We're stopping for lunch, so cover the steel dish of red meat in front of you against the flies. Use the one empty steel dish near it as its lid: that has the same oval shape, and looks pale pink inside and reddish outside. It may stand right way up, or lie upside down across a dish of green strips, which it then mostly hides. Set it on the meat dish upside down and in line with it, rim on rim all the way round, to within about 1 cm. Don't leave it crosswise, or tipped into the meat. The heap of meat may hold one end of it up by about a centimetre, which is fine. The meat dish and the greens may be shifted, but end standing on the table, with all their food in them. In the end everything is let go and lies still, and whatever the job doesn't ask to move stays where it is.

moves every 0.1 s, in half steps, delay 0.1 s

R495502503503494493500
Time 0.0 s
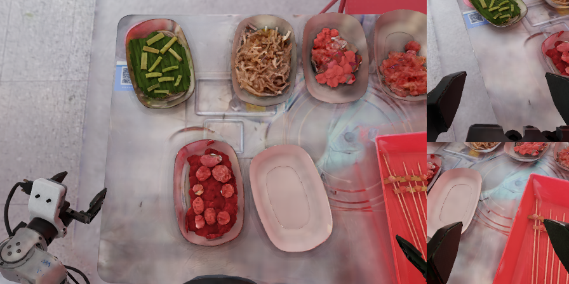C577 R587668249458559570589510545082e576650184 L432670268531560574593498463082e429667207

R492504507506488487500
R484506512512478477500
R479508515513472471500e500490493
R475510517516470467493e499486491
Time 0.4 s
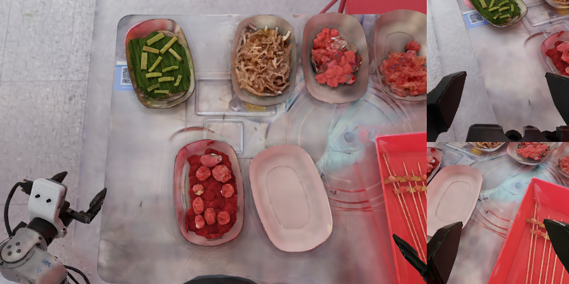C577 R585669250458560568584497554082e575650184 L432670268531560574593498463082e429667207

R474508518518466468493
R471506522519466470493
R475510517517468466500
R475510517517468466495
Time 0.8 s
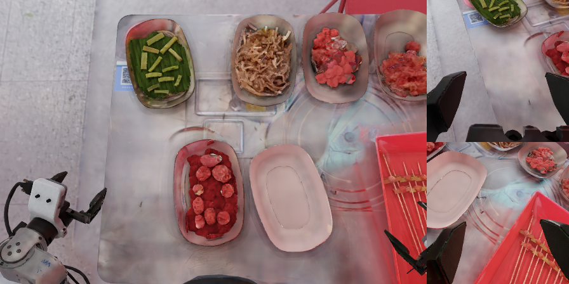C577 R581671253457561566570477567073e575649184 L432670268531560574593498463082e429667207

R475510517517466466500e505494504
R475510517518466468495e509490507
R477510516517466469500
R475510517518468471495
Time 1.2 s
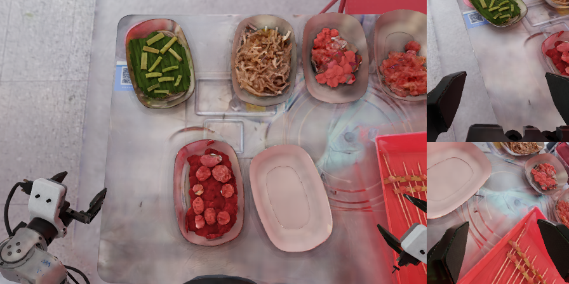C577 R577673256456563564550457576067e576650186 L432670268531560574593498463082e429667207

R476510519517468469500
R477512516517466469494
R479512515517466469500
R479512515517464469495
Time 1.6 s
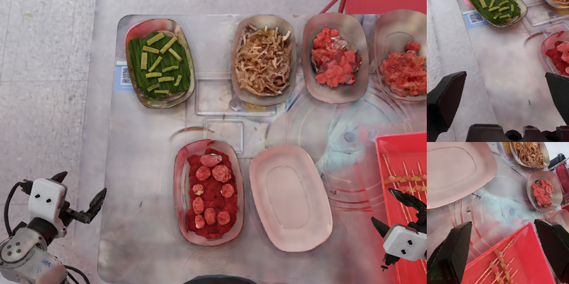C577 R573674259455564562525442578061e577651189 L432670268531560574593498463082e429667207

R479514515517464469500
R479514515515464470495
R479516515516464472500
R480516514514464473494
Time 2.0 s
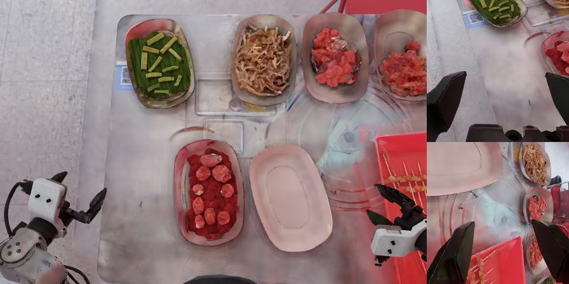C577 R570676263454566560497432573055e577653193 L432670268531560574593498463082e429667207

R480516514514462473500
R482516513515462475494
R481518511513460476500
R483520510512460477494
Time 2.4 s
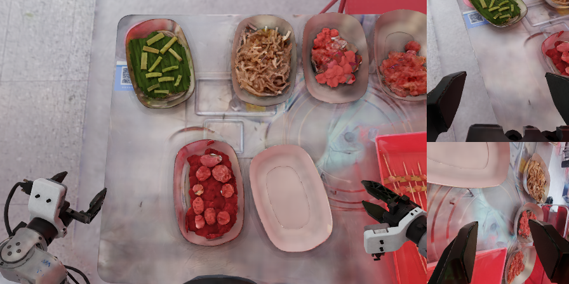C577 R567678265452567556474428564049e578654199 L432670268531560574593498463082e429667207

R483522510512458477500
R485524509513458478493
R486526508511458479495
R487528505509458480493
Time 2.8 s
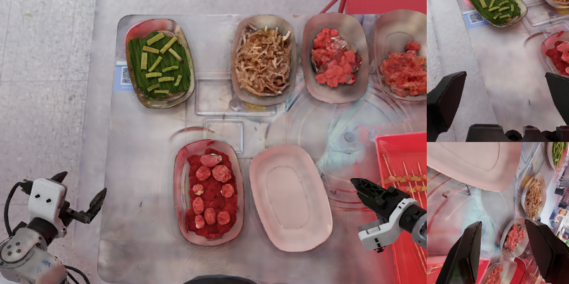C577 R565682268448570550448428546040e579655208 L432670268531560574593498463082e429667207

R487528505508456482500
R489530504506454483494
R495540499502454480500
R497542499501454483494
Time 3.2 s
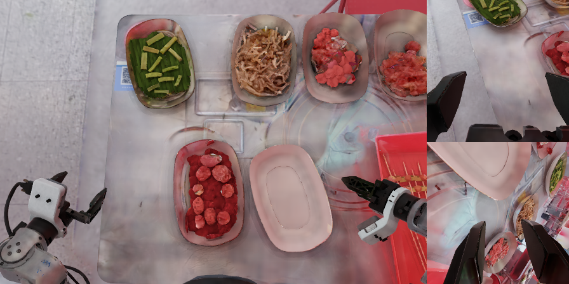C577 R562685271442571540432431525033e579651217 L432670268531560574593498463082e429667207

R497538502501454483495
R504540502500454481494
R500542500499454482500
R499548494495452484500
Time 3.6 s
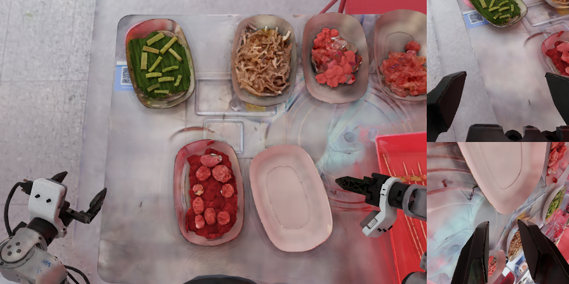C577 R561690272440575527423436506027e579646223 L432670268531560574593498463082e429667207

R498550489491454485500
R505542485488470488500
R509538483488478488500
R505532488490480492500
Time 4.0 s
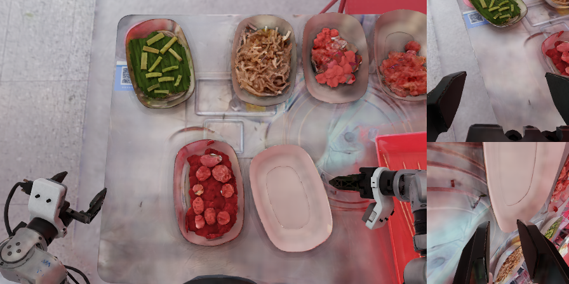C577 R560697271440580508420441488026e577640231 L432670268531560574593498463082e429667207

R501526495492480491500
R506524494494482490500
R509516495496488493500
R506512499499490494500
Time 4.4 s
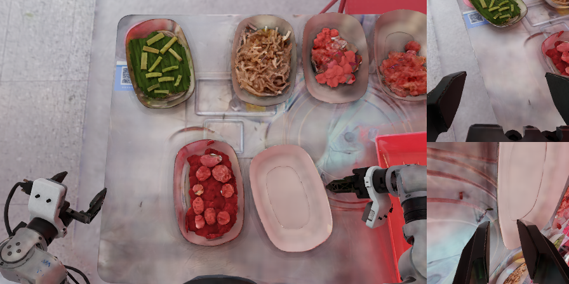C577 R559701269443582498419444481026e574639235 L432670268531560574593498463082e429667207

R505510501499490494500
R504510502498488492500
R504510502498488492500
R507506503499494494500
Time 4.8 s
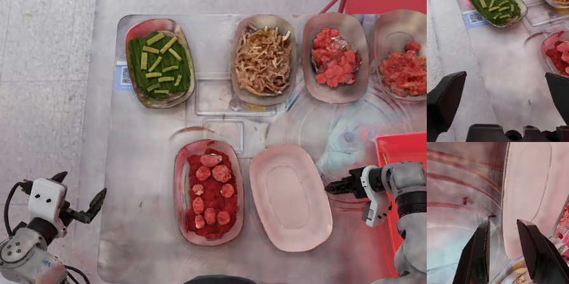C577 R559703269445583493419445477026e573640237 L432670268531560574593498463082e429667207

R508500505
R507496508
R505494509
R503494510
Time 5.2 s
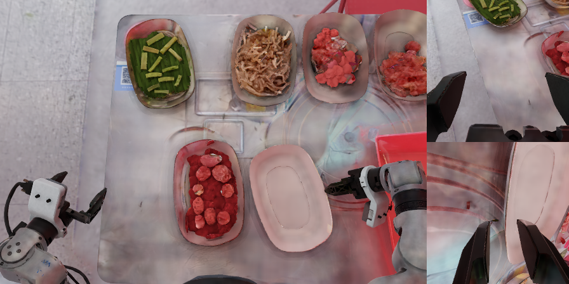C577 R559704268446584492419446478026e572640238 L432670268531560574593498463082e429667207

R503494510
R503498505
hold
hold
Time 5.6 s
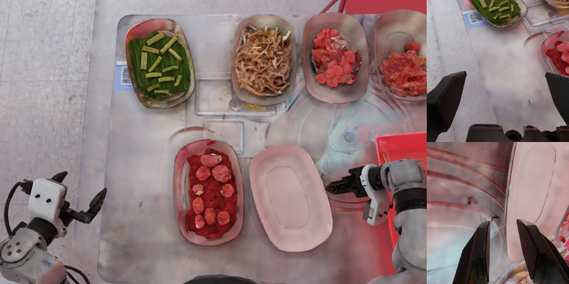C577 R560704269447584492419446477026e572640239 L432670268531560574593498463082e429667207

hold
R494504501499500498493
R487510501499500498493
R478518502500500500493
R472524500
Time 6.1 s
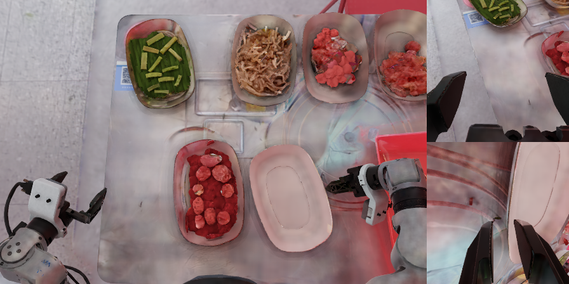C577 R559705269449586492418449476018e571640239 L432670268531560574593498463082e429667207

R470526501
R473524502e490504511
R478520502e490500511
R488520495
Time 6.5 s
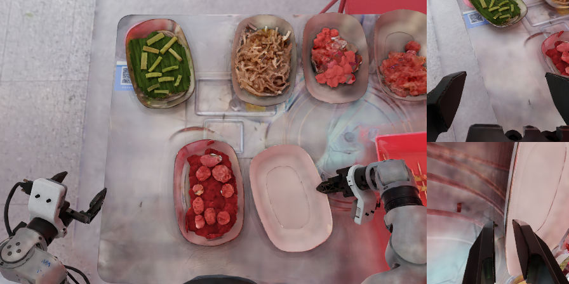C577 R554709270448585492418448475017e570642240 L432670268531560574593498463082e429667207

R493514492498502501484
R496506498499502503484
R498502497498502501495
R500502496
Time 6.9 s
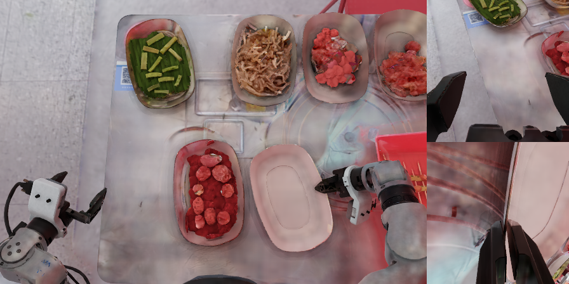C577 R554711270448585493419447475003e569642241 L432670268531560574593498463082e429667207

R500504496
R500502496
R498494497499500503498
R498486497
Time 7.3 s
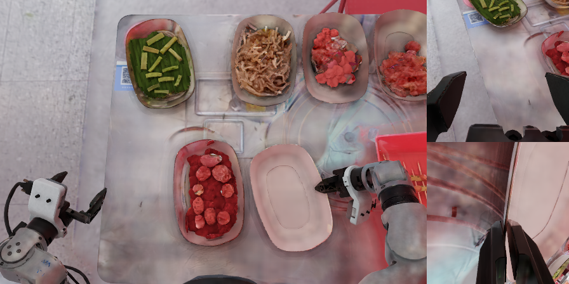C577 R554711269448585493418448476003e570641240 L432670268531560574593498463082e429667207

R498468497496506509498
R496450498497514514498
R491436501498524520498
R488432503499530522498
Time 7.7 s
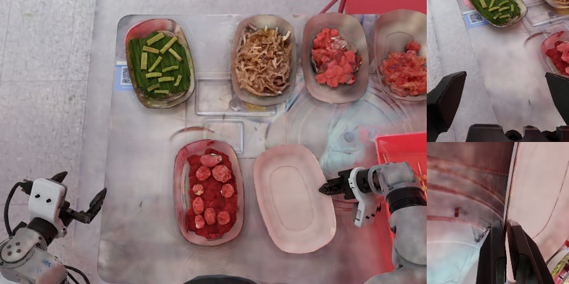C577 R556706268446584494418445482003e572639239 L432670268531560574593498463082e429667207

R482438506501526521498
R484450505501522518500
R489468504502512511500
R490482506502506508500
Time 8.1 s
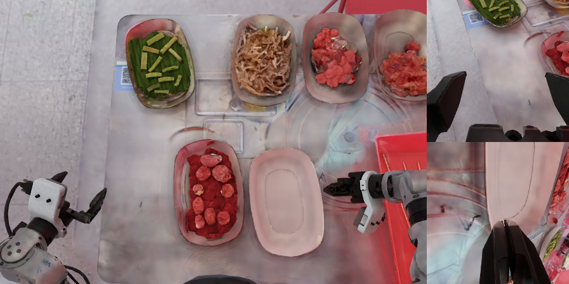C577 R555697268437578503422437495000e575634234 L432670268531560574593498463082e429667207

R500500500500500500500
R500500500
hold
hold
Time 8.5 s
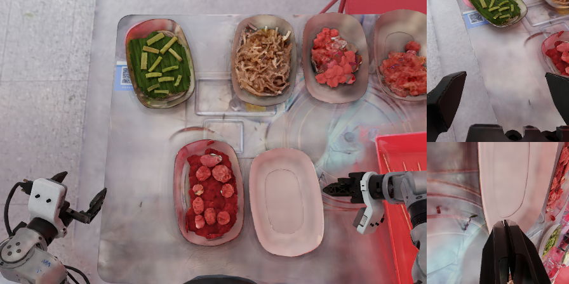C577 R554697267438578502422438496000e576634234 L432670268531560574593498463082e429667207

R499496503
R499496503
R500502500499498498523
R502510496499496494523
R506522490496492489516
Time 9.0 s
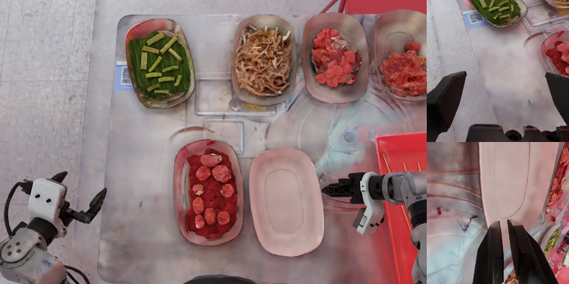C577 R554698267438578502422438495014e576634234 L432670268531560574593498463082e429667207

R510530485494490482500
R506536483495490484500
R501538483496492486500
R493534488498496492500
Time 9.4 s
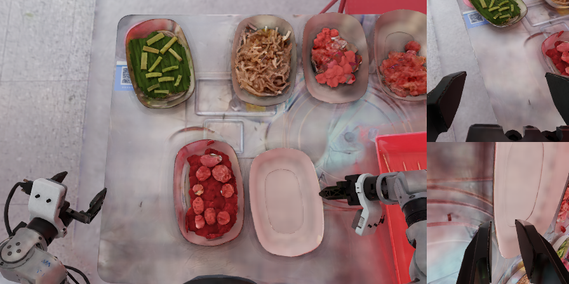C577 R555702265444583497417444493022e575635235 L432670268531560574593498463082e429667207

R490528494
R487518498
R488514500
R491512501
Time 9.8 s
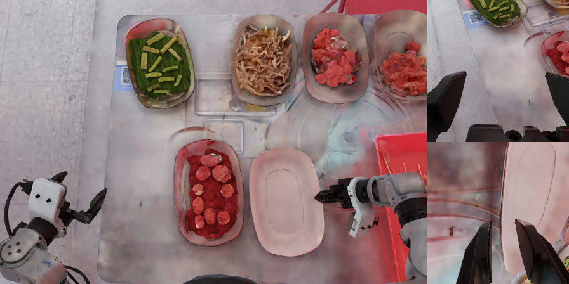C577 R554707264447584495416446492022e575637235 L432670268531560574593498463082e429667207

R491512501
R489510502
R490512503
R490512503
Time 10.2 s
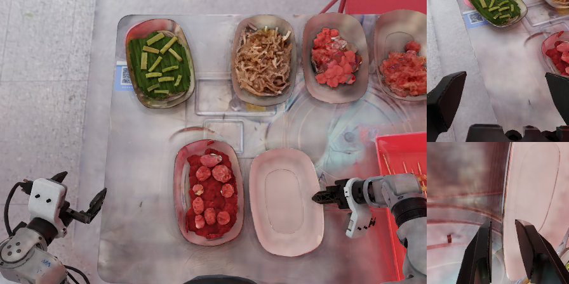C577 R553709263447585495416447492022e574638235 L432670268531560574593498463082e429667207

R492508502
R495504503
R495500503
R497500502500500500478
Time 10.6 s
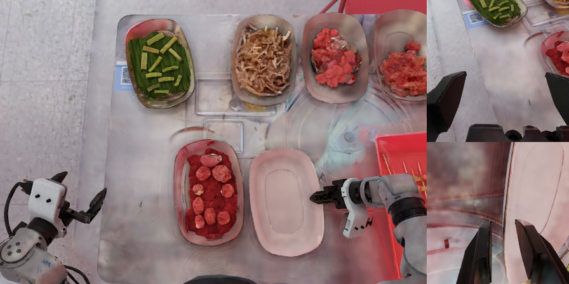C577 R552710264447585495416447492022e574639236 L432670268531560574593498463082e429667207

R497500502500500500478
R497498502500500500490
R497498502
R497498502
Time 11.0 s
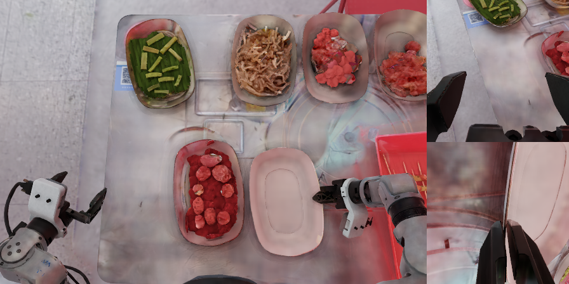C577 R552710264447585495415447492003e574639236 L432670268531560574593498463082e429667207

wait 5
R498494501
R498488501
R500482500
R500480500
R500486500
R499492498
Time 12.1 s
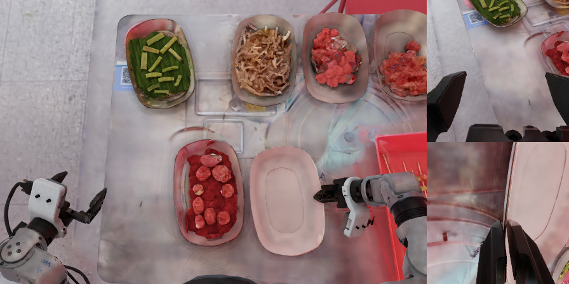C577 R552708264448585496415447492003e574638235 L432670268531560574593498463082e429667207

R500498500
hold
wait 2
R498484501500506504498
R498470501499512510498
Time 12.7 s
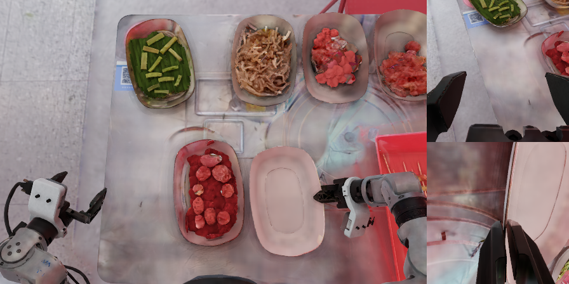C577 R552707264447585496416447493003e575637234 L432670268531560574593498463082e429667207

R496448500498522515498
R494436501496528521498
R489434502494532525498
R484440500492534526498
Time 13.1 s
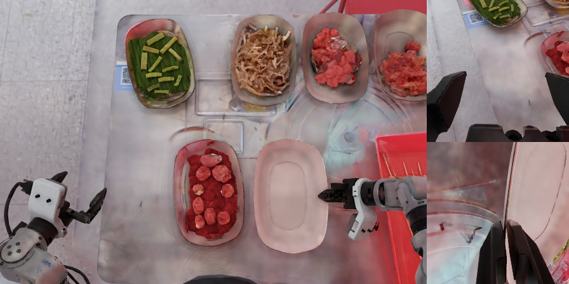C577 R552699264440580502420440505003e577633231 L432670268531560574593498463082e429667207

R479448501488536526498
R479454501488536526498
R477460500484534528498
R479464501484534528498
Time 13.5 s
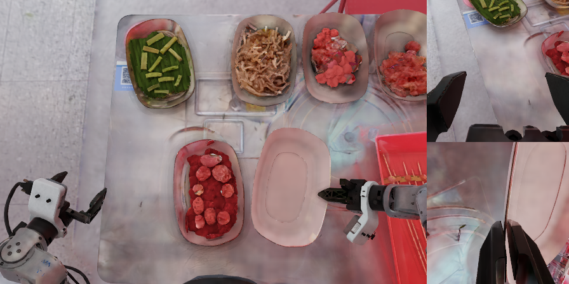C577 R550690264431572511432431524003e579630228 L432670268531560574593498463082e429667207

R478466499482534529498
R482470497481536527498
R482468497481534530498
R480468498481534530498
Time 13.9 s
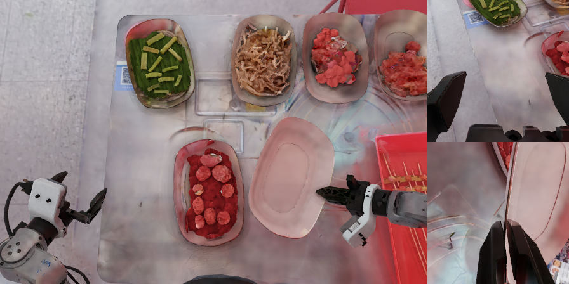C577 R546683265423561521452424544003e580628224 L432670268531560574593498463082e429667207

R480470498481532530498
R479470496479532531498
R478472499480530533498
R480472498478530534498
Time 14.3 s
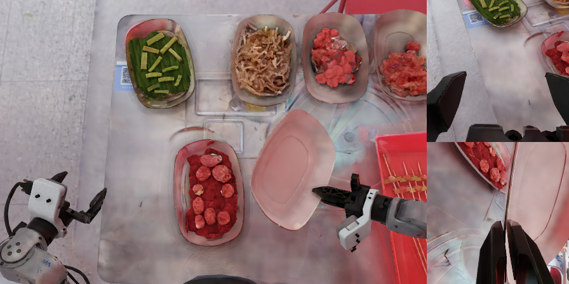C577 R543678265419550530475423559003e581627221 L432670268531560574593498463082e429667207

R482474497477528535498
R479474496477526535498
R479478496475524536498
R481478495475522536498
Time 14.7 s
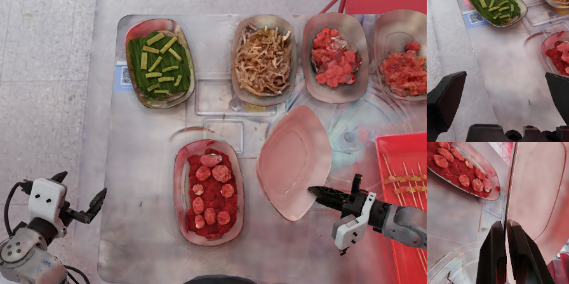C577 R539673265415538537499428570003e581626219 L432670268531560574593498463082e429667207

R488488495480514526498
R495494496489506513498
R499500494494502506498
R499502494
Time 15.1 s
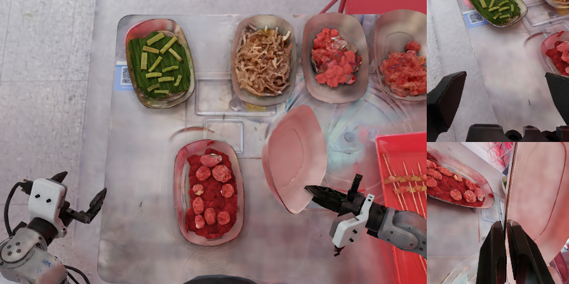C577 R538671265414532540509433574003e581626219 L432670268531560574593498463082e429667207

R499502494
R499502494
R500502496
hold
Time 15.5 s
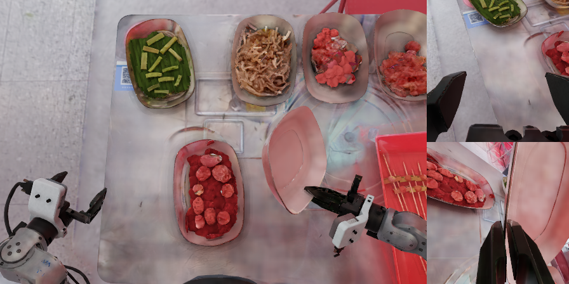C577 R537672265414532540510434575003e581626219 L432670268531560574593498463082e429667207

hold
hold
hold
R492494498491504512498 L508506498503512498500
R485486498482508525498 L514514496507522496500
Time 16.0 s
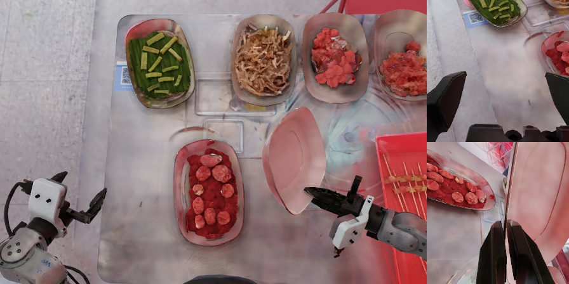C577 R537671265414531540512436576003e581627219 L432670268532560573592498462082e430668207

R478482499476510533498 L517514497508524498500
R477482497474508534498 L513508499506520499500
R477484497472506535498 L511506498506518499500e497494479
R476486495472504535498 L511508498505518497500e495490475
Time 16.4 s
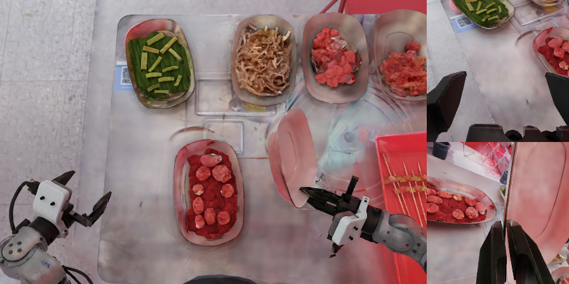C577 R534669264411522541526450582003e581628220 L435673268541557571587498451082e431670205

R476486495472502535498 L513506499507518496500
R478488494471500533498 L513500502508518498500
R478488494469498535498 L512504500506518499500
R477488493469496535498 L512508497505518497500
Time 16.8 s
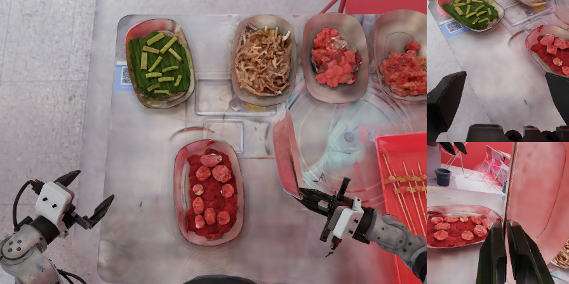C577 R530667264409511540536471589003e581631222 L436674267549554568582498443082e431669202

R475486494469494535498 L514510496505518497500e493488481
R475486494471492533498 L514510496504518495500e492484479
R476486495470492532498 L517508497506520494500
R475488494470490532498e499518503 L517504501509520495500
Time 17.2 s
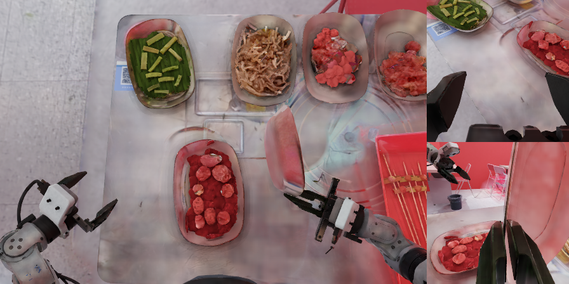C577 R526666263407499537537496593003e580634224 L438676266556552564576497435082e431667199

R475490494469488530498e499516503 L517508497507518496500
R473486493472486531498 L519508496504518495500e493488492
R472478496473484530498 L519508496504520495500e490484492
R473484493471482529498 L520506498506520494500
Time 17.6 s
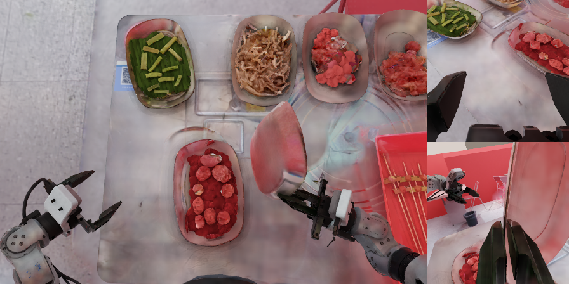C577 R523665263407489535532524592003e580637225 L441679266565549558568497426082e430667199

R473484493470480527498 L521504499508518493500
R470486492470478527498 L520506498507520496500
R472484491470478527498 L520508495506520494500e491488501
R471486490470476527498e497518502 L520510495504520495500e488484500
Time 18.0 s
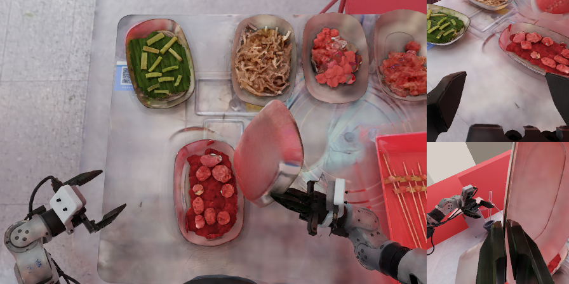C577 R520664263407482531521543588003e579638227 L443680266571546553560498420082e430666199

R472486491470474525498e497518499 L524508493505520492500
R472484491470472525498 L524506497507520491500
R471482494474472523498 L525506495506520494500
R473486493471472522498 L526508494503520493500e491488508
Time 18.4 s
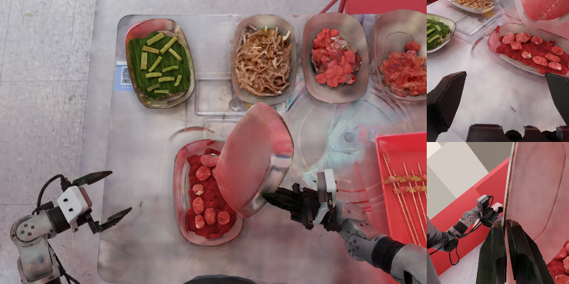C577 R516664263407474525504562578003e578642227 L447682265578542545551498414082e428665200

R475486496468472521498 L525510492503520493500e488484507
R477480500470472520498 L526508494505522492500
R478480499471472517498 L529506494507520491500
R478482499471472517498 L529506494505522492500
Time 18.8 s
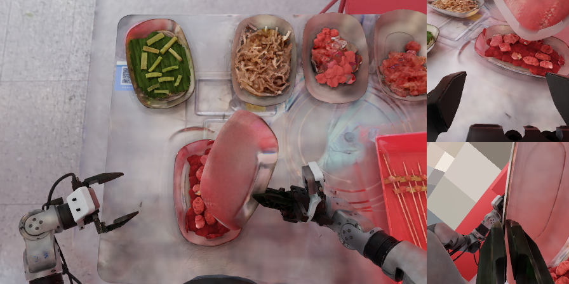C577 R511665262406470518487577562003e577647227 L451684263585539536540498408082e427663202

R478484499470470516498 L530508492502522492500e495494515
R478484499468470517498 L530512492503520493500e491490517
R480484498467470515498 L532510491502520492500
R483484499469470514498 L531508493504520491500
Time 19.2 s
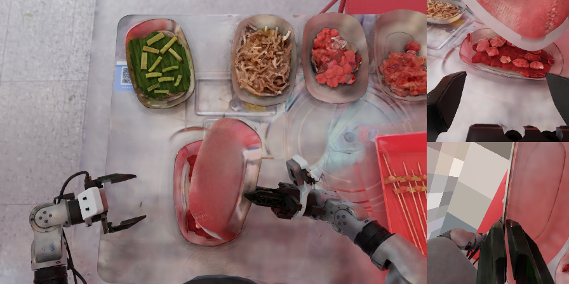C577 R507665262406466510474587542003e574653229 L456686262590536525528497404082e427663205

R483484499469470514498 L529506494504522491500
R483484499470472513498 L527510491502520492500e497498523
R490482499479478512498 L519508493501514495500e493488516
R493482500483482510498 L516504495501512495500
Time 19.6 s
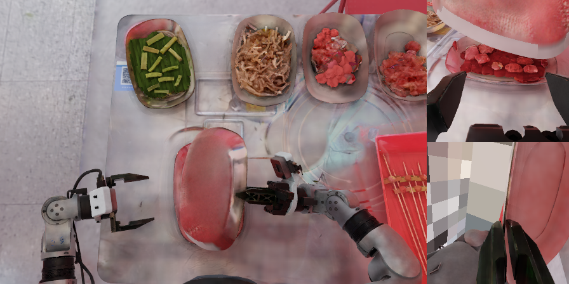C577 R503666262407463502464592518003e569657232 L461689260594532513515497401082e427665209

R493480500486484511498e480516510 L516500500503510493500
R492482498485482509498e479518508 L513500499502510496500
R492482498487484510498 L514502496501508495500e495492512
R496488498494488506498 L509500499501506497500e492486510
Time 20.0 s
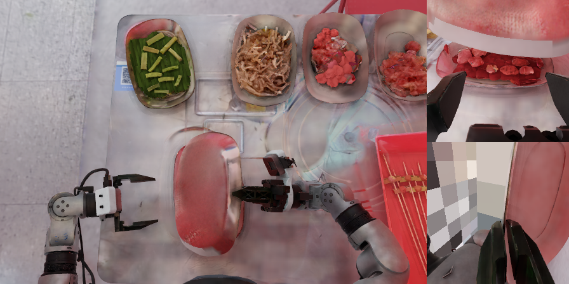C577 R502666262408461499461592506003e566659234 L464690260595530508509498400082e427664211

R496486498492488507498 L509498499502506496500
R493484497492486507498 L513498502502506496500
R492484495491486508498e481514507 L510498501502506496500
R496488493494488506498e485514502 L507498503
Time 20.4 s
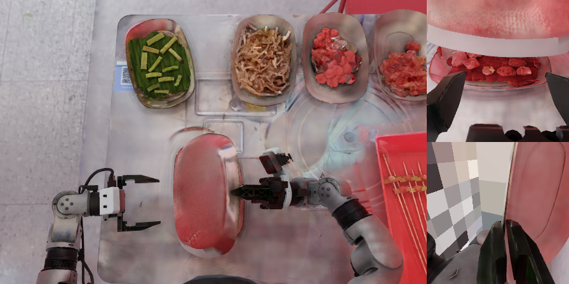C577 R501665262409460497460591499003e564660236 L466690259596528505506498400082e426663212

R501484497499494505498 L503496501e495490508
R503484501 L501496502e494490506
R501484497503496505498 L502494503
R500484496501496506498 L501494506
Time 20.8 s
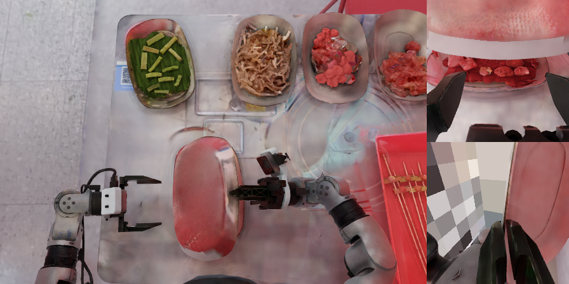C577 R501665262409460497460591497003e563661235 L466690259596528503504497400082e426662213

R500486496501496506498 L500494504
R499490498 L499496503
R499494498 L499496503
hold
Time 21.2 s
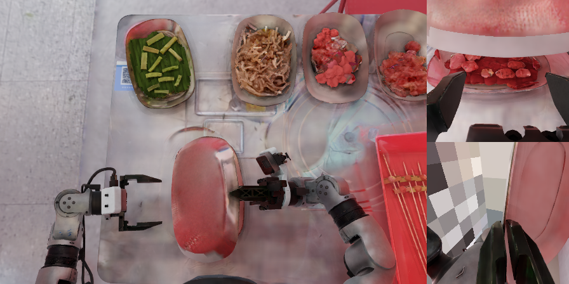C577 R501664262410457495457590496003e563661235 L466690259596527504505498400082e426662213

hold
hold
hold
L509504499
L519506500
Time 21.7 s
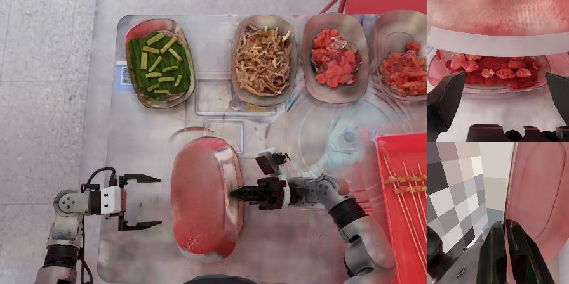C577 R501664262410457495457590497003e563661236 L466690259596527504505498400082e426662213

L533512501501500497500
L545518501
Re490516492 L547520500498500497500
Re489518490 L542518501e506508506
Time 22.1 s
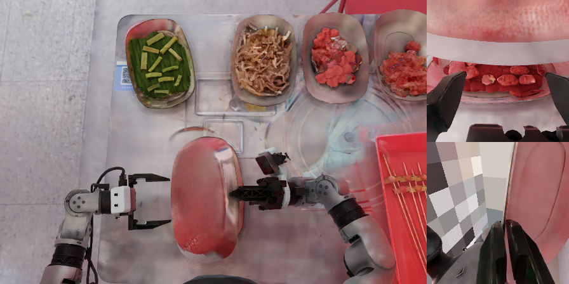C577 R501664262410457495457590497003e562662235 L472691260597526505505499400082e427664214

L534514498498500497500e504504507
R503504505 L528510497
L517502497
L511496498
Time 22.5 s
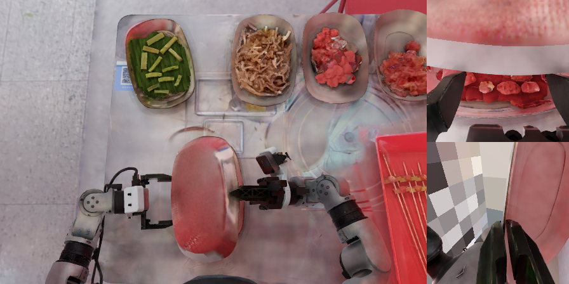C577 R501664262410457495457590497003e562663234 L477693260597525505506498400082e428665214

R500504500501500497514 L503498498
R500508500500500496505e491512493 L502500499
R501516502502500492500e491512493 L500502500
R505522504503502489500 L501504502
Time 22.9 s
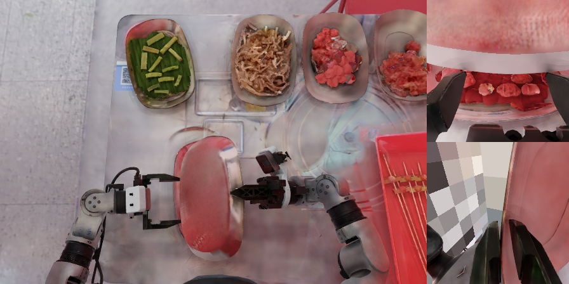C577 R501664262409458494458591497009e561664234 L477693260597525505506498400082e428665215

R508522505502502487500 L502506503
R508520505501502490500 L501508502500500500500
R508520505501504490500 L500510500
R506522506503502489500 L500510500499500503500
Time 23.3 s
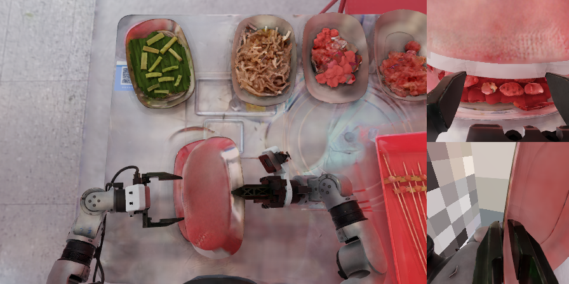C577 R502668263407465495465594499007e561664234 L477694261597525506507499400082e428665215

R506522506503502489500 L501512502e500496507
R505526504502502487500 L501510502
R505526504502502487505 L499510503499500503500
R505526504502502487505 L499510503
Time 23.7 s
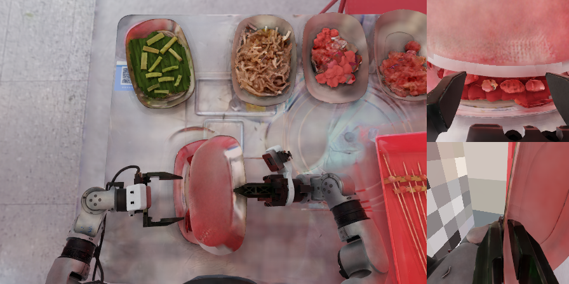C577 R503670264405469496469595501008e561664234 L477695262596526505506498400082e428665216

R505530504502502485505 L498510504
R504524502502500487500 L497510502
R501522502501500490500 L500508500
R503524501500500488500 L502508499498500501500
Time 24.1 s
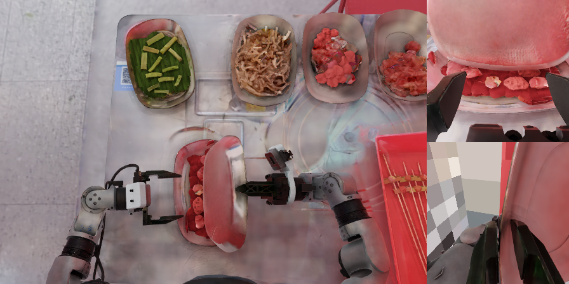C577 R504673265403474496474597503013e561663235 L476696263596527507507499400082e429665217

R503526501500500488500 L502508499
R502528499501500486500 L502508499
R500530500501500486500 L502508499
R500532500501500486500 L503508501
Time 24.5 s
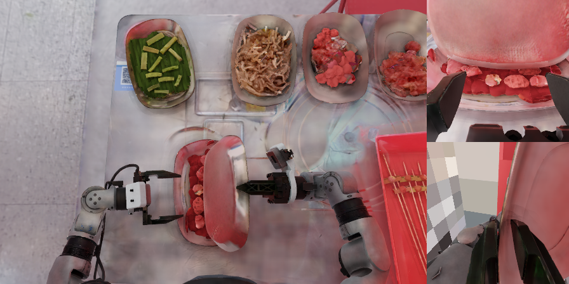C577 R504674266403476496476597504013e561663235 L476697263596527507508498400082e429666217

R500530500499500487500 L502506499
R499528498499500487500 L503504498
R498524497498500489500 L502504496
R497522495498500489500 L502504496
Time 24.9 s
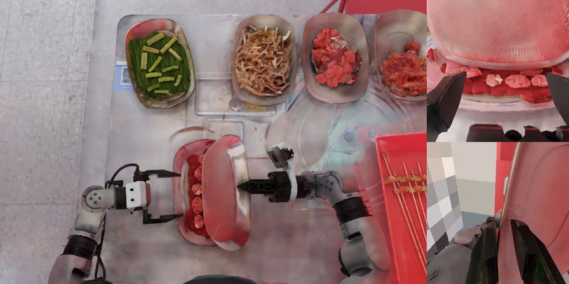C577 R505675266403478497478597505014e561662236 L476698263596527507508498400082e429666217

R497520495498500489500 L502502496
R499520494498500492500 L503502498
R500516496499500494500
R501508497
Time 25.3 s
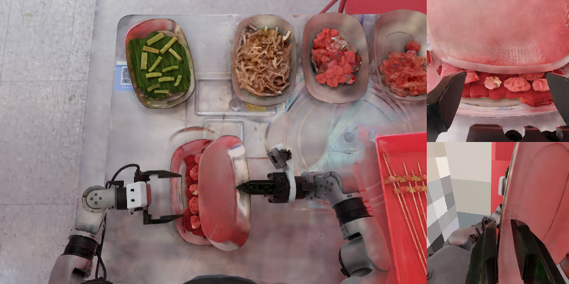C577 R504678266402482497482598505014e561663235 L476698263596527507508498400082e429666217

hold
hold
hold
L493498500
L485496498
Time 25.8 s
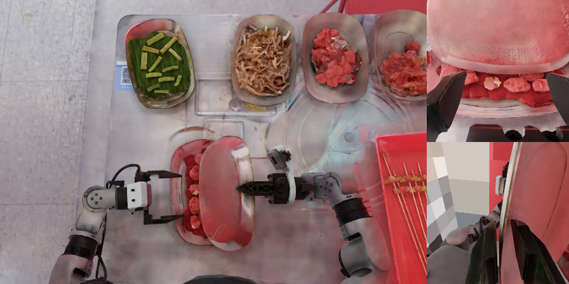C577 R504678265401483497483598505014e561663235 L476698263596527506507498400082e429666217

L471492499
L459488501
L456484500502496496500
L458480499501496495500
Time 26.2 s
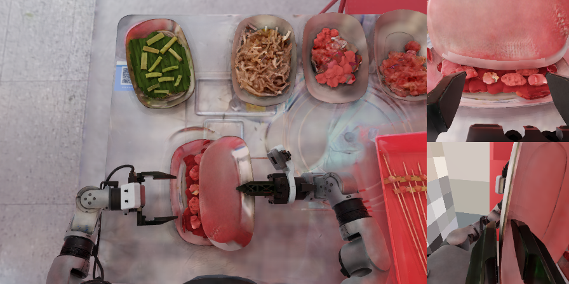C577 R504678265401483497483598505014e561663235 L472697262596527505506498400082e429665217

L461472497502496492500
L467468496502496492500
L478476499503496493500
R500498500500500500495 L484476500503498493500e487478501
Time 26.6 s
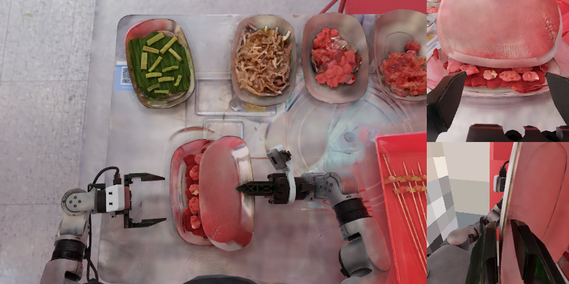C577 R504678265401483497483598505014e561663235 L467693261597522507507497400082e427663216

R500498500500500500495 L486478499503498493500e488478503
L486480497499498494500
L492484498500496493500
L492488498
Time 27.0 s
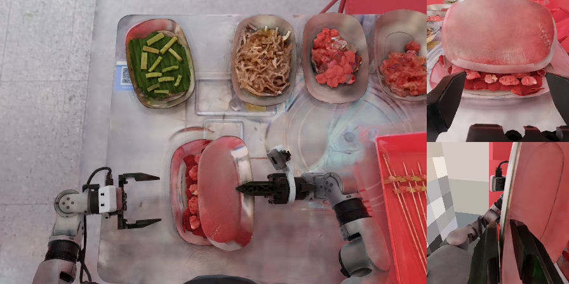C577 R504678265401484497484599505012e561663235 L465690260598518507508498400082e426661216

L492488498501498497500
L488486500501498497500
L488484500
L489486502501498497500
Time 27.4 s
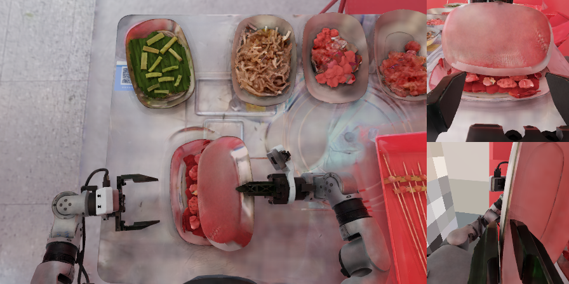C577 R504678265401484496483599504012e561663235 L465688260598517507508498400082e425660215

L491492501
L494496501e496488505
L495498503e496488505
L495500503
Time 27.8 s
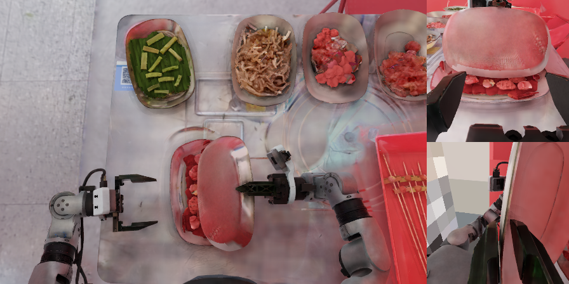C577 R504678265401483497483598504012e561663235 L464687259599516506506498400082e425659215

L495500503
L495500503
L497498502
hold
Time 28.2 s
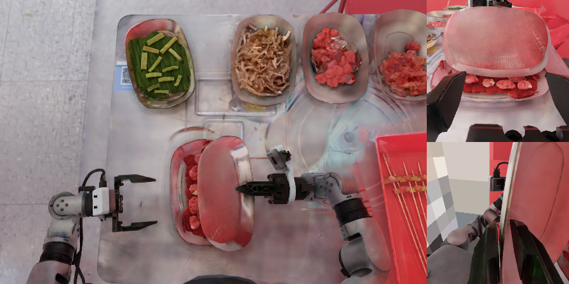C577 R504678265401483497483598504012e561663235 L464687260599515507508498400082e424659216

hold
hold
hold
R500500500500500500495
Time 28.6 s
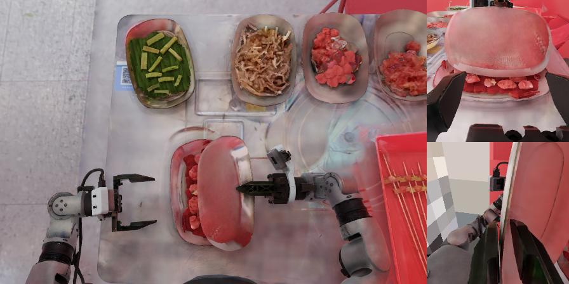C577 R504678265401483497483598504012e561663235 L463687260598516508508498400082e424658216

hold
hold
hold
hold
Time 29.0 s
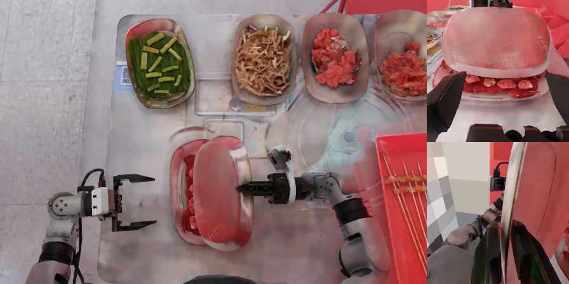C577 R504678265401483497483598504009e561663235 L463687260598516508508498400082e424658216

hold
R500502500500500500492
R500502500500500500492
R500502500500500500492
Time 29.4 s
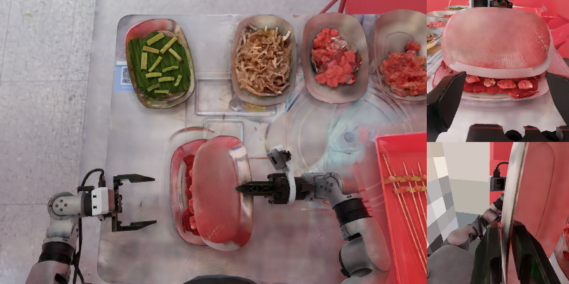C577 R504678265402483497483598504009e562663235 L463687260598516508508498400082e424658216

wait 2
R499494498499500503493
R499484498498498504492
R500468496497498511493
R500454496499500517492
R499452491498502524492
R499458487496502528493
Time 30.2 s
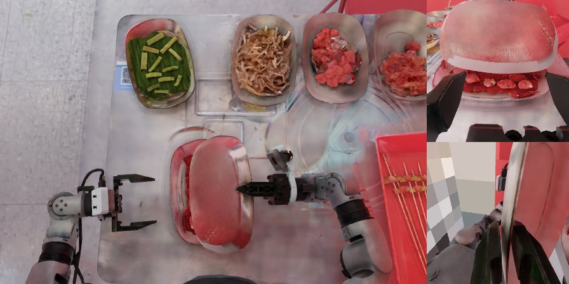C577 R504674265403477497477597503009e562663234 L463687260598516508508498400082e424658216

R499462487498502532493
R498466485499502533493
R496468486499502533493
R498470485499502533492
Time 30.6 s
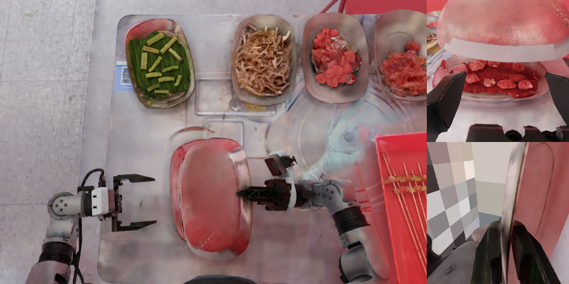C577 R504668262409459499459591501009e562666231 L463687260598516508508498400082e424658216

R500474488499500529493
R501480490500500523493
R499488494499500514493
R497496495499500505493
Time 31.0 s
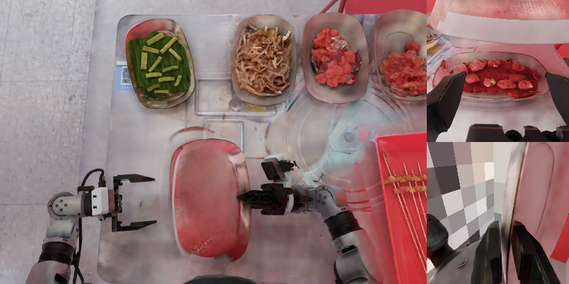C577 R504665260416446500446584501009e560668230 L463687260598516508508498400082e424658216

R498498497
R498498497
hold
hold
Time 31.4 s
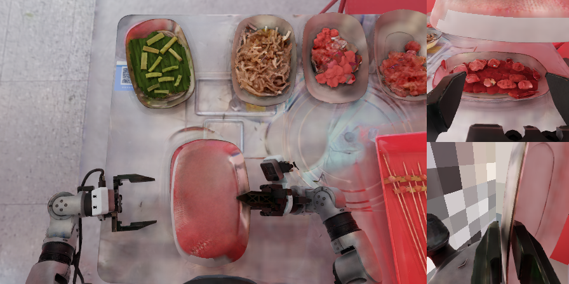C577 R504665260416446500446584501009e560668229 L463687260598516508508498400082e424658216

hold
hold
hold
hold
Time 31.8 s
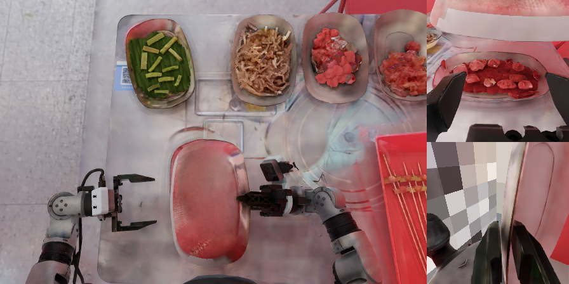C577 R504665260416446500446584501009e560668229 L463687260598516508508498400082e424658216

L512500500
L522498498501502497500
L541498494500506496500
L551498493499506494500
L557498494500506493500
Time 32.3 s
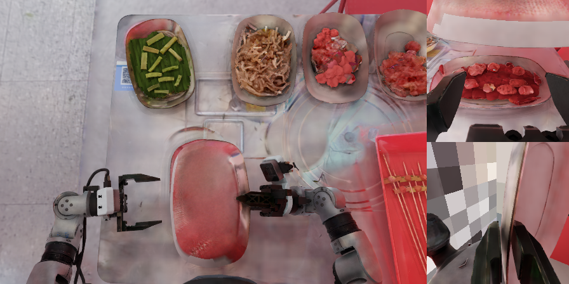C577 R504665260416446500446584500009e560668229 L467686260599514507507499400082e424659216

L557498494500506493500
L553502494500504493500
L549506496499504494500
L544508500499502494500
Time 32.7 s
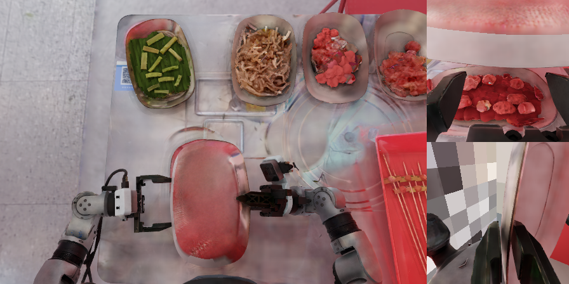C577 R504665260416446500446584500009e560668229 L477686259599509505505498400082e426661216

L541508499
L528502497
L520494498
L512490497
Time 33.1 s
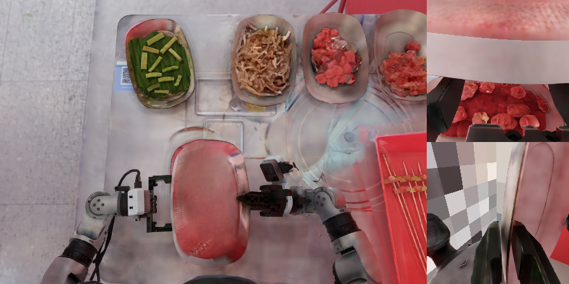C577 R504665260416446500446584500009e560668229 L482686259600508505505498400082e427662216

L506490499
R500502500502500499514 L504494500
R498508501501500497506 L503498501
R498514504502500492500 L502502503
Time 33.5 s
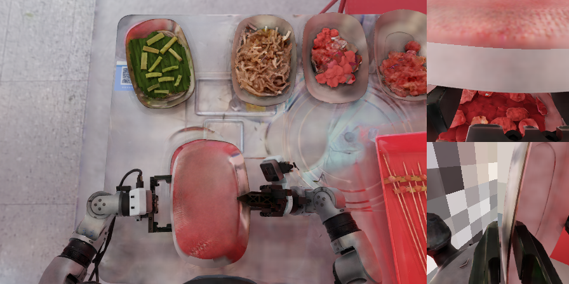C577 R504664260417445500445583501017e560668229 L483686259600508504504497400082e426662217

R497520507502500487500 L500506504
R497526507501500483500 L500508504
R497530507502500480500 L499510503502500499500
R498532508503500477504 L499510503503500501500
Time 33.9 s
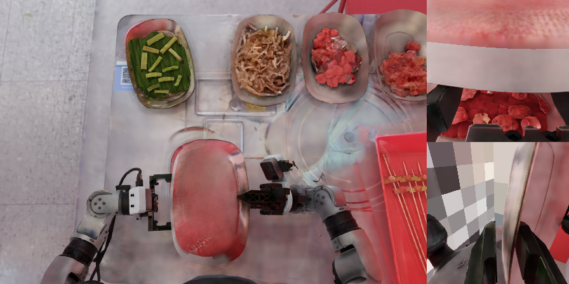C577 R504667261414450500450586501015e560668230 L482687260599508506506497400082e427663217

R498532508503500477500 L500510504502500503500
R500532507503500477505 L500510504
R500532507503500477500 L500512504501500502500
R501532509503500477500 L500512504501498502500
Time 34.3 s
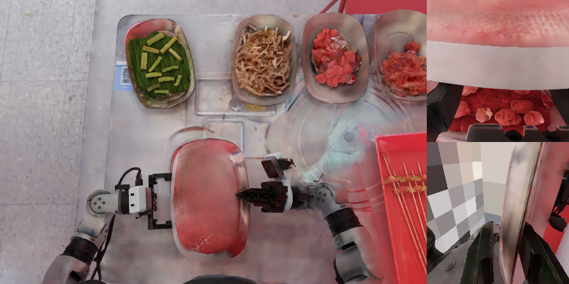C577 R503670262409458499458591502020e560667231 L481689261599510507507497400082e427663217

R499532510503500477500 L499512503
R501532509503500477500 L500510504502500503500
R501528509501500478500 L500510504
R501524506501500483500 L502506503
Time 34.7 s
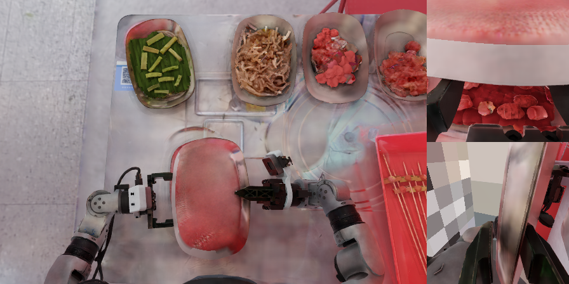C577 R503674263406467499467594503021e560666233 L480691261599512508508497400082e428664217

R501520506501500486506 L502506503
R503522505501500486506 L501506502501500502500
R503520505502500485500 L503506501
R503520505502500485500 L503506501
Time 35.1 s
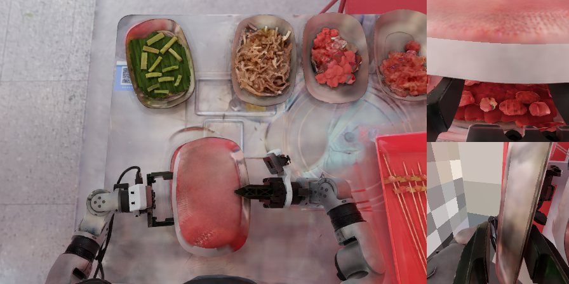C577 R503677264404474499474596504026e560665234 L480693262599514508509497400082e428665218

R501520506502498485500 L501506502
R500516504503498489500 L501504502
R502512503500500493500 L504500500
R503508501 L506498499
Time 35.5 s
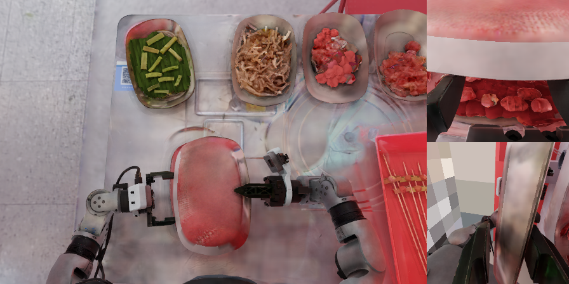C577 R503679264402478498478598504026e560665234 L479694262598515509510497401082e429665218

R503506501 L507496500
R503506501 L507496500
R501506502 L504498500
R501506502
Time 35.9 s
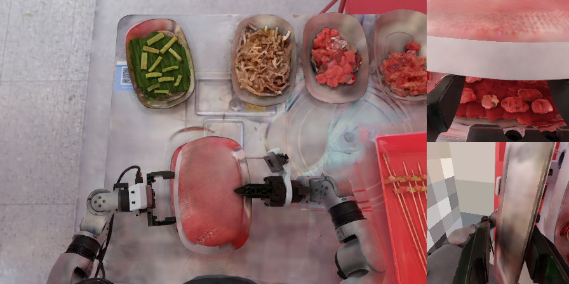C577 R503679264402478498478598504026e560665234 L480694263599514509509498400082e429665218

R503506501
hold
hold
hold
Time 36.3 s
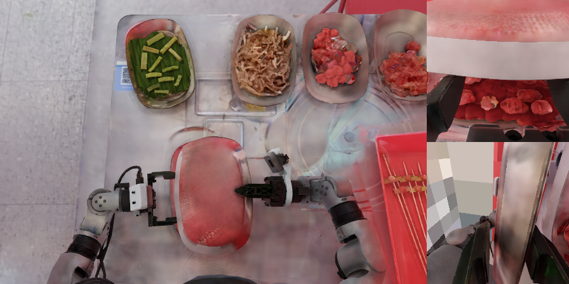C577 R503680264402480498480598504026e560664234 L480694262599514508509498400082e429665218

hold
R498500501500500493505
R497502502502498487505 L498502501
R492502502501498483510 L497504502501500502500
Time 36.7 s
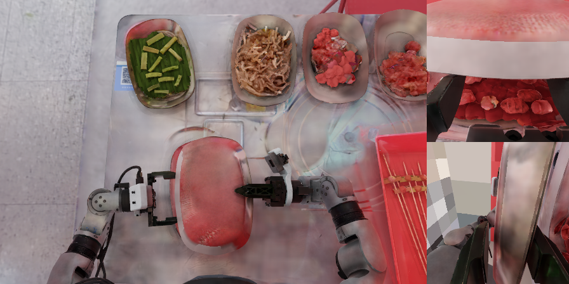C577 R503681264401485497485599504031e561664234 L480694262599514508509498400082e429666218

R490500503503498482507 L495508503
R489502504504496479511 L494510501499498503500
R487504505505496476508 L492512502
R485506506504496475512 L492512502
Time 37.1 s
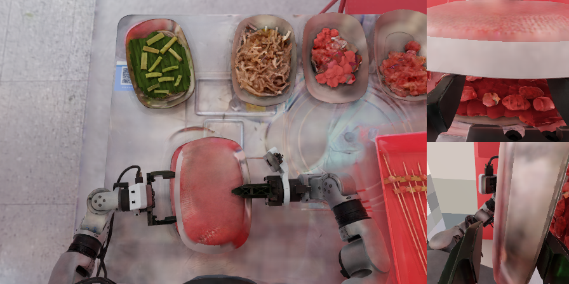C577 R502683264400498495497600505042e561663235 L479695263599515509509498400082e430666219

R484506505504498475508 L492514502
R484506505505496476512 L492514502501498502500
R482506506505496476508 L490514503
R481510507506496475512 L490514503
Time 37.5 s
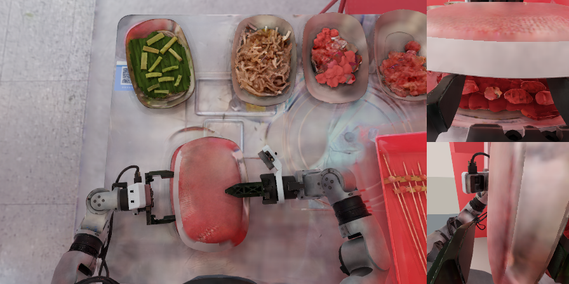C577 R499687265402518492517598508059e561662237 L478697263598516510510498401082e431667219

R480510505505496476508 L490514506499498503500
R479510503506496478511 L489516504
R479506503505496481507 L490514503
R483500503505496488500 L494510501
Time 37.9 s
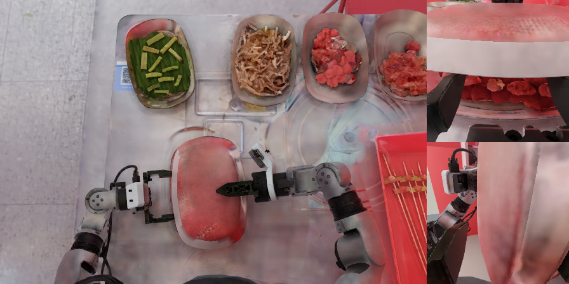C577 R497691265407534490533594511073e559662238 L476700264598516511511498401082e432668220

R486498504504498491507 L495506503
R488498503502498492507 L495506503
R486498504502498492500 L495506503
R486496504503498493500 L495506503501498502500
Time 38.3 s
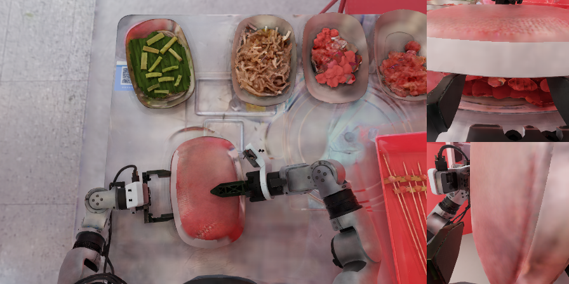C577 R496693265410541490540591512079e558661239 L476701264598517510511498401082e433669221

R486498504503498493500 L495504503
R488500503503498493500 L496506505
R489496502 L496504505e499494510
R490494499 L498502504e495492508
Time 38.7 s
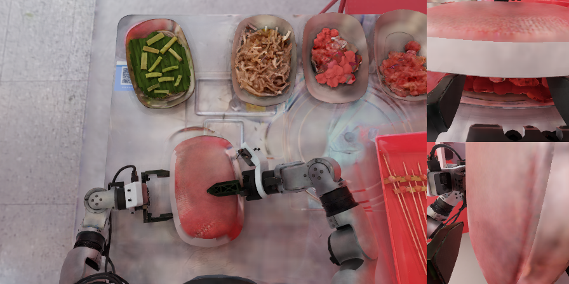C577 R495694266413548490546588514080e556661240 L475702265598517511511499401082e433670221

R490490499
R490490499
R492490498
R493490500 L497498502
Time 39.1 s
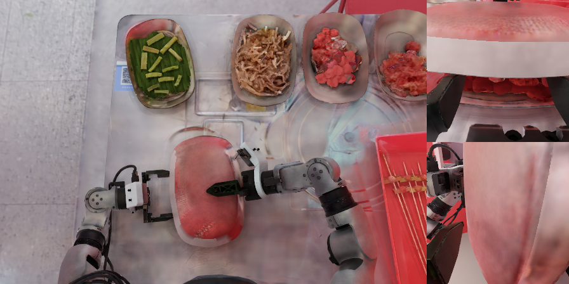C577 R494694266413548490546587514080e556661241 L475702264598517510510498401082e433669222

R493490500
R496492500
R497496499
hold
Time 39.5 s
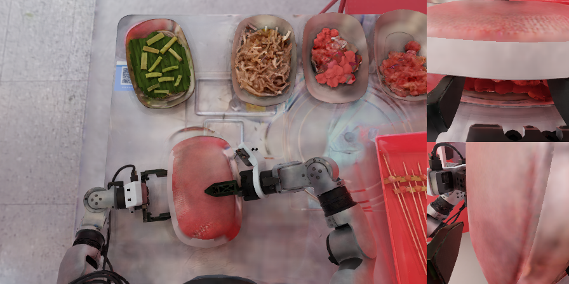C577 R493693266412546489545588514080e556661241 L475702265598517511511499401082e433669222

hold
hold
R501500502 L497502499497498507500
R499500503 L493504500497498514500
R499502503 L490506499495500524500
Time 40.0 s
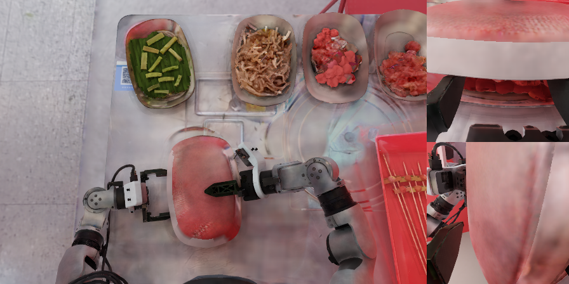C577 R493693266412546489545588515080e556661241 L474702265597519512512499401082e432668222

R500502504 L489508497496500528500
R502504503 L486508497495500531500
R501504502 L484510496495502531500
R501504502 L484508496496502528500
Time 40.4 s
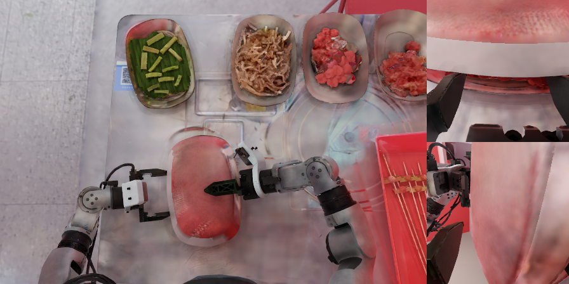C577 R493693266412546489544588515080e556661241 L471703265593536512513498401082e427662221

R501504502 L481510495496502525500
L483506499497500527500
L485508498497500530500
L490508499496500533500
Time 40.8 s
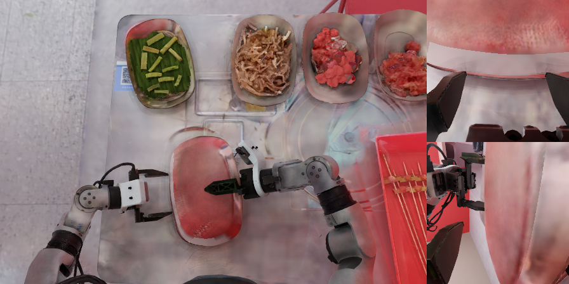C577 R493693267412546489544588515080e556661241 L467704264585552510513498401082e424655221

L495512499494500534500
L497512499495500535500
L495514499495500535500
L497516499495500535500
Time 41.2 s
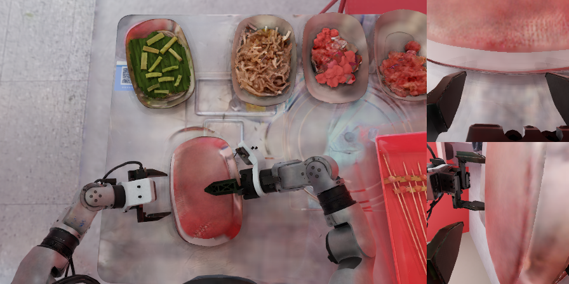C577 R493693266412546489545588515080e555661241 L467705264573568508513498401082e422649222

L500518500495500535500
L497514499496500525500
L496512498496500521500
L499514498497498518500
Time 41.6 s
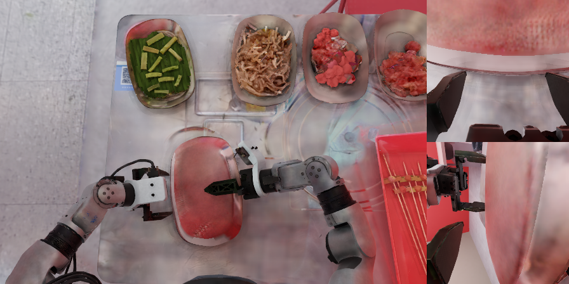C577 R493693266412546489545588515080e555661241 L468706265562578507512499401082e422647224

L499514498498498515500
L498512497498498508500
L499508498
hold
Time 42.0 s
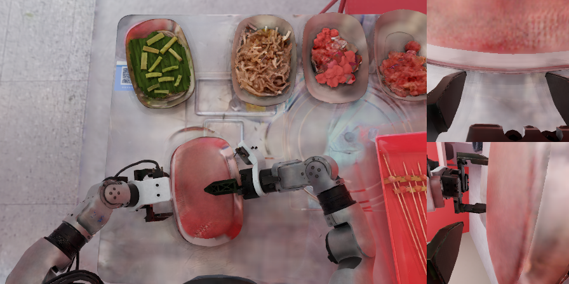C577 R493693267412546489545588515080e555661241 L468708264558582506513497401082e423647225

L500502504
L500502504
hold
L498500504
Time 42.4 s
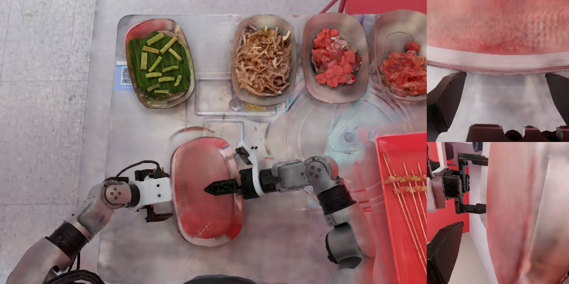C577 R493693267412546489545588515080e555661241 L468708264557582506513498401082e423648225

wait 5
R502502499501498497500
R506504499503498493500
R512508500507496489500
R514508501509496488500
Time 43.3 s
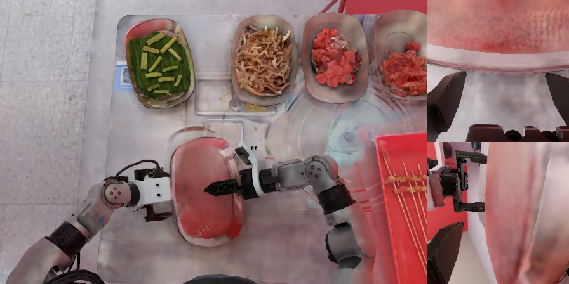C577 R494694266413548489546587516080e556661241 L468708264557582506513498401082e423648225

R516508500509496488500
R517508501509498488500
R513504502507498491500
R512504500503498493500
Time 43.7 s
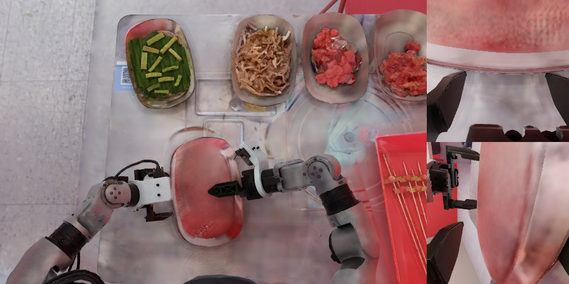C577 R496695266417555490552583521080e557660241 L468708264557582506513498401082e423648225

R514502501503500493500
R513502502504500495500
R508500502
R505500501502500499500
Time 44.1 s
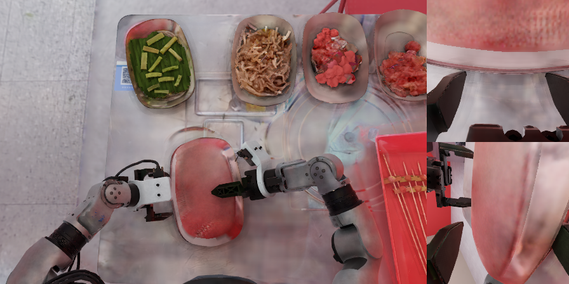C577 R498695266419558490554581524080e558659241 L468708264557582506513498401082e423648225

R505502501
R505502501
R504502500
R503502501
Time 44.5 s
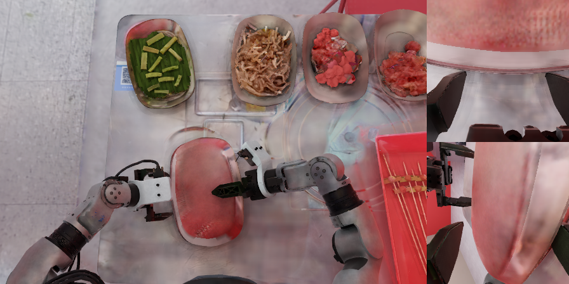C577 R498695266419558490554580524080e558659241 L468708264557582506513498401082e423648225

hold
hold
hold
R505500501
R508500502
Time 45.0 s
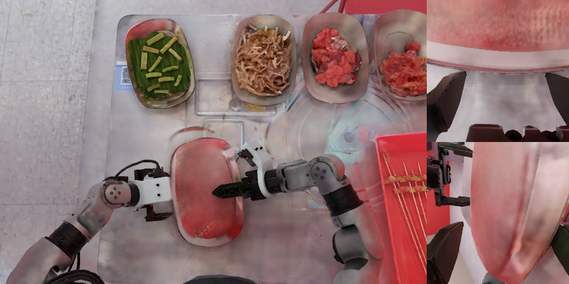C577 R499696266419558490555580524080e558659241 L468708264557582506513498401082e423648225

R511500503502500499500
R513500502503498498500
R514500501
R514502501
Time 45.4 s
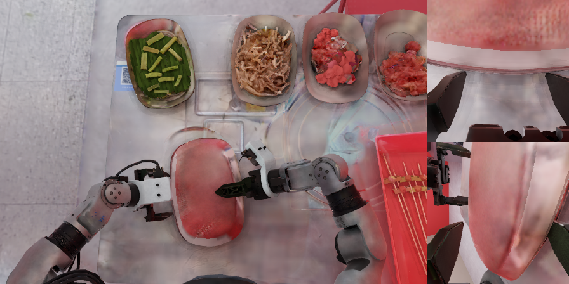C577 R501696267420559491555580525080e559659241 L468708264557582506513498401082e423648225

R512504500
R509506499
R509508499
R511510498
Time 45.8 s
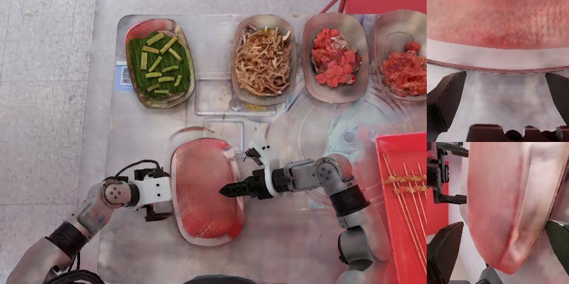C577 R502696267419559491555580526080e560658241 L468708264557582506513498401082e423648225

R512512500
R512512500
R513510502
R517510501
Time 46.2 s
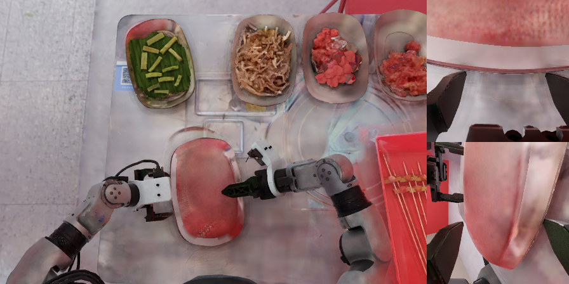C577 R504696267419558490554580526080e561658240 L468708264557582506513498401082e423648225

R517510501
R515506502
R514506501
R510506501
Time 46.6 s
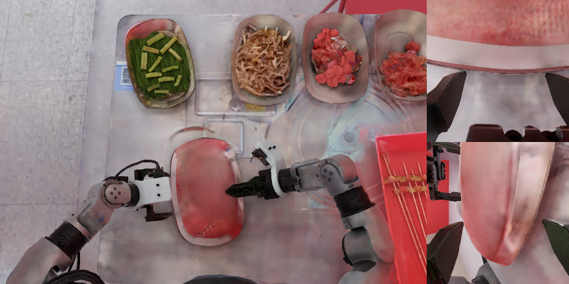C577 R506697267419558490555580525080e562657240 L468708264557582506513498401082e423648225

R505506501e507488503
R503504501e505490504
hold
hold
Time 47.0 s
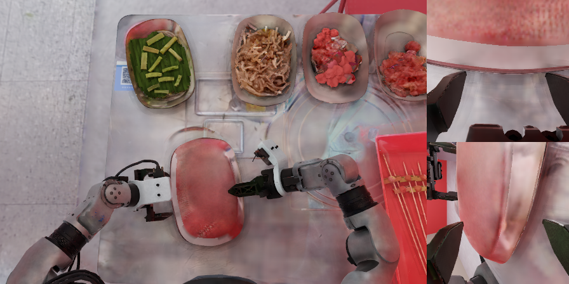C577 R507697267420559491555579526080e562656240 L468708264557582506513498401082e423648225

hold
hold
hold
hold
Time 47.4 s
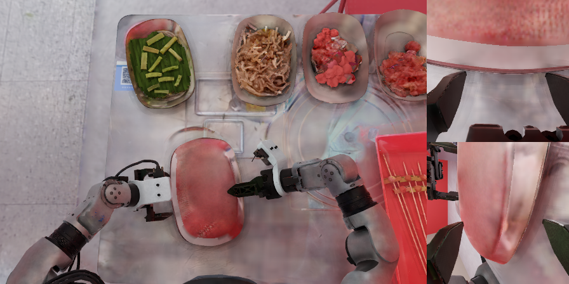C577 R507697267420559490555579525080e562656240 L468708264557582506513498401082e423648225

hold
hold
hold
R508496502 L493496500
R515492502 L487492498
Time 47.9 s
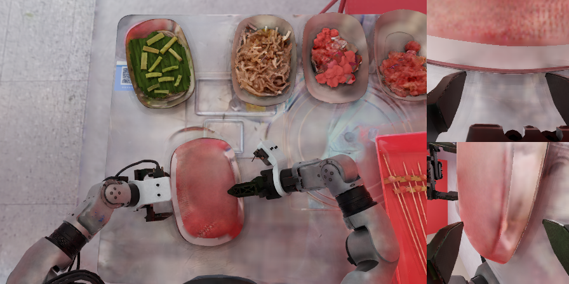C577 R507697267420559491556579525080e563655240 L467708264557582506513498401082e422647224

R527474503504500500500 L476472498
R534462503509498499500 L469454495
R540438504514498501500 L466430494
R541424506519500505500 L471414494
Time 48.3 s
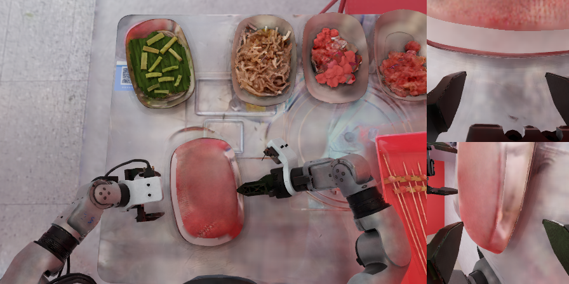C577 R514692268421561493557577528080e567652239 L461702264556583507514499401082e421641222

R536426506519500505500 L477418497
R526438505516500504500 L485430498
R512464500509500504500 L495460499
R503480501505500504500 L497480499
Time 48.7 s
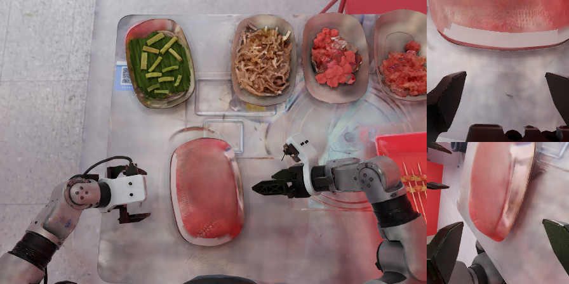C577 R519683269421561499557575535080e572647236 L457691263556582507514499401082e421632220

R498492501 L502496499
R501496502
hold
hold
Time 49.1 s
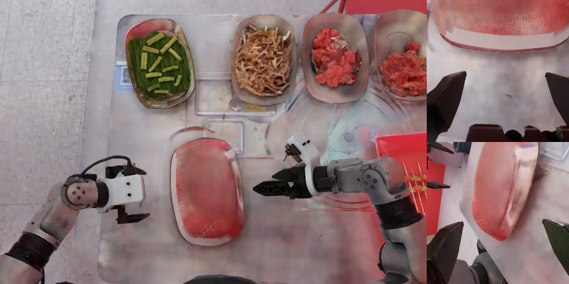C577 R519681269420560499555575536080e572646236 L458689263557582507513499401082e421630219

hold
hold
hold
hold
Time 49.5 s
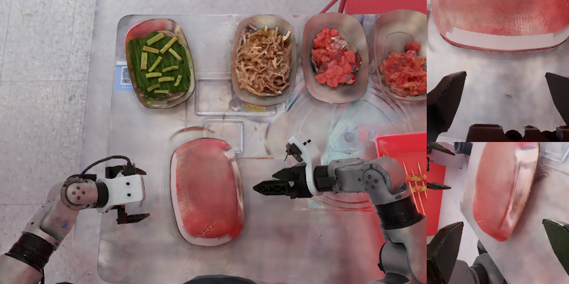C577 R519681269420559500555575536080e572646236 L458689263557582507513499401082e421630219

hold
hold
hold
hold
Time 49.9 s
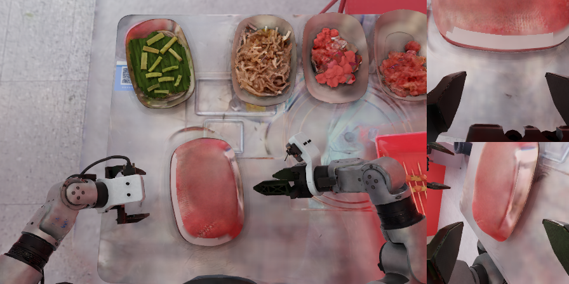C577 R519681269420559500555575536080e572646236 L458689263557582507514499401082e421630219

hold
hold
hold
hold
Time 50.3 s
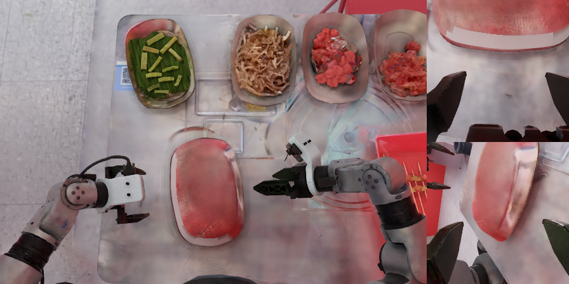C577 R519681269420559500555575536080e572646236 L458689263557582507514499401082e421630219

hold
hold
hold
hold
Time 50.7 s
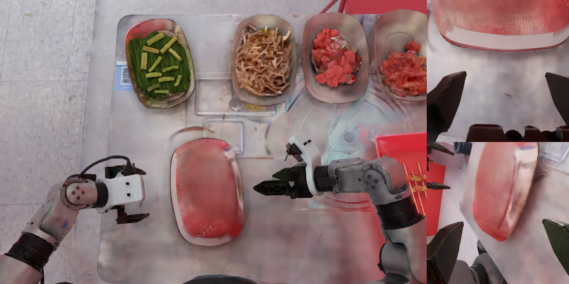C577 R519681269420559500555575536080e572646236 L458689263557582507514499401082e421630219

done
